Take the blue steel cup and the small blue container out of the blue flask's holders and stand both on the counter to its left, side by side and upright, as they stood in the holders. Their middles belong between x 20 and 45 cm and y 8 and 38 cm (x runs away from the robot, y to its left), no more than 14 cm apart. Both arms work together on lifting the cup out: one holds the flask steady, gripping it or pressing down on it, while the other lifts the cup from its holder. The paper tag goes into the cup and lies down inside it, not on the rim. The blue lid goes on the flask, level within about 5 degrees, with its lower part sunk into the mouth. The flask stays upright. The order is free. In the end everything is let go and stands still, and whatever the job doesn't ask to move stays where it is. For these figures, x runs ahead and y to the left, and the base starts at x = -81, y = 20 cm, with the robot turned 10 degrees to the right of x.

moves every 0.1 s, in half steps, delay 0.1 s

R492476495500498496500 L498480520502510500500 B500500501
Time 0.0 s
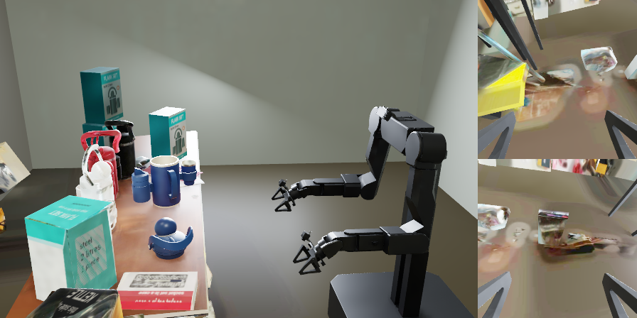C521 R545760772415553500490484598099e661736790 L559761634418554482488514598099e676736642

R483450490501496494500 L496458542504518500500
R462400482500492496500 L489422565503528506493
R448366483500492496500 L488404579503538506493
R442348482502490498500 L488392581503542506492
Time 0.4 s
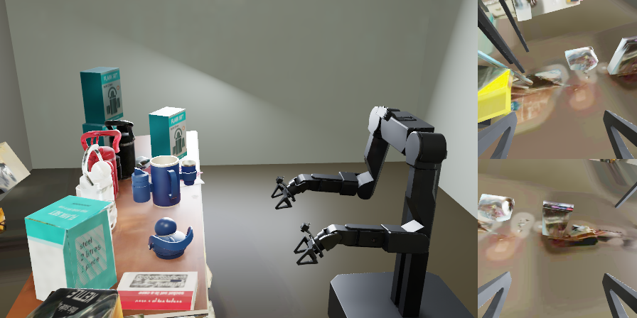C521 R543753770422563497485486598099e655735791 L559754646418557498504510599094e675736641

R448354477500488496500 L482382581503542510495
R451362473501490494500 L479378584503540510492
R451364471503490492500 L485386587503540508495
R450366459501488490495 L485388589505542509493
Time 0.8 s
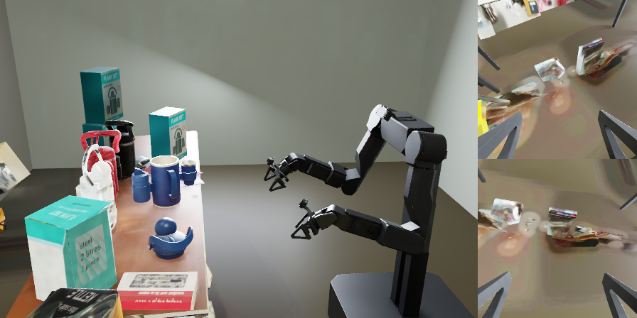C521 R535728765429570492477488597099e636729791 L558734664421556525533505594083e668733636

R448372454501488490495 L485392585503542508495
R446384442501488488490 L485392583503540508492
R449398432502486482492 L487394585505540507495
R449406414500484480486e368300607 L487396589506542505492
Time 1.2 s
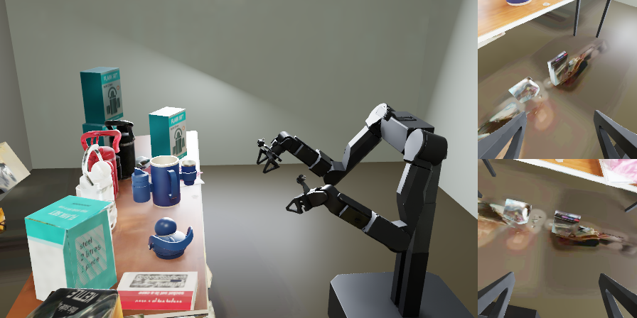C521 R526703754439577484467494594089e613713790 L556714683431552551560502580073e652728635

R448414460522490480490e383280586 L486400593506542505495
R442416456518492482484 L484410593506538503493
R448426424508490479489 L488418593508536501500
R455444415506490479483 L491440569506528501500e430448499
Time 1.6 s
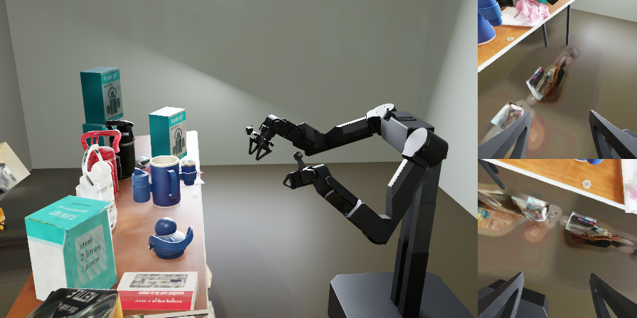C521 R517684740453586481456496590068e592677799 L555694700448549570580501559063e635720636

R453448425506494482489 L491458547504518500500e447452485
R465464446504496484490 L494488518498508498500
R473476467505500488500e483424454 L493504493
R485492492503502494500e494456481 L495508491
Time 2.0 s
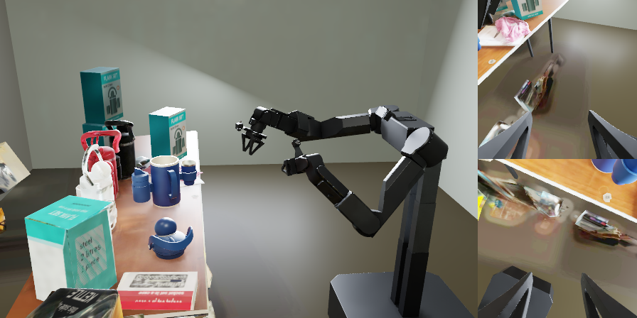C521 R511675725465591479450501587051e583657787 L555686710456546577587501549062e625713636

R487496505 L497506494e498490480
R496502504 L497506494e498490482
R496502502 L497504490
L495498493
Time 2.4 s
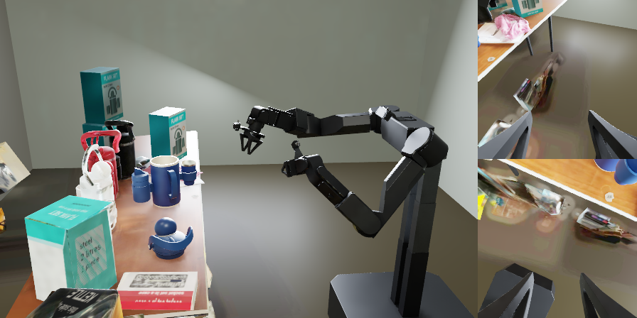C521 R510674725467592480450501587050e582652785 L555687710456546577587500549062e625713635

L497496494
L497498494
L497498494
L497498494
L497498494
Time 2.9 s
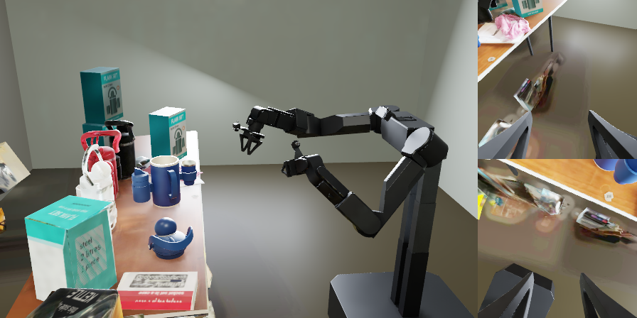C521 R509675725467592480451501587050e582652785 L555687710456546577587500549062e625713635

R500496498 L497498494
R500496498 L496500496
hold
hold
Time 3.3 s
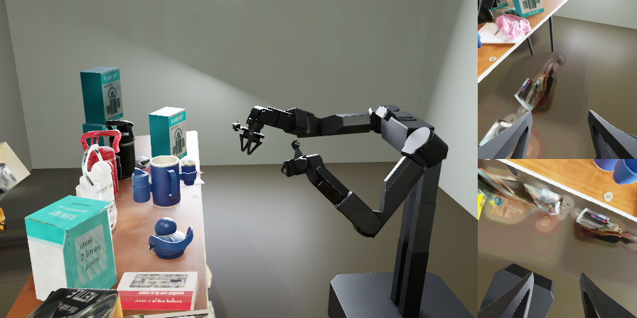C521 R509674725467592480451501587050e582652785 L555687709456547577587500549062e625712634

hold
B505500500
B510501500
B515501500
B519501500
B520501500
B520502500
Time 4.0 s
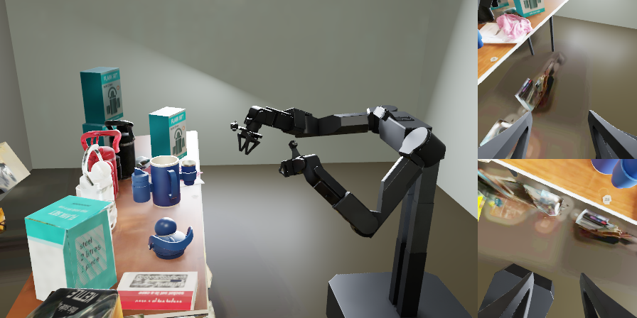C521 R506674724467592480451500587050e579652785 L551687709456547577587500549062e622712634

B520502500
B520502500
B520502500
B520502500
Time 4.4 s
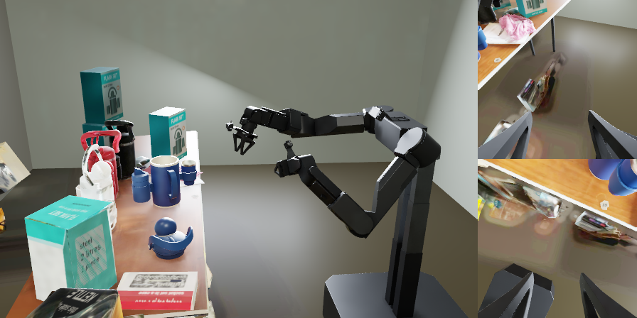C521 R501674724467592481451500587050e574652784 L547687708456547577587500549062e617712633

B520502500
B520502500
B520502500
B520502500
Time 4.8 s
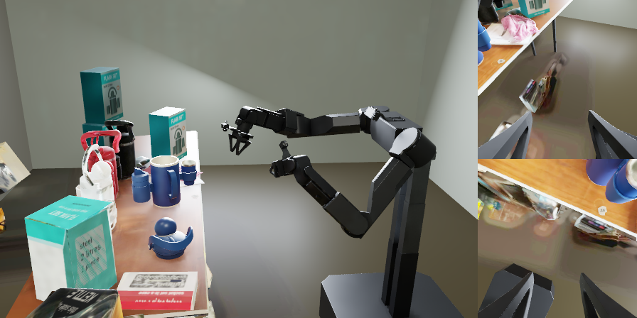C521 R496674723467592481451500587050e570652783 L542687707456547577587500549062e612712632

B520502500
B520502500
B520502500
B520502500
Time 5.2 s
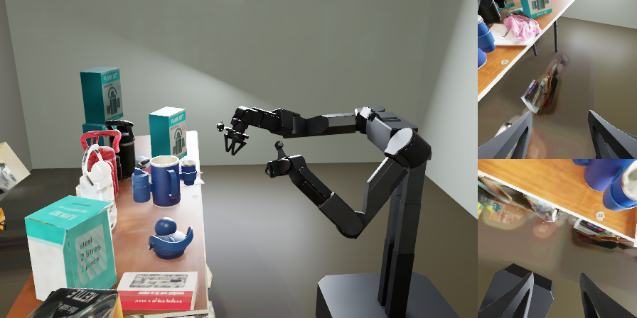C521 R492674722467592481451500587050e565652782 L537687706456547577587500549062e607712631

B520502500
B520502500
B520502500
B520501500
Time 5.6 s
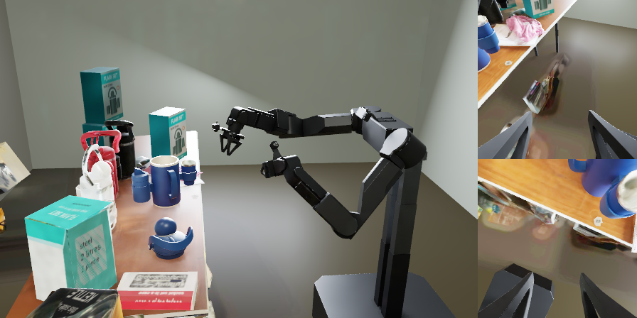C521 R487674721467592481451500587050e560652782 L532687705456547577587500549062e603712631

B520501500
B520502500
B520502500
B520502500
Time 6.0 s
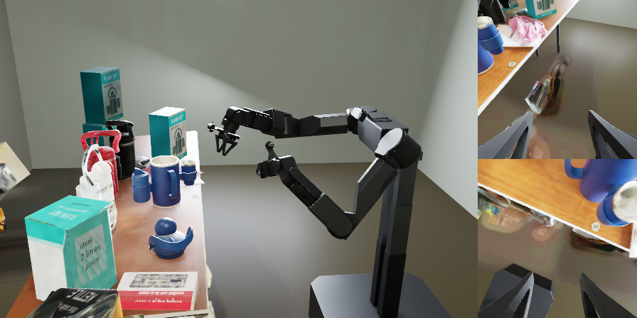C521 R482674721467592481451500587050e555652781 L527687705456547577587500549062e598712630

B520502500
B520502500
B520502500
B520502500
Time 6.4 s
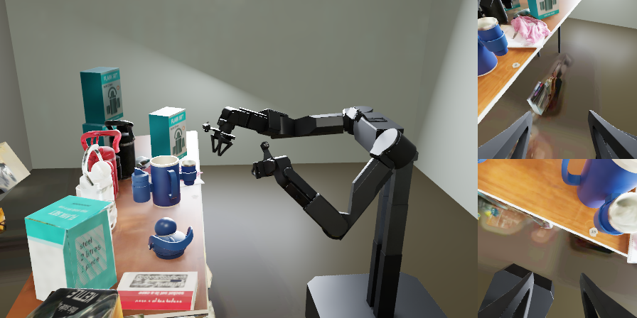C521 R477674720467592481451500587050e550652780 L522687704456547577587500549062e593712629

B520502500
B520502500
B520502500
B520502500
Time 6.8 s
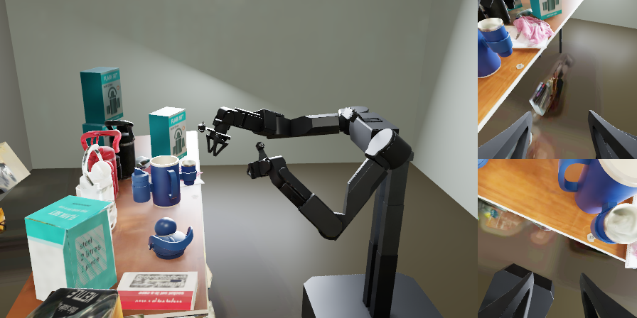C521 R472674719467592481451500587050e545652779 L517687703456547577587500549062e588712628

B520502500
B520501500
B520501500
B520502500
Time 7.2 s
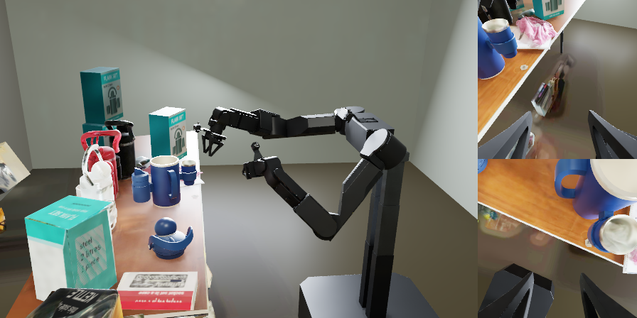C521 R467674718467592481451500587050e540652778 L513687702456547577587500549062e583712628

B520502500
B520502500
B520502500
B520502500
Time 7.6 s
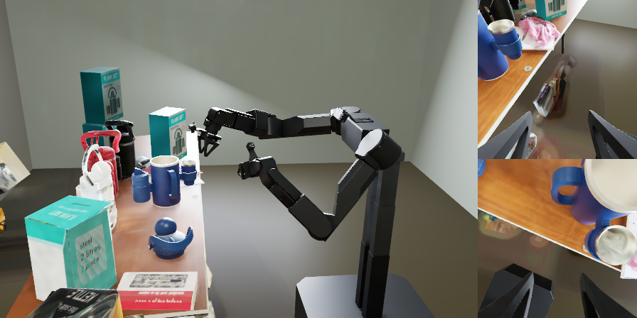C521 R463674718467592481451500587050e536652778 L508687702456547577587500549062e578712627

B520502500
B520502500
B520502500
B520502500
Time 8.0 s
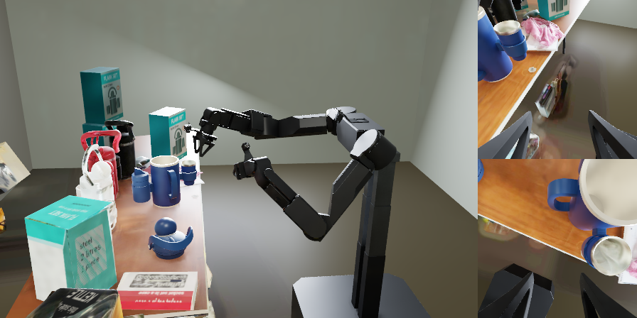C521 R458674717467592481451500587050e531652777 L503687701456547577587500549062e573712626

B520502500
B520502500
B520502500
B520501500
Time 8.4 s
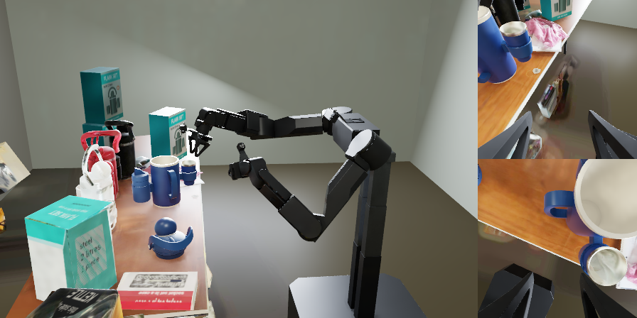C521 R453674716467592481451500587050e526652776 L498687700456547577587500549062e569712625

B520501500
B520502500
B520502500
B520502500
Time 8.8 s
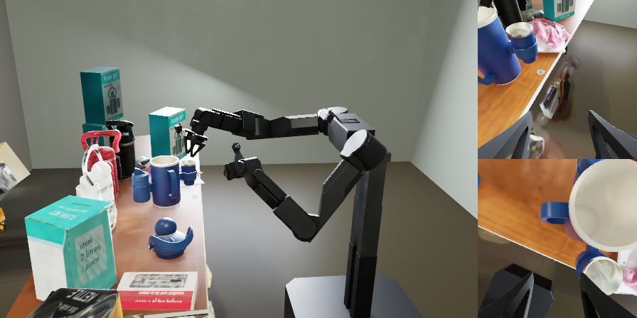C521 R448674715467592481451500587050e521652776 L493687700456547577587500549062e564712625

B520502500
B520502500
B520502500
B520502500
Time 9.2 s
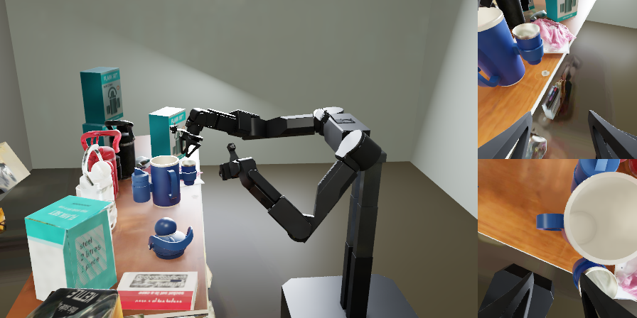C521 R443674715467592481451500587050e516652775 L488687699456547577587500549062e559712624

B520502500
B520502500
B520502500
B520502500
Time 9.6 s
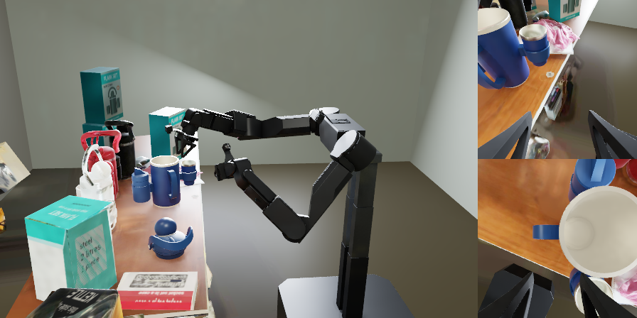C521 R438674714467592481451500587050e511652774 L484687698456547577587500549062e554712623

B520502500
B520502500
B520502500
B520501500
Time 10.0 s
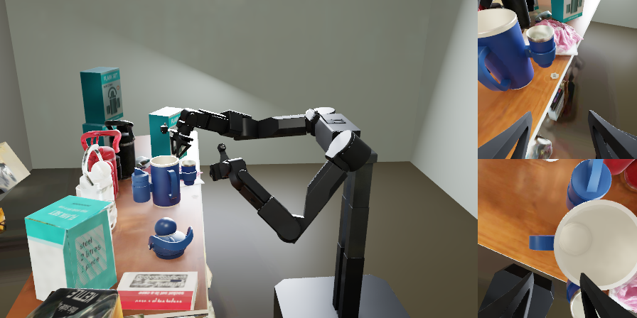C521 R433674713467592481451500587050e507652773 L479687697456547577587500549062e549712622

B520501500
B520501500
B520502500
B520502500
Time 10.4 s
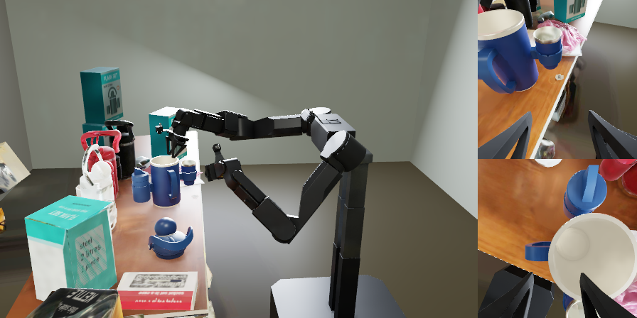C521 R429674712467592481451500587050e502652773 L474687697456547577587500549062e544712622

B520502500
B520502500
B520502501
B520502500
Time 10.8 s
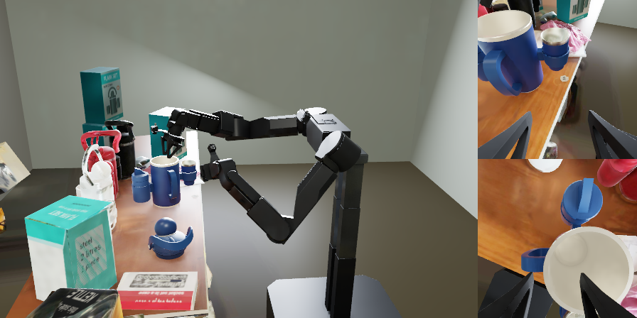C521 R424674712467592481451500587050e497652772 L469687696456547577587500549062e540712621

B520502500
B520502500
B520502500
B520502500
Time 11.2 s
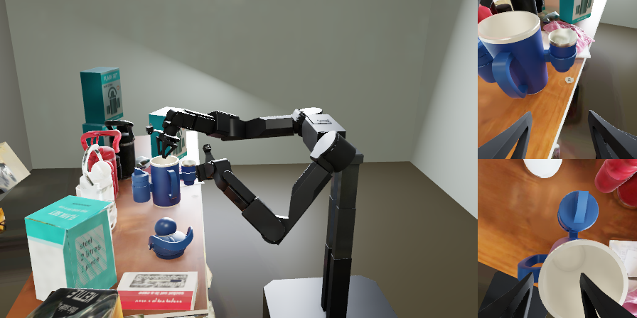C521 R419674711467592481451500587050e492652771 L464687695456547577587500549062e535712620

B520502500
B520502500
B520502500
B520502500
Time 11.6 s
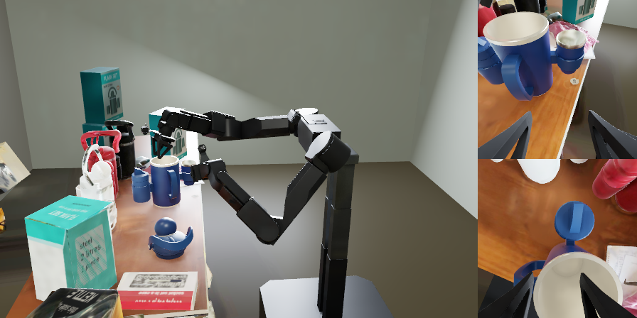C521 R414674710467592481451500587050e487652770 L459687694456547577587500549062e530712619

B520502500
B520502500
B520502500
B520502500
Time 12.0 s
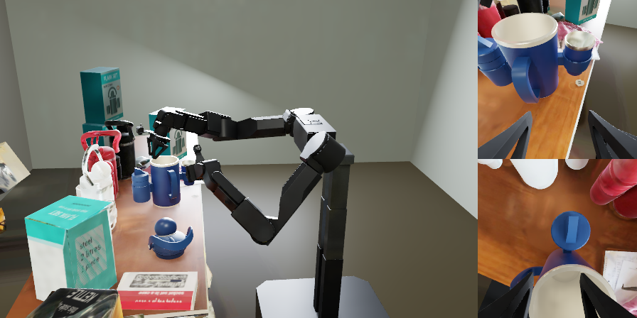C521 R409674709467592481451500587050e482652769 L454687693456547577587500549062e525712618

B520502500
B520501500
B520501500
B520501500
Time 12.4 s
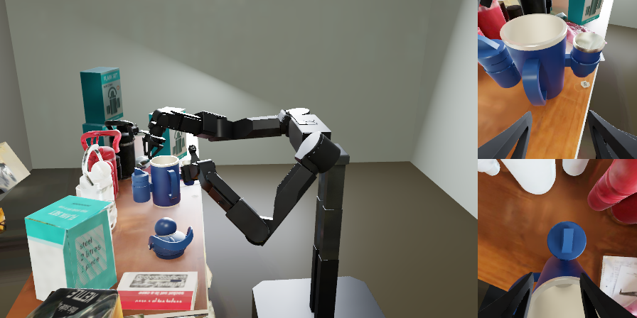C521 R404674709467592481451500587050e478652769 L450687693456547577587500549062e520712618

B520502500
B520502500
B520502500
B520502500
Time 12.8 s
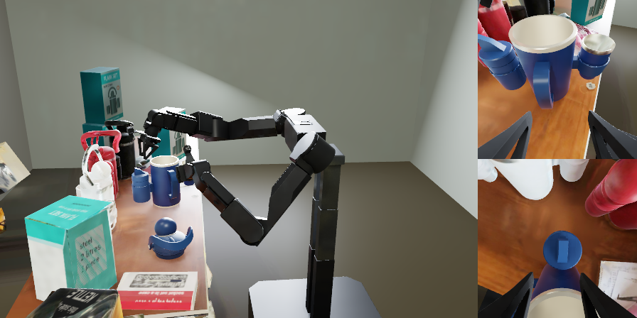C521 R400674708467592481451500587050e473652768 L445687692456547577587500549062e515712617

B520502500
B515502500
B510501500
B505501500
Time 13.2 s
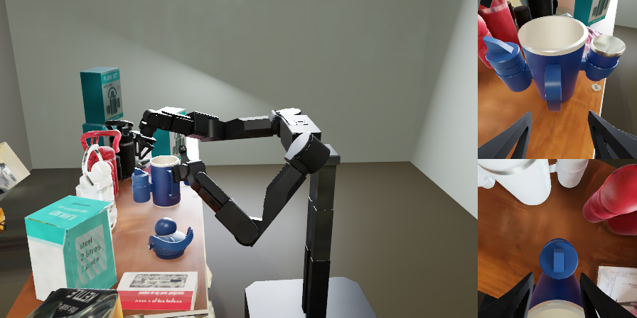C521 R395674707467592481451500587050e468652767 L440687691456547577587500549062e511712616

hold
hold
hold
R498522500 L493520507
R496542498 L484540516
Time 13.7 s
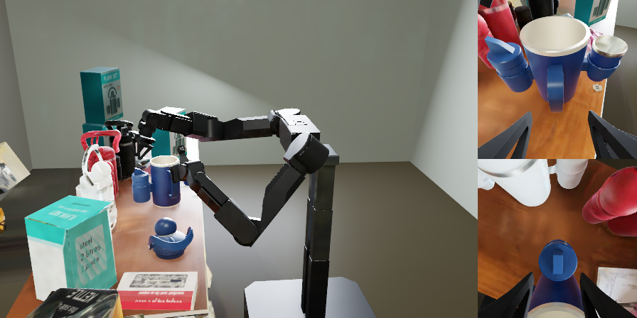C521 R394674707466592480451500587050e468652767 L440687691456546577587500549062e510712616

R498564500 L475566528
R500584500e501518506 L476582538
R502580500503498494494e501510506 L481572548501502494490
R501562514506500497494 L483554553501502494490
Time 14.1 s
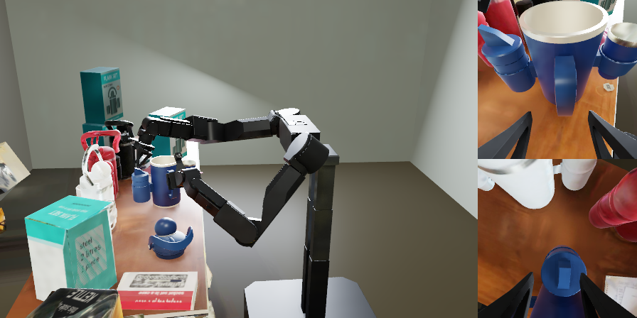C521 R394683703466591478449501586048e468654767 L434697694454546576586502550059e511713618

R496546520502504498493 L485534547500502496489
R500554522 L488526543500502498494
R500544520e503506512 L493512529
R500530518e503498512 L500506520
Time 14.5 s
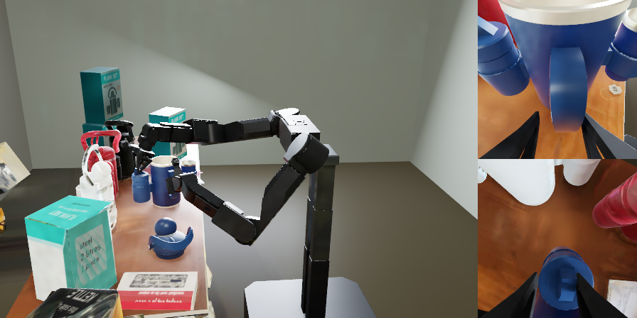C521 R394689703466591479449501586040e468656767 L431704700455547576586501550045e510714622

R498516520504502498460 L501498514502502500460
R496502516500502500460 L501498514502502500460
R499504512500502498475 L497498512502500498471
R501504508500500498483 L497498512502500500476
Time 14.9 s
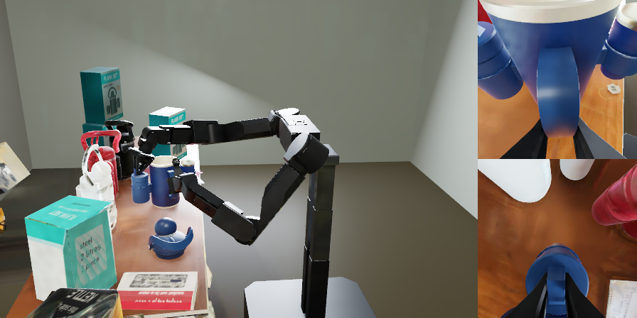C521 R393692705466592480450500586018e468655767 L432705701456548576587501549025e509714623

R501504508500500498483 L497498512502500500476
R501502508500500500483 L497498512502500498476
R501504508 L497502512
R501504508 L497508512
R497486508 L497510512
R495470506e498464500 L497510510
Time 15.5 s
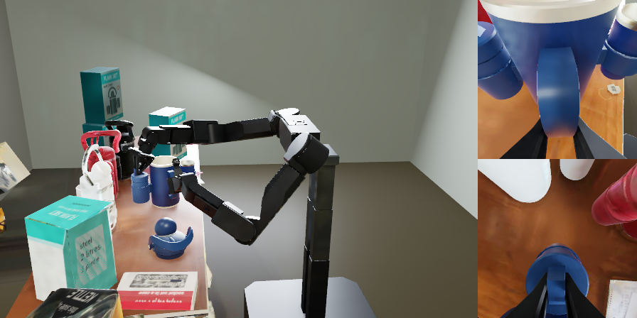C521 R393692705466592480450500586017e468655767 L432705702456547577587501549025e509714623

R493452505e498450498 L495508510
R492434503 L495508508
R490410503 L495508508
R488386501497500506490 L495508508
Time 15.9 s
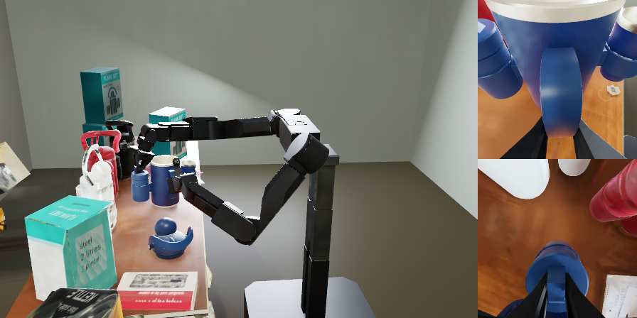C521 R393689706469593482450500587017e467649767 L432704702456546577587501549025e509714623

R490380497495502508490 L497504508
R492408501496502504490 L499500508
R496436502e507442495 L499496506
R496446500e507442495 L499492506
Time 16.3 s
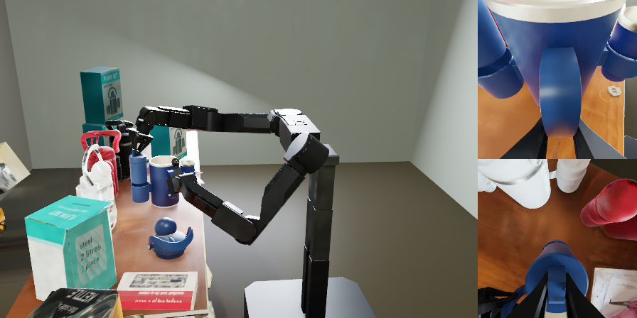C521 R393669705468592480449501586017e468639766 L431705702456547577587500549025e509714623

R493470511506504505490 L499494506
R495494510 L499496506
R497508506 L499496506
R498506504 L499496506
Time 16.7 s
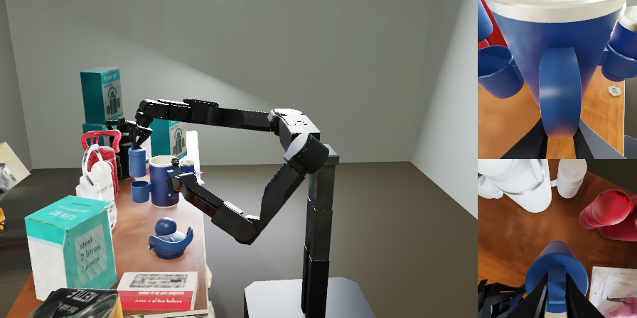C521 R392663705466592481450499586017e468632765 L431705702456547577587500550025e509714624

R498506504 L499496506
R500506504 L501496506
R500506504 L499498506
R500506504 L500498504
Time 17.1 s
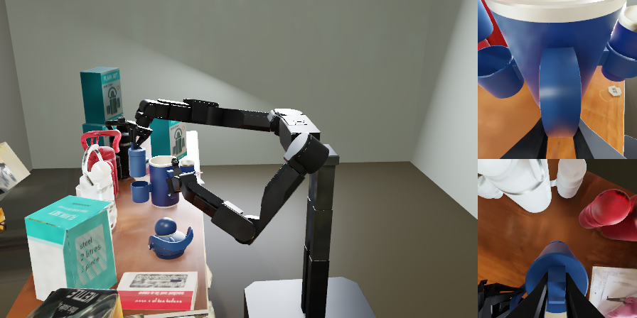C521 R392663705466592481450499587017e468632764 L431705702456547576587500550025e509714624

R498506504 L501496506
R498506504 L500498504
R500506504 L501498506
R500506504 L500498504
R500506504 L501496506
R510506479 L500498502500500500518
R519506456 L500498498500500500518
R537504413 L500500500508500505517
R550504384500492500490 L498502502517500510500
R554510379502488500490e497482433 L498512500523498512500
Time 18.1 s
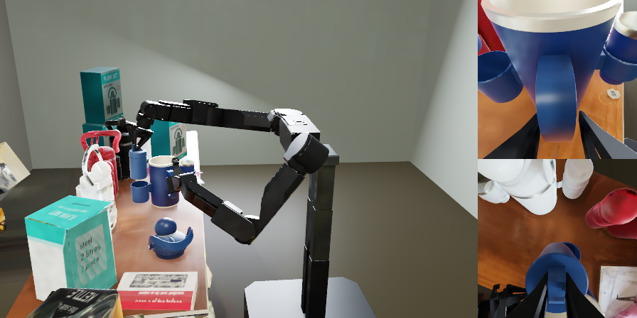C521 R396663697466592481453501588017e468632760 L431703703456543579587501549042e510715624

R552516385502488500490e501480432 L500528498525496511500
R541524406506484503490 L504532498525496511500
R539530407502478502490 L502526500525498511500
R536558421502472498490 L502520500519498508500
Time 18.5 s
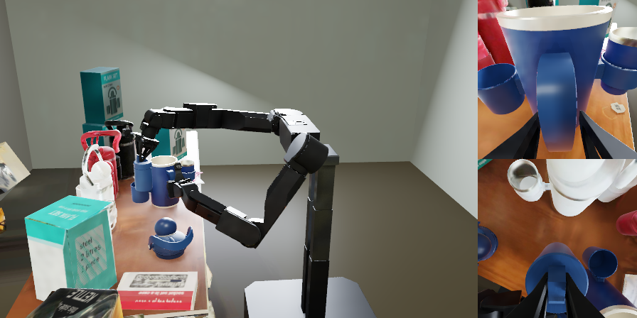C521 R405667676467592479445500584017e467631748 L430704704451522584587502550042e514719624

R535584427504468496490 L500520500512498503500
R528600444505474494490e495540465 L504510502508500501500
R520598456502478496490e497538468 L502510502
R508592481502488498490 L504506502
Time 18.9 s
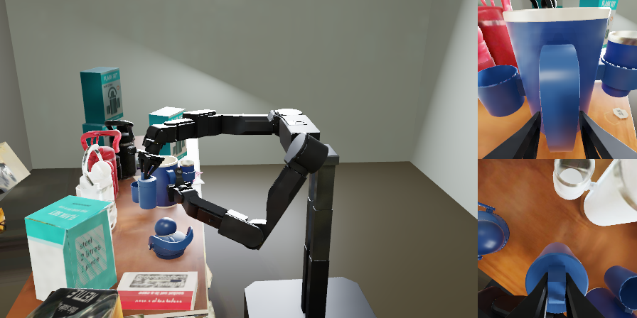C521 R411681661473592473428499570017e467637741 L430706704450514585586501550042e517721625

R502592496 L504506502
R500576504 L504506502
R502556502 L504506502
R500540500 L504506502
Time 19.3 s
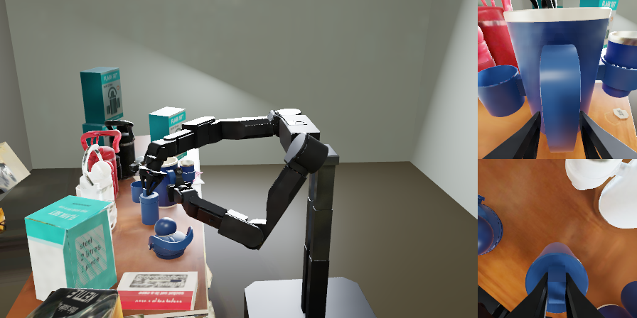C521 R412696660475593473426500567017e466644739 L430706704450514585586501551042e517721625

R500536500 L504506502
R502540500 L504506502
R502544500 L504506502
R502528498 L504506502
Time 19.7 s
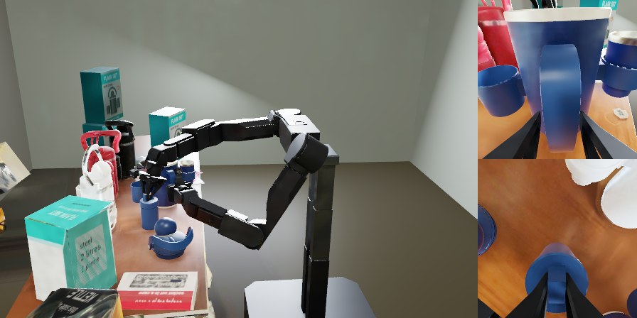C521 R412702660474593473426499567017e466647739 L430706704450514585586501551042e517721625

R502514498 L504506502
R502508498500500498528 L504504500
R502506498500500498528
R500504498500500498524
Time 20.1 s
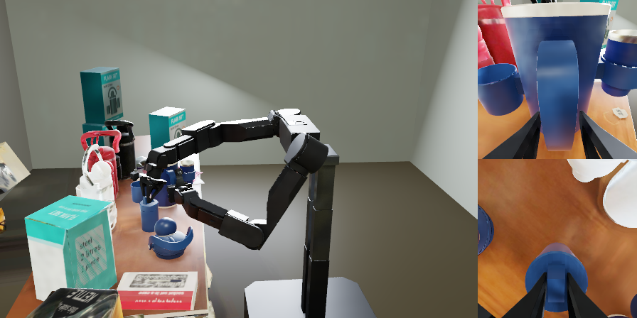C521 R412704660474593473426499567030e466648739 L430707704450514585586500551042e517721625

R502504496500500500505
R502478496
R504452496
R501410494
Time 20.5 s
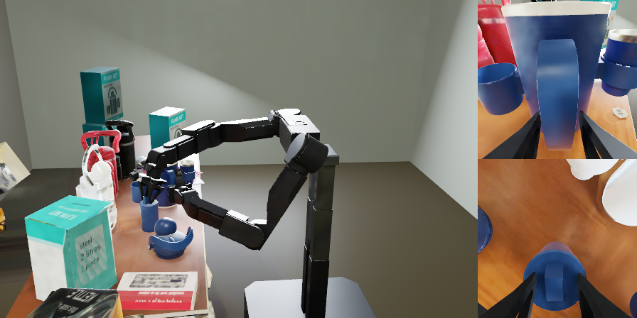C521 R412703661475593474427499568044e466647739 L430707704450514585586500551042e517721625

R499376494
R498364500
R501368508
R507402549493502505507
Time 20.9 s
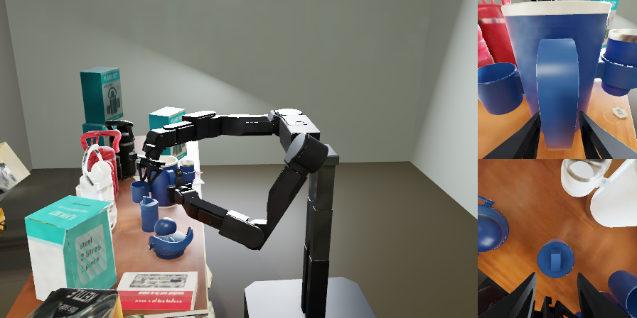C521 R412681661475593474426499567044e467636741 L430707704450514585586500551042e517721625

R507428587489504509507
R512466626489504509510
R517488624489504509507
R526496617489500509510
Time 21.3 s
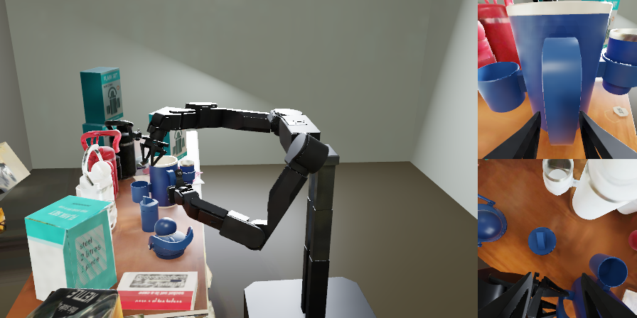C521 R413668677468590470429498571054e468631759 L430707703449514585586500551042e518721625

R528506614489500507507e532514632
R526508619489502507510e543516629
R523506627493504509507
R525508625491504509511
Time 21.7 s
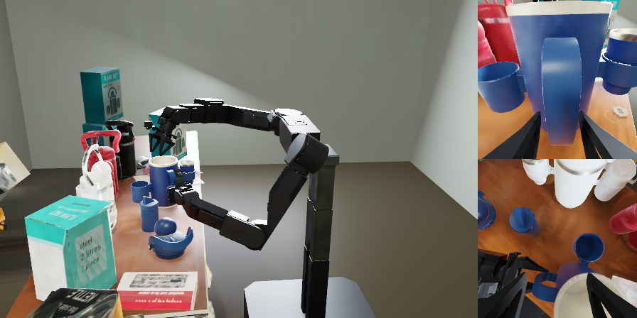C521 R416667701461585464431499572066e475633785 L430707703449514585586500551042e518721625

R527510622491504507508
R542510615489504509511
R557512607487504513508
R587526586489500513511e598548605
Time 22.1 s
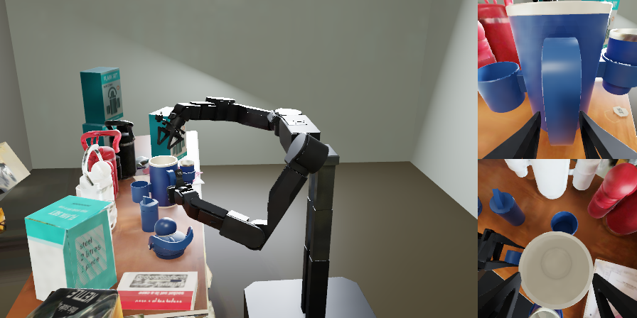C521 R421667725453579460434499575079e489638808 L430707703449514585586500551042e518721625

R607534568489498511508e603548593
R622534547489496513511
R624532547491496513508
R605546533491496511509
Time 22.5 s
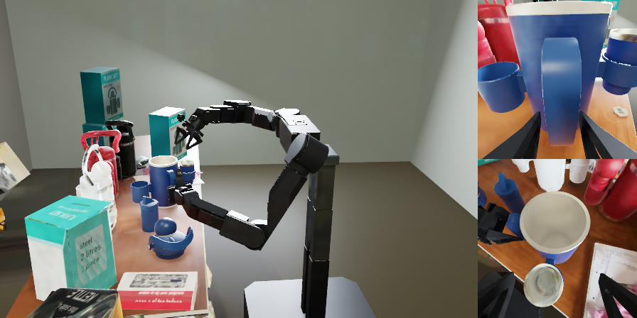C521 R439672739445569453435500576092e508645825 L430707703449514585586500551042e518721625

R582564523493498507506
R544564505
R517556494
R500530496
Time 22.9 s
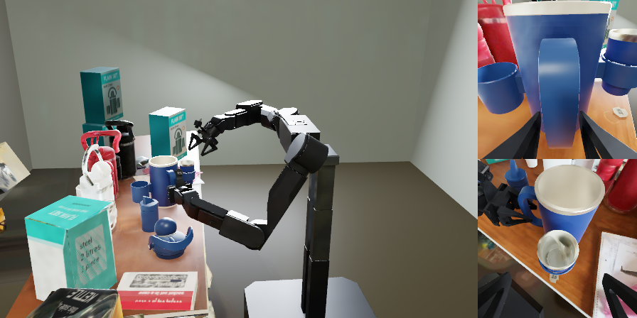C521 R452681744441563450435499576099e522646833 L430707703450514585586500551042e517721625

R500518498
R500510500
R500510500
R500510500
R500510500
R500510500
R500510500
R500510500
R500510500
R500510500
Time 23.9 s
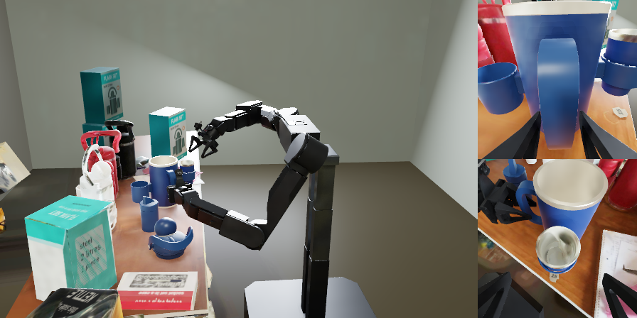C521 R452684743442564450435500576099e521647833 L430707704450514585586500551042e517721625

R500506500
hold
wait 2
R483520486
R467540473 L498500498
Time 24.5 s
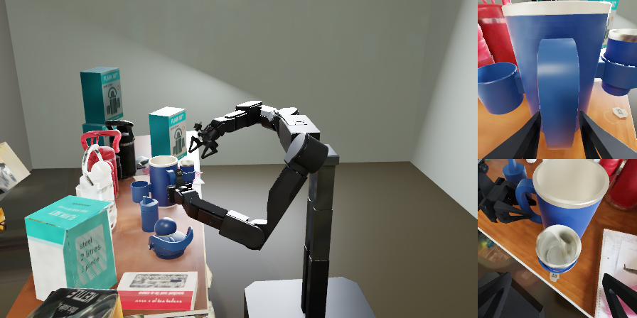C521 R451684743441564450435499576099e520648832 L430707704450514585586500551042e517721625

R462552462
R461550468
R466540477
R470536481
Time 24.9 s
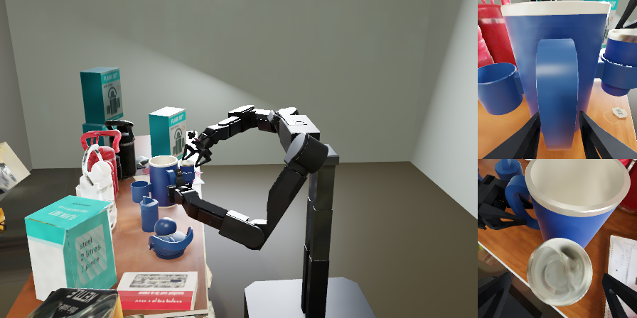C521 R444693736442564450434500575099e511653827 L430707704450514585586500551042e517721625

R485520490
R494508499
R500500504500500500460 L498502498500498500460
R500500504500500500460 L498502498500498500460
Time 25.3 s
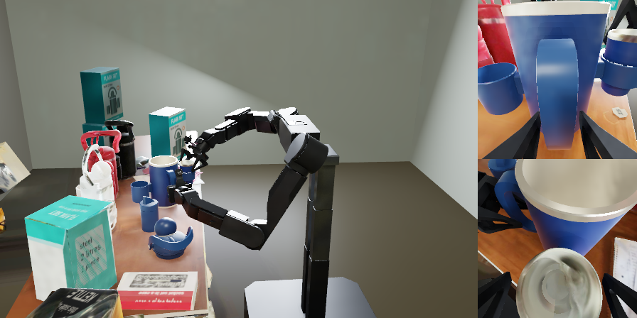C521 R441696734442564450434500576092e507655825 L430707704450514585586500551035e517721625

R497500506500502500460 L498502498498500500474
R500500504500502500460 L500502500498500500477
R500500504500500500460 L500502500500500500477
R502500502500500500460 L500502500500500500477
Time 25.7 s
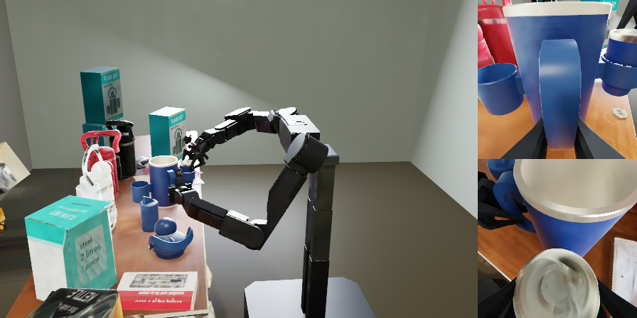C521 R441696734442564450435500576065e507655825 L430707704450514585586500551025e517721625

R500480504
R500458504
R500436504
R496416500497500506490
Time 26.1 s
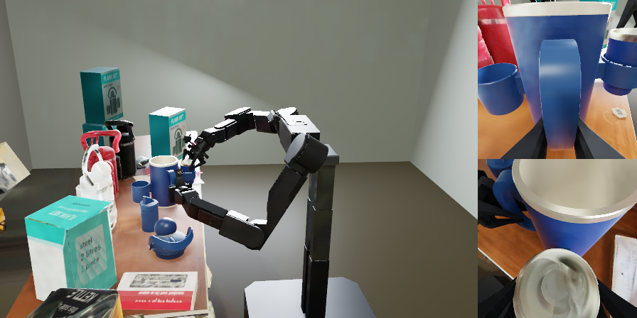C521 R442695735444567451435501576065e507654825 L430707704450513586586500550025e517721625

R496406496497498508490
R496408498497500508490e506488505
R498408498497500508490e506490505
R500412496495498508490
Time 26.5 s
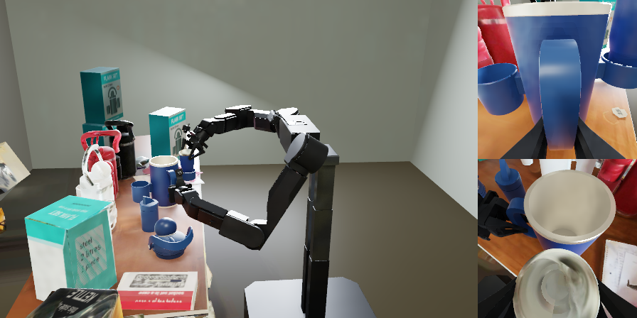C521 R441682735444567452436501576065e507651825 L430707704450513586586500550025e517721625

R503426492495498508490
R499430494497498510490
R503454492497496506490
R501468492497498506490
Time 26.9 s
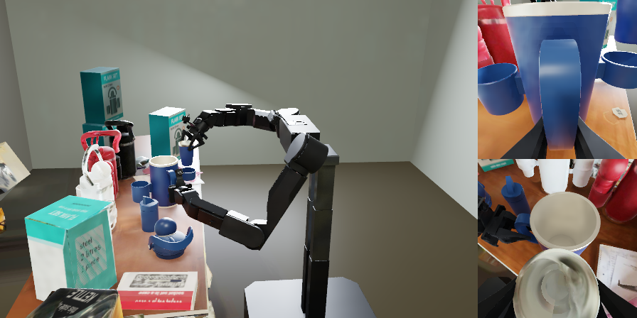C521 R441673736443566452436500577065e508649825 L430707704450513586586500550025e517721625

R500478496
R500478496
R502478496
R502478496
R500478496
R502478496
R502478496
R502478496
R502478496
R502478496
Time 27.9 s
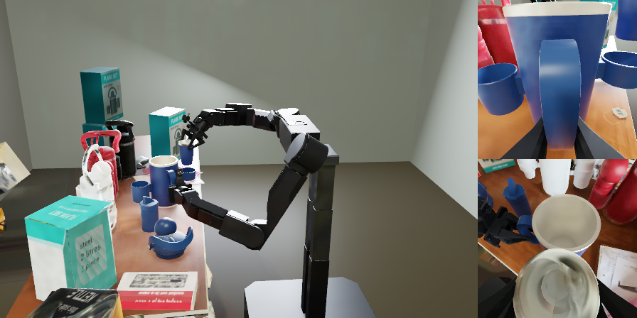C521 R441672735443566451435501576065e507648825 L430707704450513585586500551025e517721625

R500480496
R500490498
R500496498
hold
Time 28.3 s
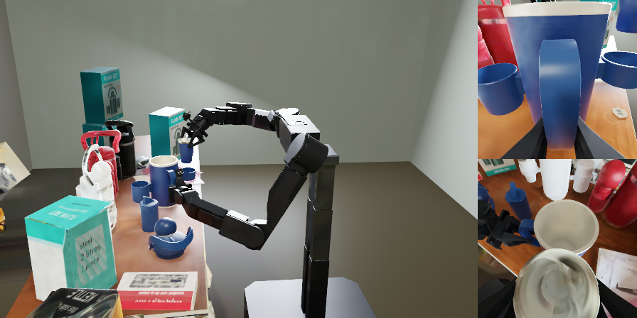C521 R441670735442565451435500576065e507647825 L430707704450513585586500551025e517721625

hold
R503476494 L500498498500500500540
R505454488 L500498496500500500540
R510448463 L502496498500500500535
R516460443 L504496502500500500515
R525482428500494502490 L525488470
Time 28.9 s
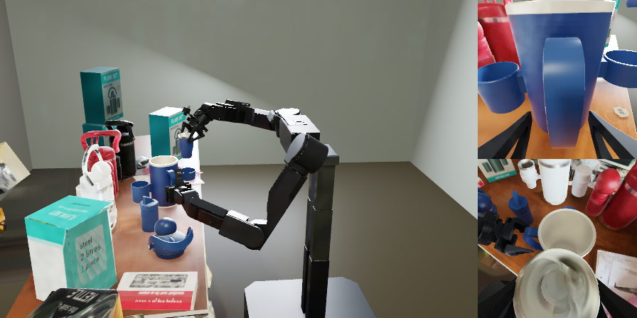C521 R442663732441565452437501578065e504646823 L430707703449514585586500551063e518722624

R523488428 L544486436
R519498426 L557486393498498498500
R514504419e434506435 L556490375493494493500
R509508410e429508421 L544474374483490488508
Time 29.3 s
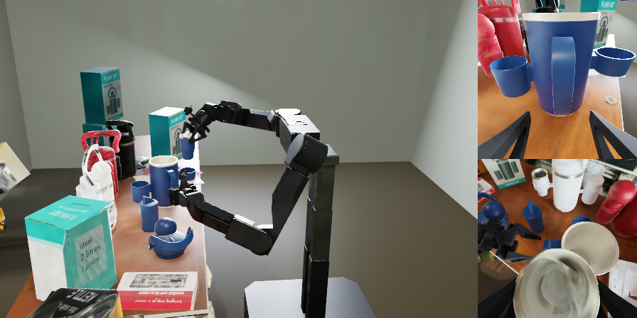C521 R445660718441564451437500577065e493645813 L437705689448517584585498553065e525722616

R503512404 L534464379478486482508
R495520405502500496490 L528454378475484484511
R485518406502506498490 L526452378473484483508
R478522397502510500490 L522450378472484483510
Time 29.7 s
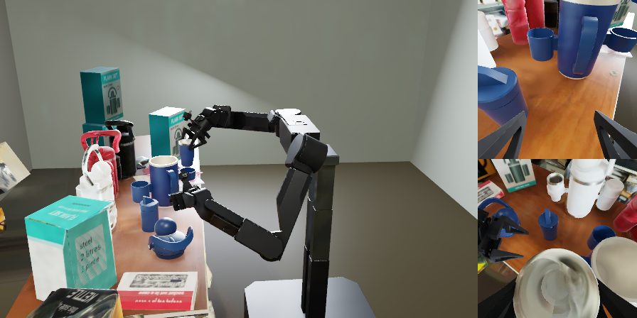C521 R446661699441564450436501577065e479645794 L443701663444540573577493563077e533716599

R477532387502514498490 L520444379472482483507
R475546385504516498490 L520446379474482481510
R473552389504516500490e465522362 L520450381474484481507
R476582419504514498490e480554396 L514460381472484481510e521392412
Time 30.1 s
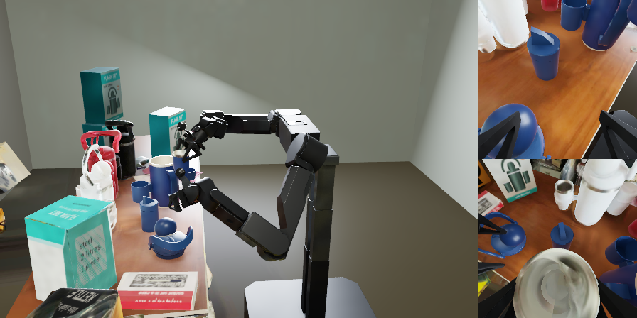C521 R442666676436563456444500583065e468645769 L447694638444563554567495574089e536704584

R482618442503512494490 L511468385474482479507e524384416
R488652479505508492490 L499514411476486482506
R490648499505504494490 L480550458489492487500
R497634506505502494490 L480570500495498489500e492484495
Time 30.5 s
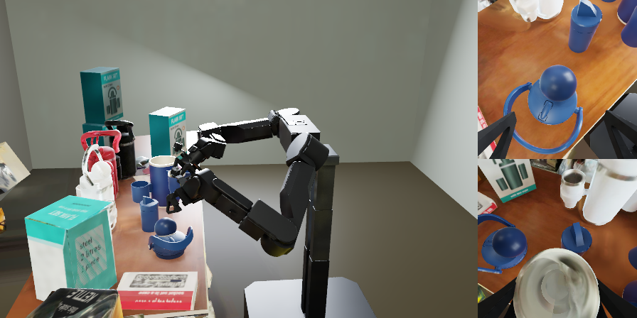C521 R439684664434562459448501585065e466658754 L448690616446576535556502583098e539687571

R497626510504504496490 L482560518501502494500e492484495
R495594512e519576508 L497536508497504494500
R499576512505502494490 L497504490
R497544510 L499494490
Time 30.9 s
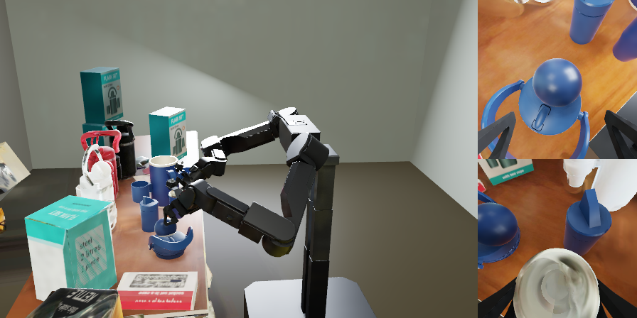C521 R440703663434563459447500585065e469673754 L445700619449579535557500582099e538686571

R493520509 L501496492e503480488
R493512509 L501498494e503480488
R493510509 L503498492
R493510509
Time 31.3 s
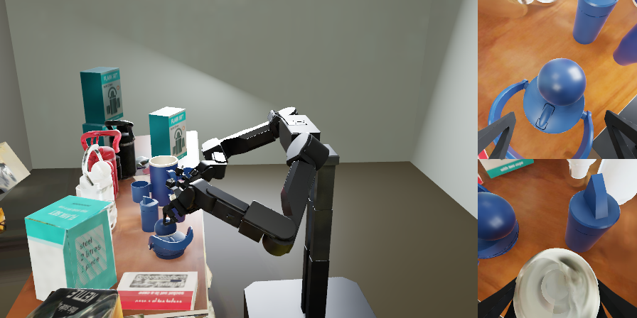C521 R440706663435564459447500585065e470676754 L445700618448579534556501583099e539685570

R495508510
R497508508
R500508504
R500506502 L500500496
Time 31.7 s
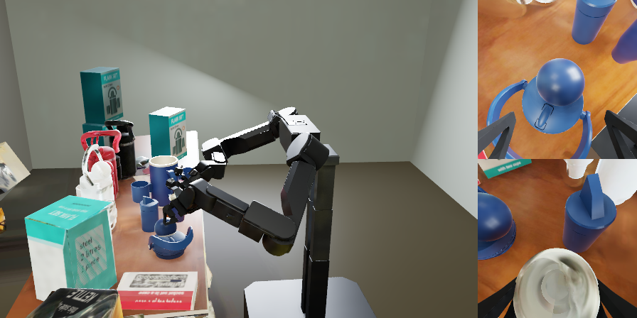C521 R439706664435564460448500585065e470676755 L445700618449579534556501583099e539684570

R500506502
R500506502
R502506502
R502506502
R500504502
R500504502
R500504502
R500504502
R500504502
R500504502
hold
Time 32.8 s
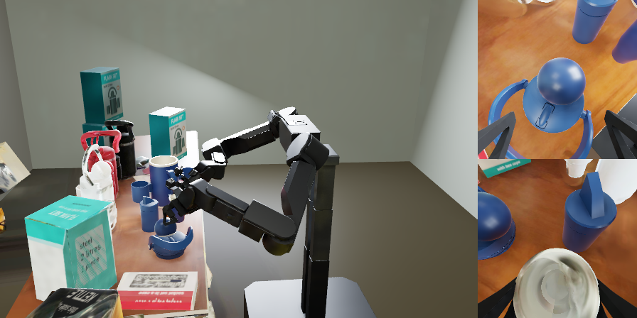C521 R439707664435564460448500585065e470676755 L445699618449579534556500583099e539684570

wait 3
R500512502
R500524504
R501534506 L489516509
R499532506 L478532518e483500506
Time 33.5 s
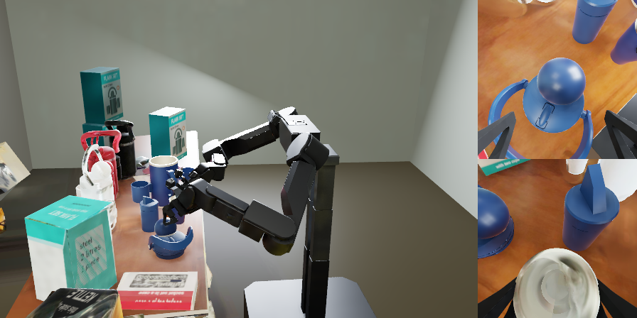C521 R439710665435564460448501585065e471678755 L445700618449579534556500583099e538684570

R499528506 L467554529e470512517
R499526506 L462564536
R500518504 L463560544
R502512502 L469552543
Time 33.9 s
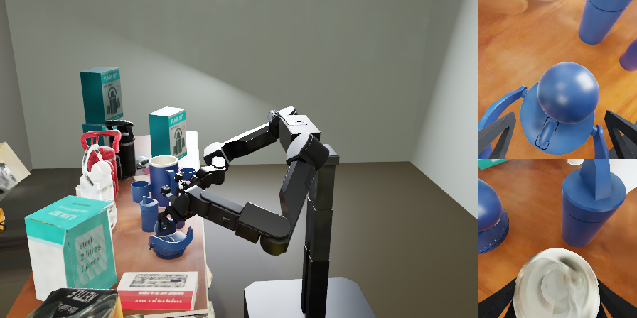C521 R439714665435564459448501585065e472681756 L439708620448579533556501583099e535685572

R502510504502500500522 L475540530
R502510504502500500522 L479534524
R502508504502500500519 L486520523
R502504500 L492510519
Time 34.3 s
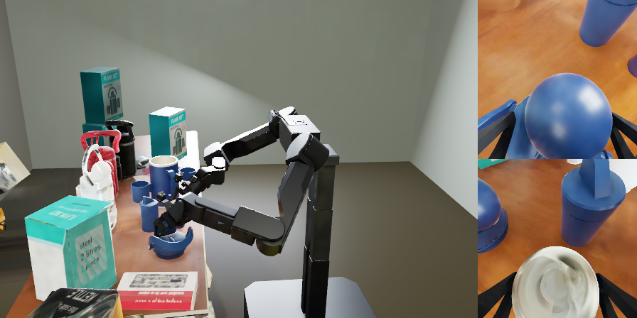C521 R439714666435564460448501585083e472682757 L435715624449579534556500583099e531688575

R523492512502494500500 L494502515502502502460
R546480525502488500500 L496502516502502502460
R575464548500480504500 L496502516500500500460
R594456560499476506500 L496504516500500500460
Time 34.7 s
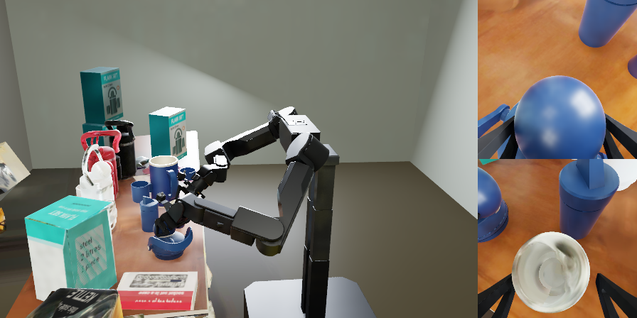C521 R444713670437565458445501584084e473681763 L435716624449579534556500583080e530689576

R590470584497480508488 L496502518500502502460
R580488597495486510488e544516613 L496502518500502502460
R568512614495494506483e565530628 L498482518
R570534618494498499490 L498460518
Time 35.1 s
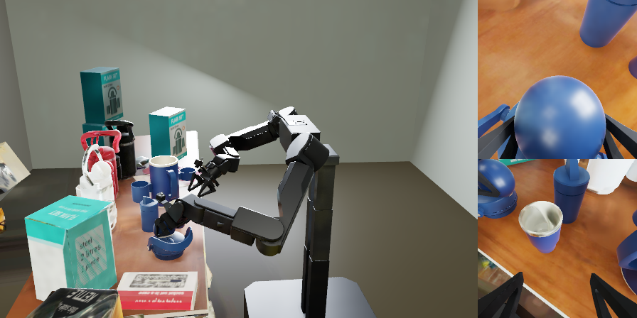C521 R457708689436559451438498579070e479679783 L435716624449579533555500584080e530688576

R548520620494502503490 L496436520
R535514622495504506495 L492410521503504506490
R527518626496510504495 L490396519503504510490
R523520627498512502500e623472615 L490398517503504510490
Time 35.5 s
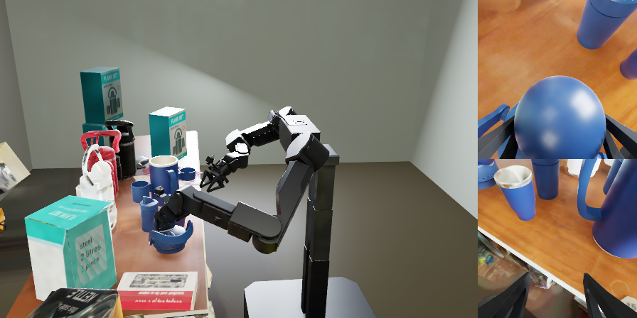C521 R464712714432554450441499580057e498681809 L435708624452582533555499584080e528685575

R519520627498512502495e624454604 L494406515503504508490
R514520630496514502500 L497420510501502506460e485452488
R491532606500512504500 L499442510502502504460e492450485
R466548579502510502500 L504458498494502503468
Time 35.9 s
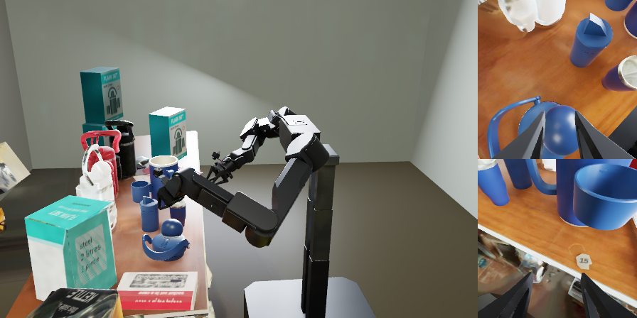C521 R467716738427550454447501585052e519672828 L434690626449579536556498583026e524679574

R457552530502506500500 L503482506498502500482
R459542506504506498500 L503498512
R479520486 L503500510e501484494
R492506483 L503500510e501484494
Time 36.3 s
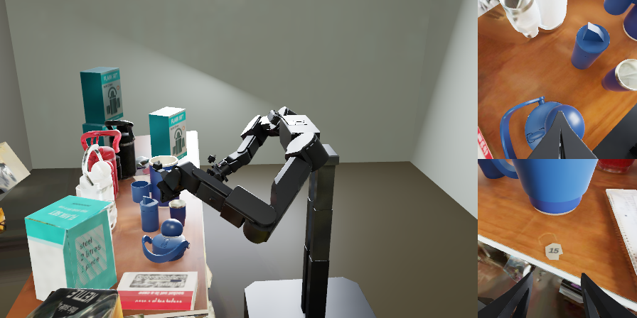C521 R461724746425551458451500587052e523670831 L433686626449579535556499583000e523674573

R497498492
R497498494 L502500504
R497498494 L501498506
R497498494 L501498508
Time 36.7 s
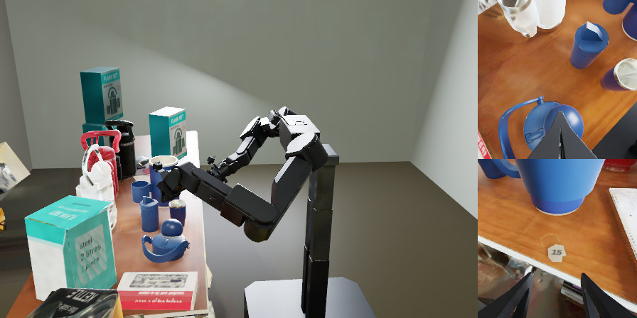C521 R460724746425551458451500587052e523671830 L433687626450579535556500583000e523672573

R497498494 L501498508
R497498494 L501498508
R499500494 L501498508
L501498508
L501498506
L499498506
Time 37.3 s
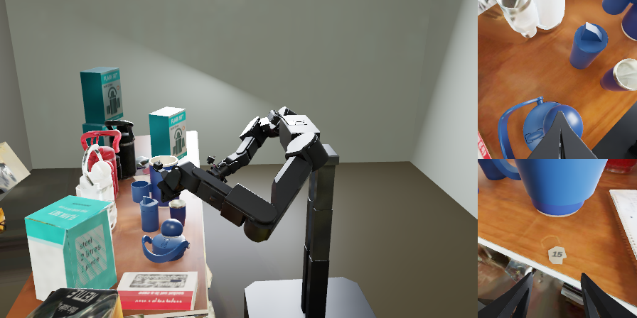C521 R460724745425550457451501587052e522671830 L434686626450579535557500582000e523672573

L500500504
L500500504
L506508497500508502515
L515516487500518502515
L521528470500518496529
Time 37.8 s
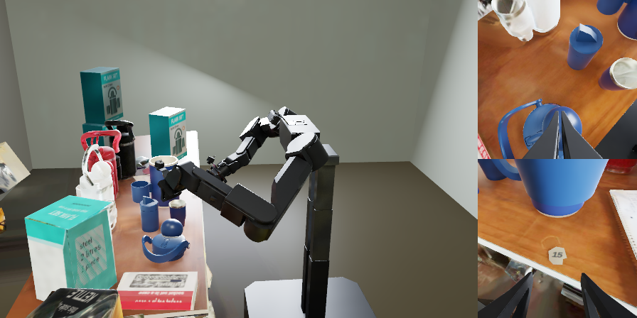C521 R460724745425550457451501587052e522671830 L435686628450578538562502578008e524672572

L519536454501516494518e530480479
L518542456501516494526e526480480
L521542454497516494518
L518528464500518496526
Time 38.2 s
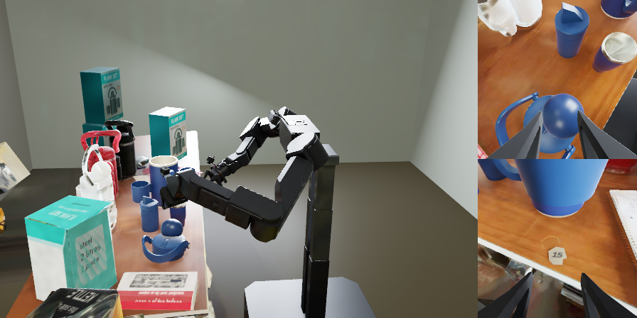C521 R460724745425550457451501587052e522671830 L440691623458578546575502566042e528669569

L516530463500518496519
L516532461500516496527
L516532457500516496518
L515540465500516496525
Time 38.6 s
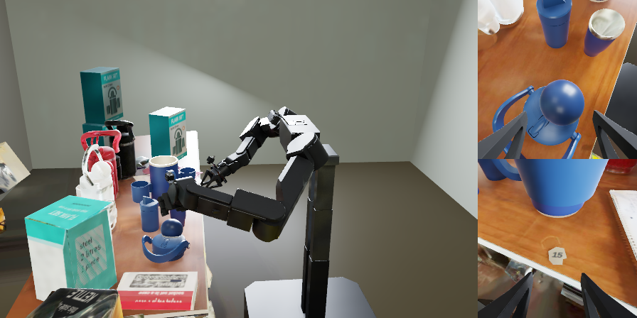C521 R460724745425550457451501587052e522671830 L444695619467579552586502552076e530668568

L511548473500514496518
L500558496500510496512
L488568517501502494500
L486570539503502494500
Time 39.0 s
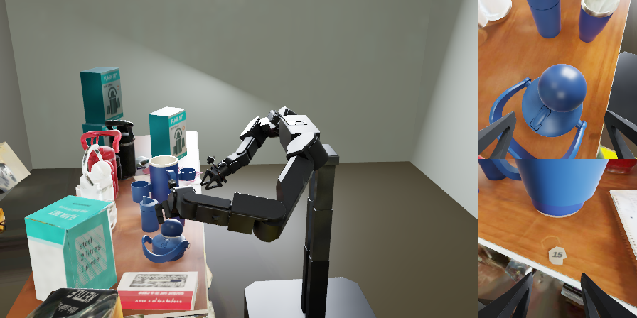C521 R460724745425550457451501587051e522671830 L445701614471579554590503544099e529669569

L487564549502504496500
L488550537
L489544527
L491542525
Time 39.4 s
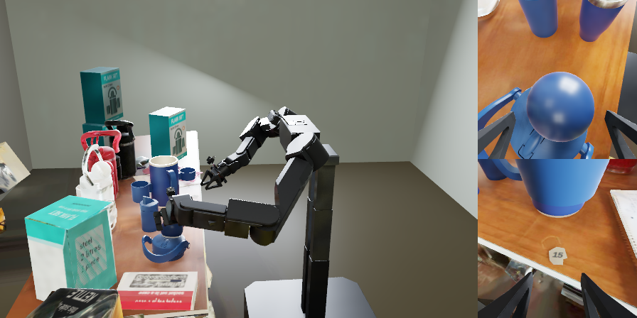C521 R460724745425550457451501587051e522671830 L442710620472579555591503542100e526674572

L491542527
L496532522
L499522514
L501516508502498496460
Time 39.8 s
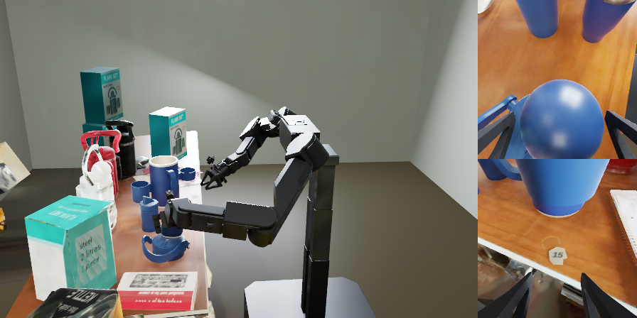C521 R460724745425550457451501587051e522671830 L441714623473579555591502542100e524677574

L501516506502498496460
L503516508502500496460
L503516506500500496460
L503518506500500498460
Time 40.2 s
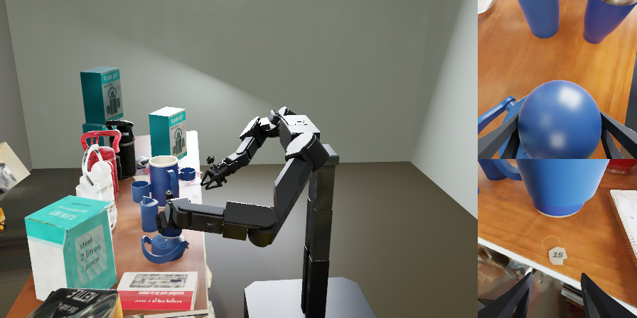C521 R460724745425550457451501587051e522671830 L441714623472579555590502543079e524677574

L503518506500502498460
L503496508
L503478508
L501458506
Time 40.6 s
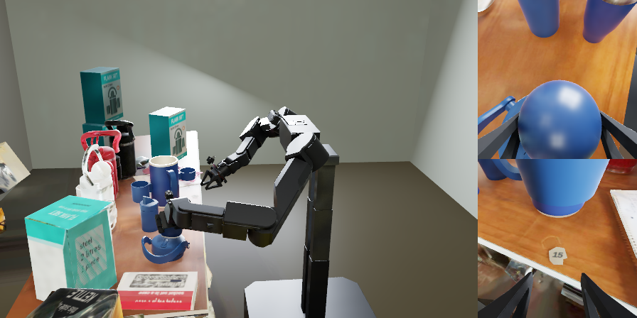C521 R460724745425550457451501587051e522671830 L441713623473579555590501543079e524677574

L499438508
L494416501
L494406495
L496408496
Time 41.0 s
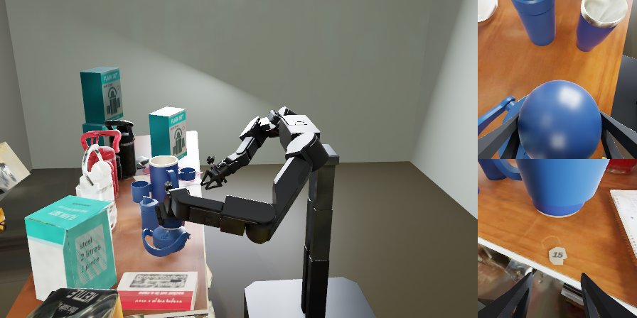C521 R460724745425550457451501587051e522671830 L441704625476580555590498543079e523672573

L498412500
L500430500e499448488
L498444500e501448488
L501468492
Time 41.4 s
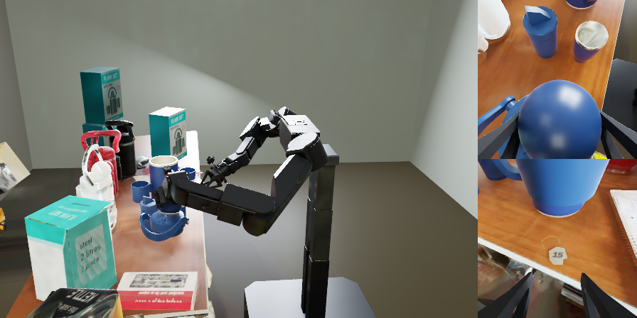C521 R460724745425550457451501587051e522671830 L441690625475579555591499542079e522664571

L500484496
L500492498
L500492500
L500490500
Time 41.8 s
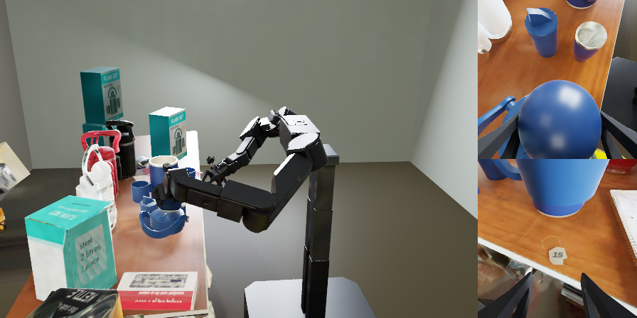C521 R460724745425550457451501587051e522671830 L441688624474580554591500542079e522661571

L500490500
L500490500
L500490500
L500490500
L500492498
L500492498
L500492498
L500492500
L498492500
L498492500
L498492500
L498494500
L498494500
R485510490 L498494500
R470520481 L498494500
R458528476 L498494500
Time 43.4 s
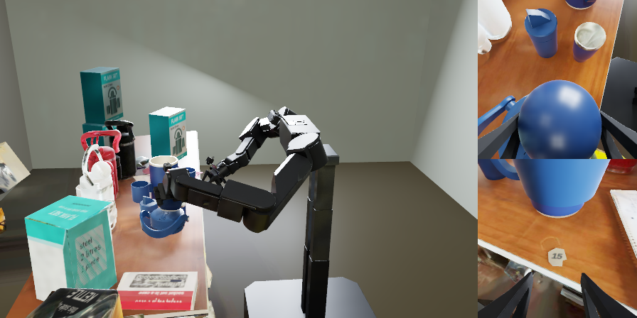C521 R458725744425550457451500587051e521673829 L441687624474580555591500542079e522661571

R458532478 L498494500e502482496
R469530489 L500496500e502478496
R482526494 L503502494
R492522499 L502508496
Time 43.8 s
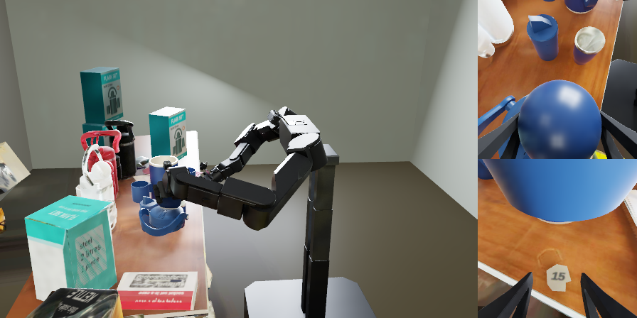C521 R451730740425550457451501587051e516678824 L441686625473579555591501542079e522658570

R496520498 L502508500
R498520496 L502508500
R502524498 L502508500
R504518500 L502506500e500490498
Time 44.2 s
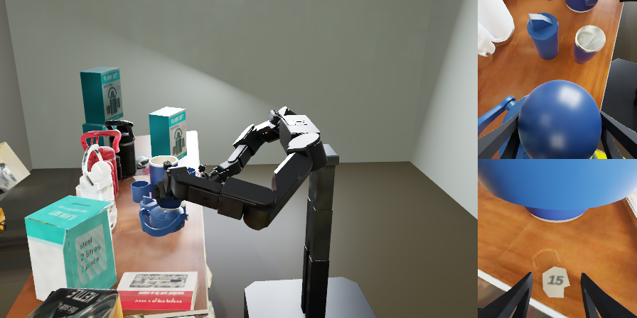C521 R449732739424549457451500587051e515680823 L441686624473579555591501542079e522658570

R506518501 L502506500e500490498
R506516501502500498460 L500504496
R508516501502500496460 L500504498
R508516503500500496463 L500506498
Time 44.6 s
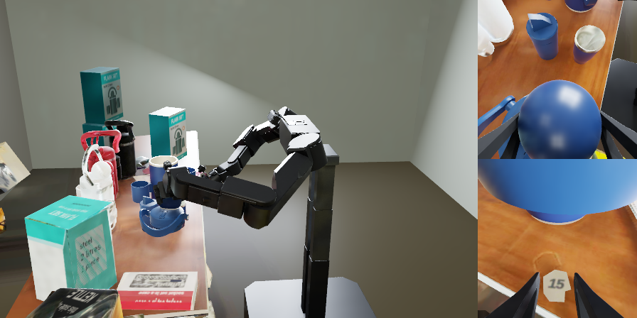C521 R449732739424548457450500587032e515680823 L441686625473579555591501542079e522657570

R508516505500500496473 L500506498
R505516507502502496473 L500506498
R505516507502502496473 L500506498
R507498507 L500478502
R507480507 L499450506
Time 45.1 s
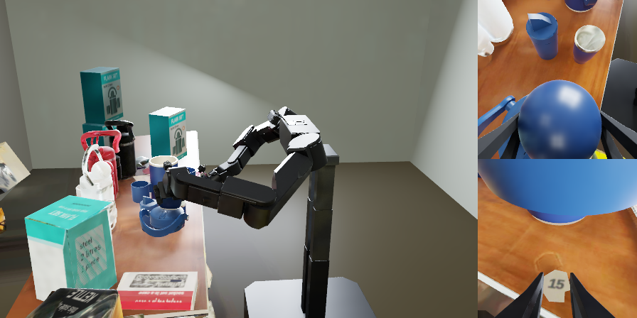C521 R449732739424548457450500587028e515680823 L441686625474579555591500542079e522656570

R507464507 L488422539500496502490
R507452511 L483416575500494502490
R507452533 L485428615500498502490e451460529
R511456551 L482440645500502502490e433462544
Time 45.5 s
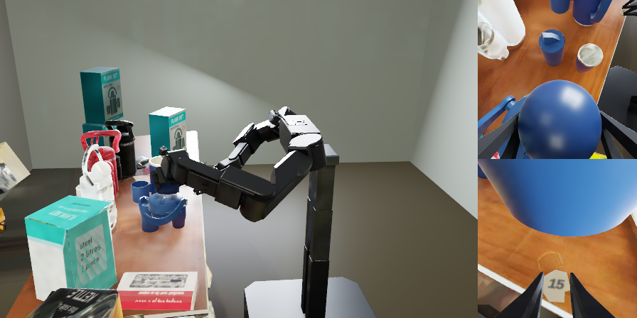C521 R451728739426551457450500587028e516677825 L438671629469579552586499552079e520650571

R512456560e550450539 L485446647498502502490
R512452556e551450536 L483446641500500502490
R515440534 L483450639498500504490
R512428519 L480452637496498504490
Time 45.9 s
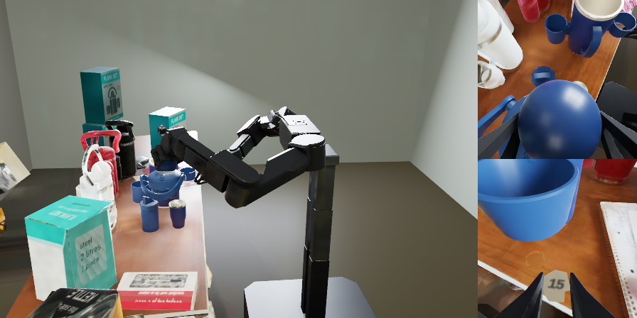C521 R451719749425550457450500587028e522667831 L434659653466579551582498557079e508643580

R506410503 L479464641e427452583
R500398498497500506490 L477472644498502504490e430452591
R500402496497502506490 L473488638
R499404494497504506490 L471498638
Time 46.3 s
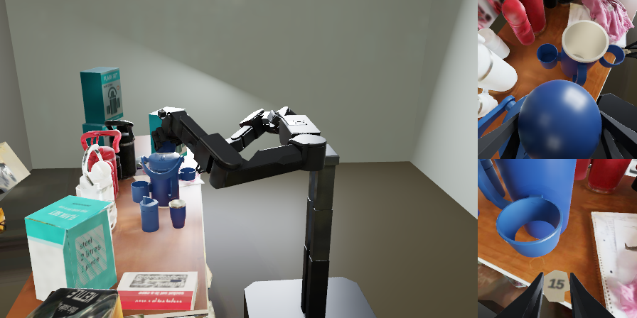C521 R452705751425552458451500587028e525660833 L430651679464578550581500559079e495635595

R497404490497508508490 L469506638
R495404487497510508490 L469504638
R500424482495506508490 L470502636
R501438476493502507490e485518492 L468502635
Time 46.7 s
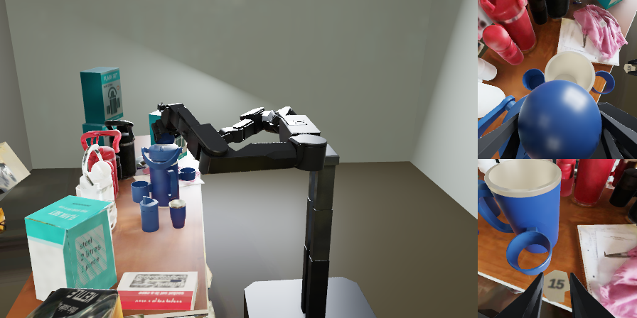C521 R450689752420550465460499591028e525657833 L425651705465579551581499558079e484632616

R506470485e492516495 L469504621
R503484488495498506490 L472504610
R509506495 L479516568
R510508497 L484528537
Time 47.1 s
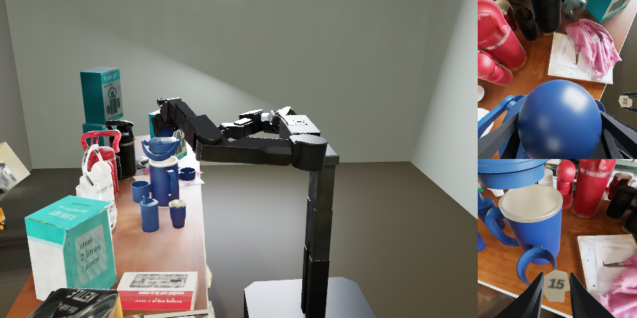C521 R449682750418546465461500592028e523659833 L420652727465578551582499557079e479629636

R508506497 L493526513
R508506497 L493522505
R508506497 L497520506
R508506497 L497518506
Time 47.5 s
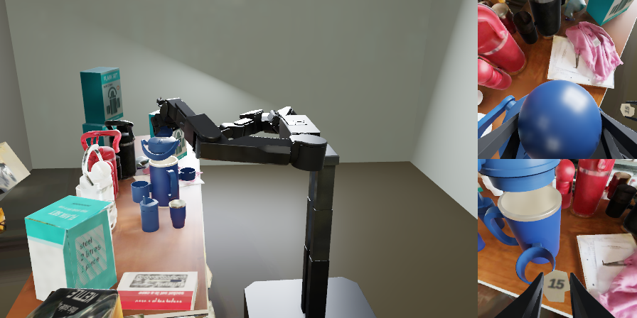C521 R450682750418546466461500592028e523659833 L419653730464578551582500558079e478629640

R508506497 L499518506
R506504499 L499518506
R504502498 L501514508
L501514508
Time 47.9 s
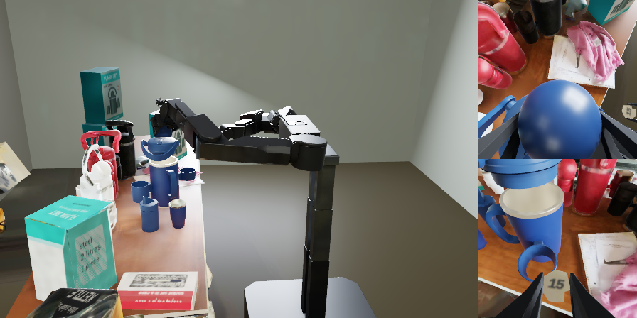C521 R450683750419547465460500592028e524659833 L419653730464578550581500558079e478630640

L501512508
L501512508
L501512508
L503510508
L505506509
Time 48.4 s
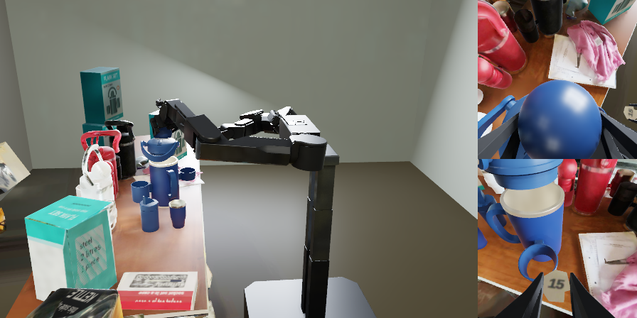C521 R451683749419547465460500592028e524659833 L418654730464579550581500558079e478630640

L502504504
hold
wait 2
L502510502
L504520502498500502490
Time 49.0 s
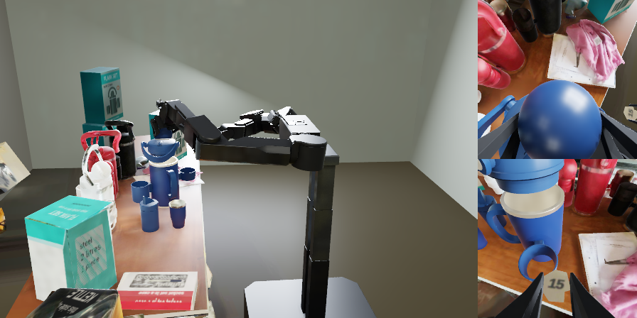C521 R451683749419547465460500592028e524659833 L419655730464579550581500558079e478631641

L506526503
L510530505496502500490
L508528503
L506526503
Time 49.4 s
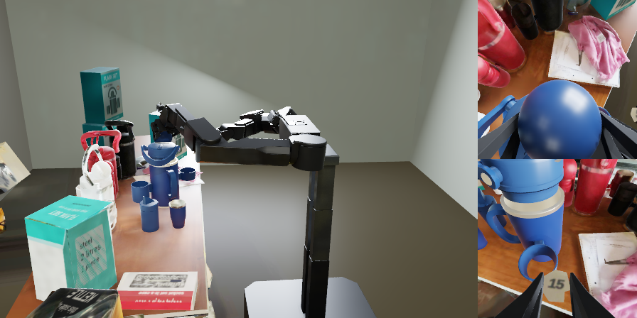C521 R451683749419547465460500592028e524659833 L418660730463579548581501559079e477633641

L506524501
L506524501
L504526498
L502526496
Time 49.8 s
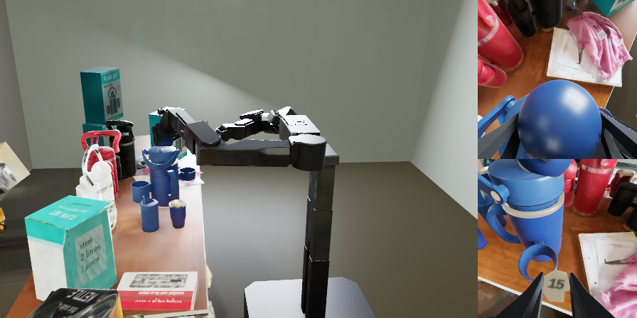C521 R451683749419547465460500592028e524659833 L419664731464579548581502558079e477635641

L503526494
L503526494
L503516494
L503508494
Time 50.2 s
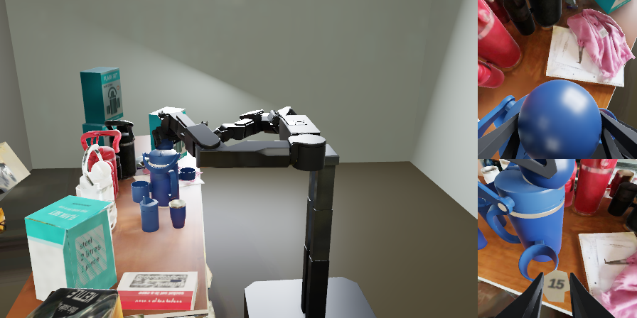C521 R451683749419547465460500592028e524659833 L419668732463579549581502558079e477637641

L503508494500500502522
L503506494500500502522
L503506492498502500519
L501506488
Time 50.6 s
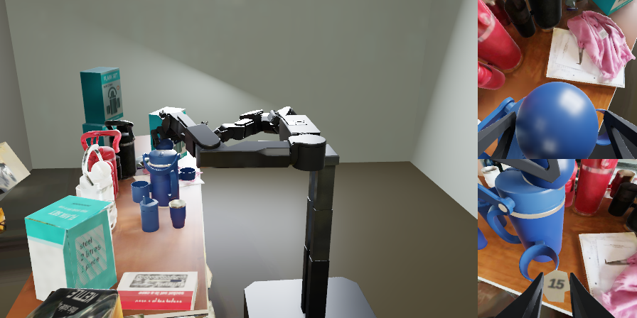C521 R451683749419547465460500592028e523659833 L419668732462578549582503558098e477637641

L502478484
L506450479
R500498476502490496490 L510408465502496500500
R503498452505480494490 L513380451
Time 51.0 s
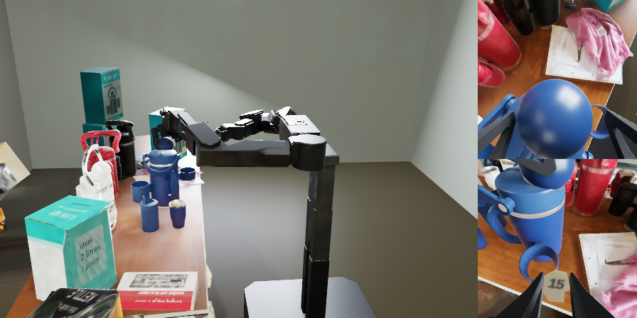C521 R451683749420548464459500591028e522660832 L421663731464580548582503557099e477635639

R498490423505472494490 L517408409506492505500
R495494411507468491490 L520448377507486507500
R491494403507468491490e421536450 L528490356506486503500
R491496403507470489490e413534441 L532506358504488502500
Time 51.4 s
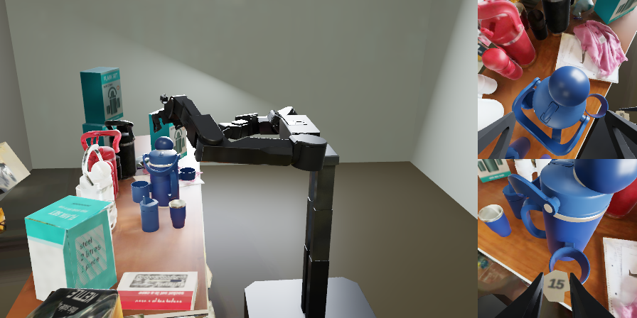C521 R454683734433556452441499581028e514663827 L424646715457576548577504563099e481628625

R490498397508478485490 L541514369504490500500
R486496400514484483490 L541516369506488501500
R489506390518488482490 L539512367506488503500
R486510396522496480490 L537514363506488503500
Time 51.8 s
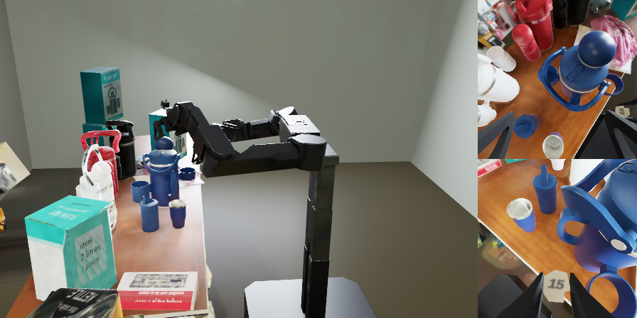C521 R454684714448568448429501571028e495668812 L429646689450573546571505571099e491632602

R484512394522496480490 L537512365506486501500
R478512397522498482490 L537514365506486501500
R469516407520502484490 L535512365506486503500
R463516410519502486490 L536514363506484501500
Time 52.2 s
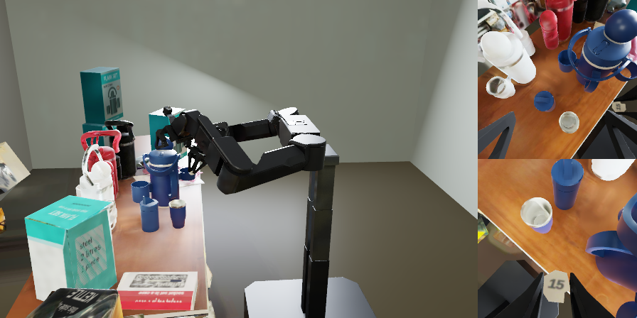C521 R452687694461582457428502569028e477664788 L434646663442569544563504577099e507637582

R456518417519502486490e456438397 L536514363506484501500
R452518417517502486490e464430398 L535512365506484501500e603534436
R445514424521504492490 L535514371506484501500e598532445
R451522423517504488490 L532514381506486501500
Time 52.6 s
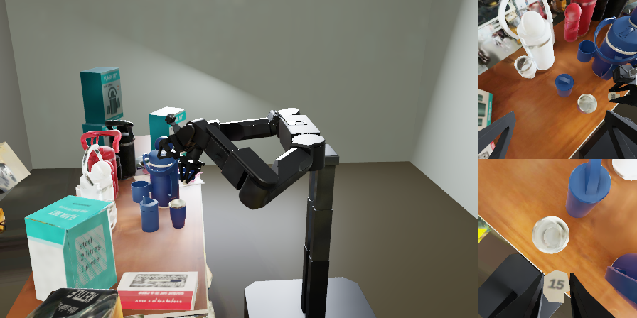C521 R446690676470590467427501569028e468655768 L440646637436565540555503583099e525641569

R463534444513504489490 L527512408504488498500
R469536467511506495490e495470445 L517508429504488498500
R481538488508504497490e497472470 L510510465502496496500
R480532502508502503490 L506512479502496496500
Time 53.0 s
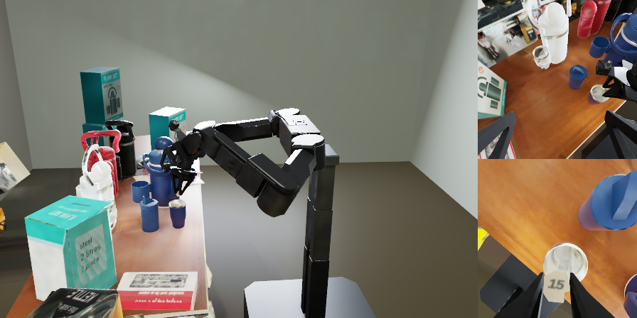C521 R442698664478594473427503569028e466653753 L444646622432563538550502586099e537643563

R490516499 L505510488
R496510500 L507512491
R498510500 L507512491
R498510500 L507510489
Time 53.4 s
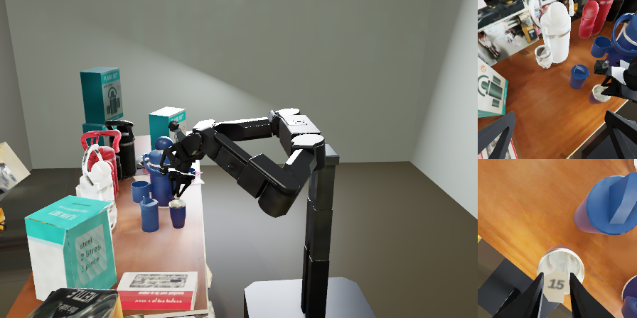C521 R440699664477594474428501569027e465651752 L444646621432563537550502587099e538643563

R498510500 L507512491
R500510500 L505508490
R500510500 L505508490
R500506498 L505506490
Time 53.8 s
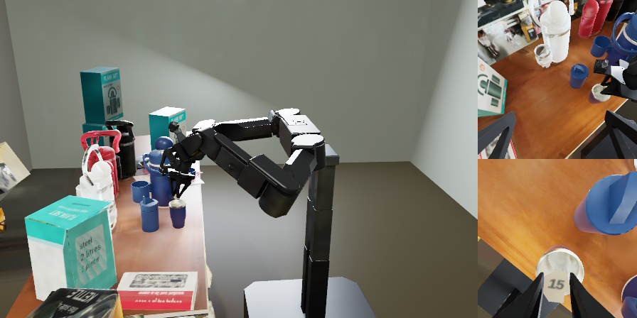C521 R440700664477594474428501569027e465651752 L444647621432563538550501587099e539644563

R500504498 L505506492
R500504498 L507506493
R500504500 L507506493
R500504500 L505506490
R500504500 L505506490
R500504500 L505506490
R500504500 L505506492
L505506492
L505506492
L505506492
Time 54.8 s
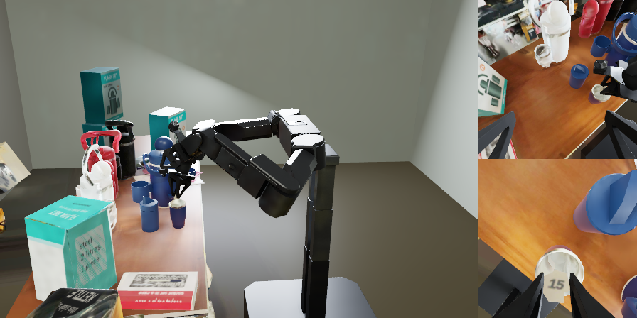C521 R440700664477594475428500569027e465651751 L444647621432563538549501587099e539644562

L505506492
L505506492
L503504494
hold
hold
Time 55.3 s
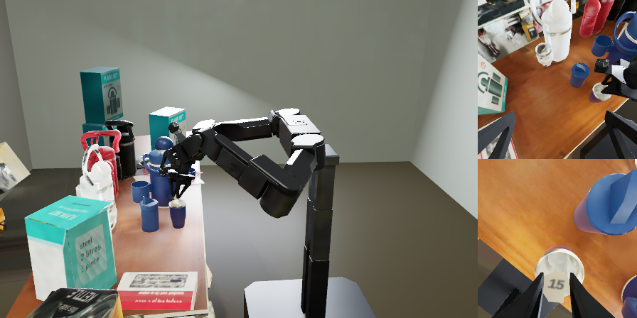C521 R440700664477594475428500569027e465652751 L444647620432564537549501587099e539644562

hold
R500512502
R499524506
R501536506
R499540510e500512504
R497538510e500508502
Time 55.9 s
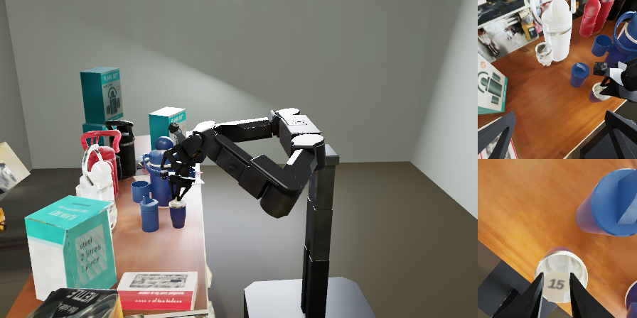C521 R440704664476594474427500569027e466653751 L444648619433564537549501587099e540644562

R497536510
R495532508
R499538508
R499526508
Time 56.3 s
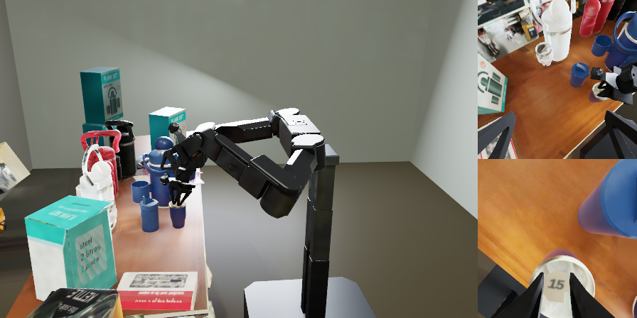C521 R440710664477594474427500568027e466655751 L444648619433564537549501587099e540644562

R497512508
R497504506500502500514
R497502508500502500508
R497502508500502500507
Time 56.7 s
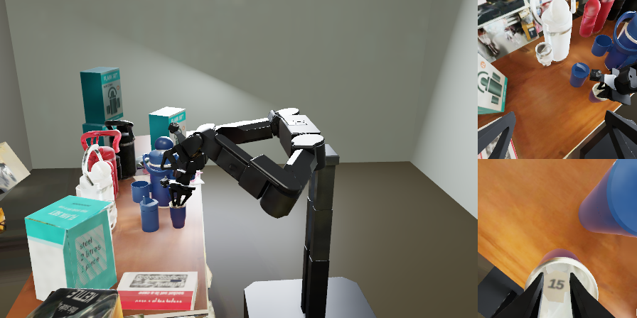C521 R440712664477594475427501569031e466656751 L444648619433564537549501587099e540644562

R497500506
R498478504
R497456506
R498432504
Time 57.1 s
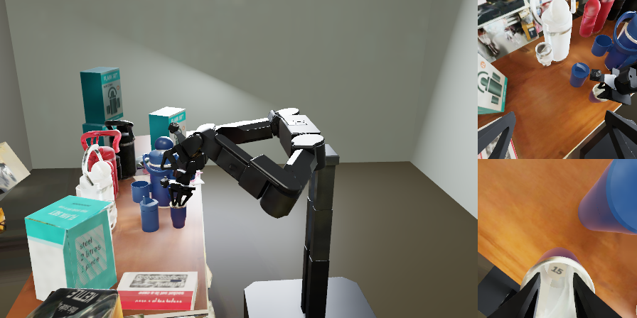C521 R441711665478595476428500569035e466655751 L444648619433564537549501587099e540644562

R504418500493498505500
R528422505489494509500
R548432517487492511500e503468547
R572440526482488516500e506480559
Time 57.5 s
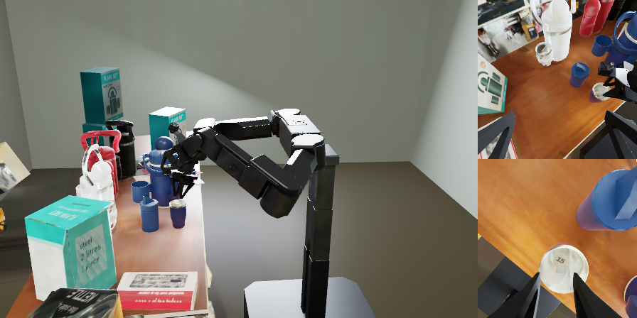C521 R444699665475593473427500568035e466649753 L444648619433564537549501587099e540644562

R584442527480486520500
R578460520482486514500
R559470514487488509500
R527482509493494505500
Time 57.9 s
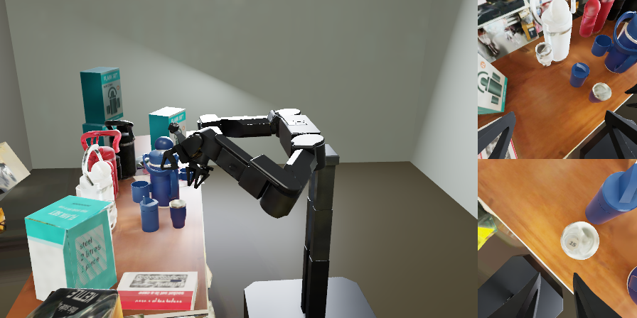C521 R457691669468587461423500563035e466647761 L444648620433564537549501587099e540644562

R507490509
R497492508
R497492508
R497492508
R497492508
R497492508
R497492508
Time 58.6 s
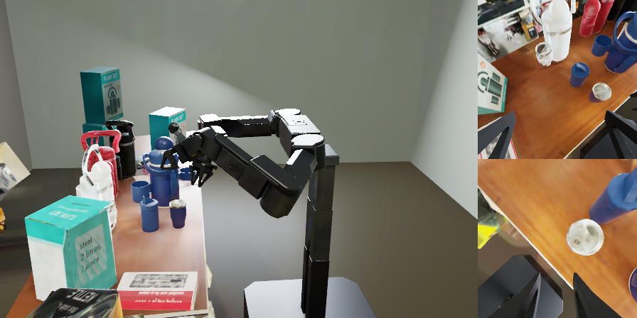C521 R460690669468586460421499562035e466647762 L444648620433564537549501587099e540644562

R498494504
hold
hold
hold
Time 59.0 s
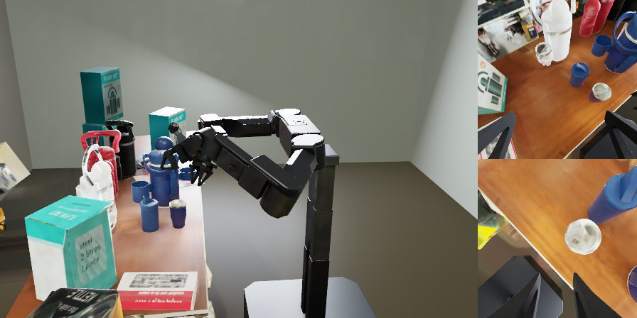C521 R459689670467585459422499562035e467647763 L444648620433564537549501587099e540644562

hold
hold
hold
hold
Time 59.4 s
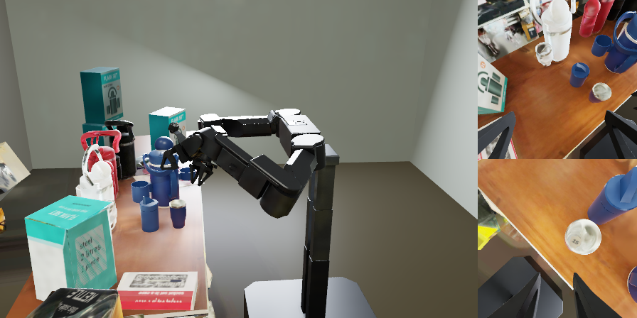C521 R459689670467585459422499562035e467647763 L444648620433564537549501587099e540644562

hold
hold
hold
hold
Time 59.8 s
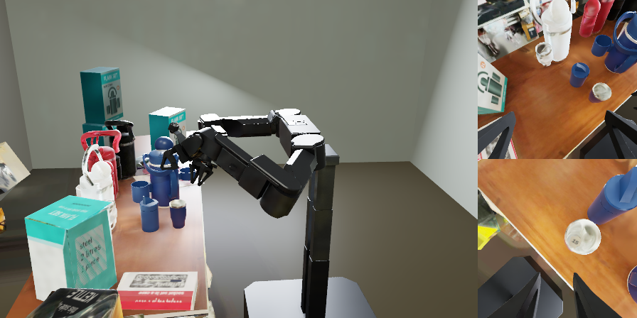C521 R459689670467585459422500562035e467647763 L444648620433564537549501587099e540644562

hold
hold
hold
hold
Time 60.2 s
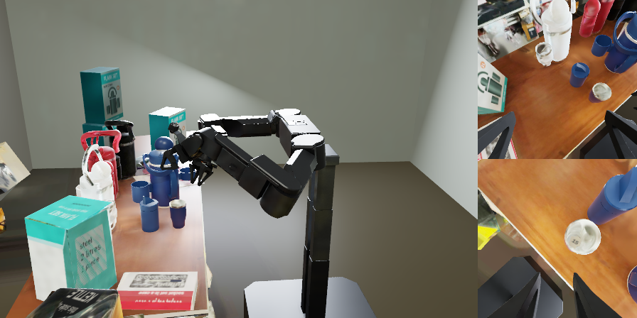C521 R459689670467585459422500562035e467647763 L444648620433564537549501587099e540644562

done
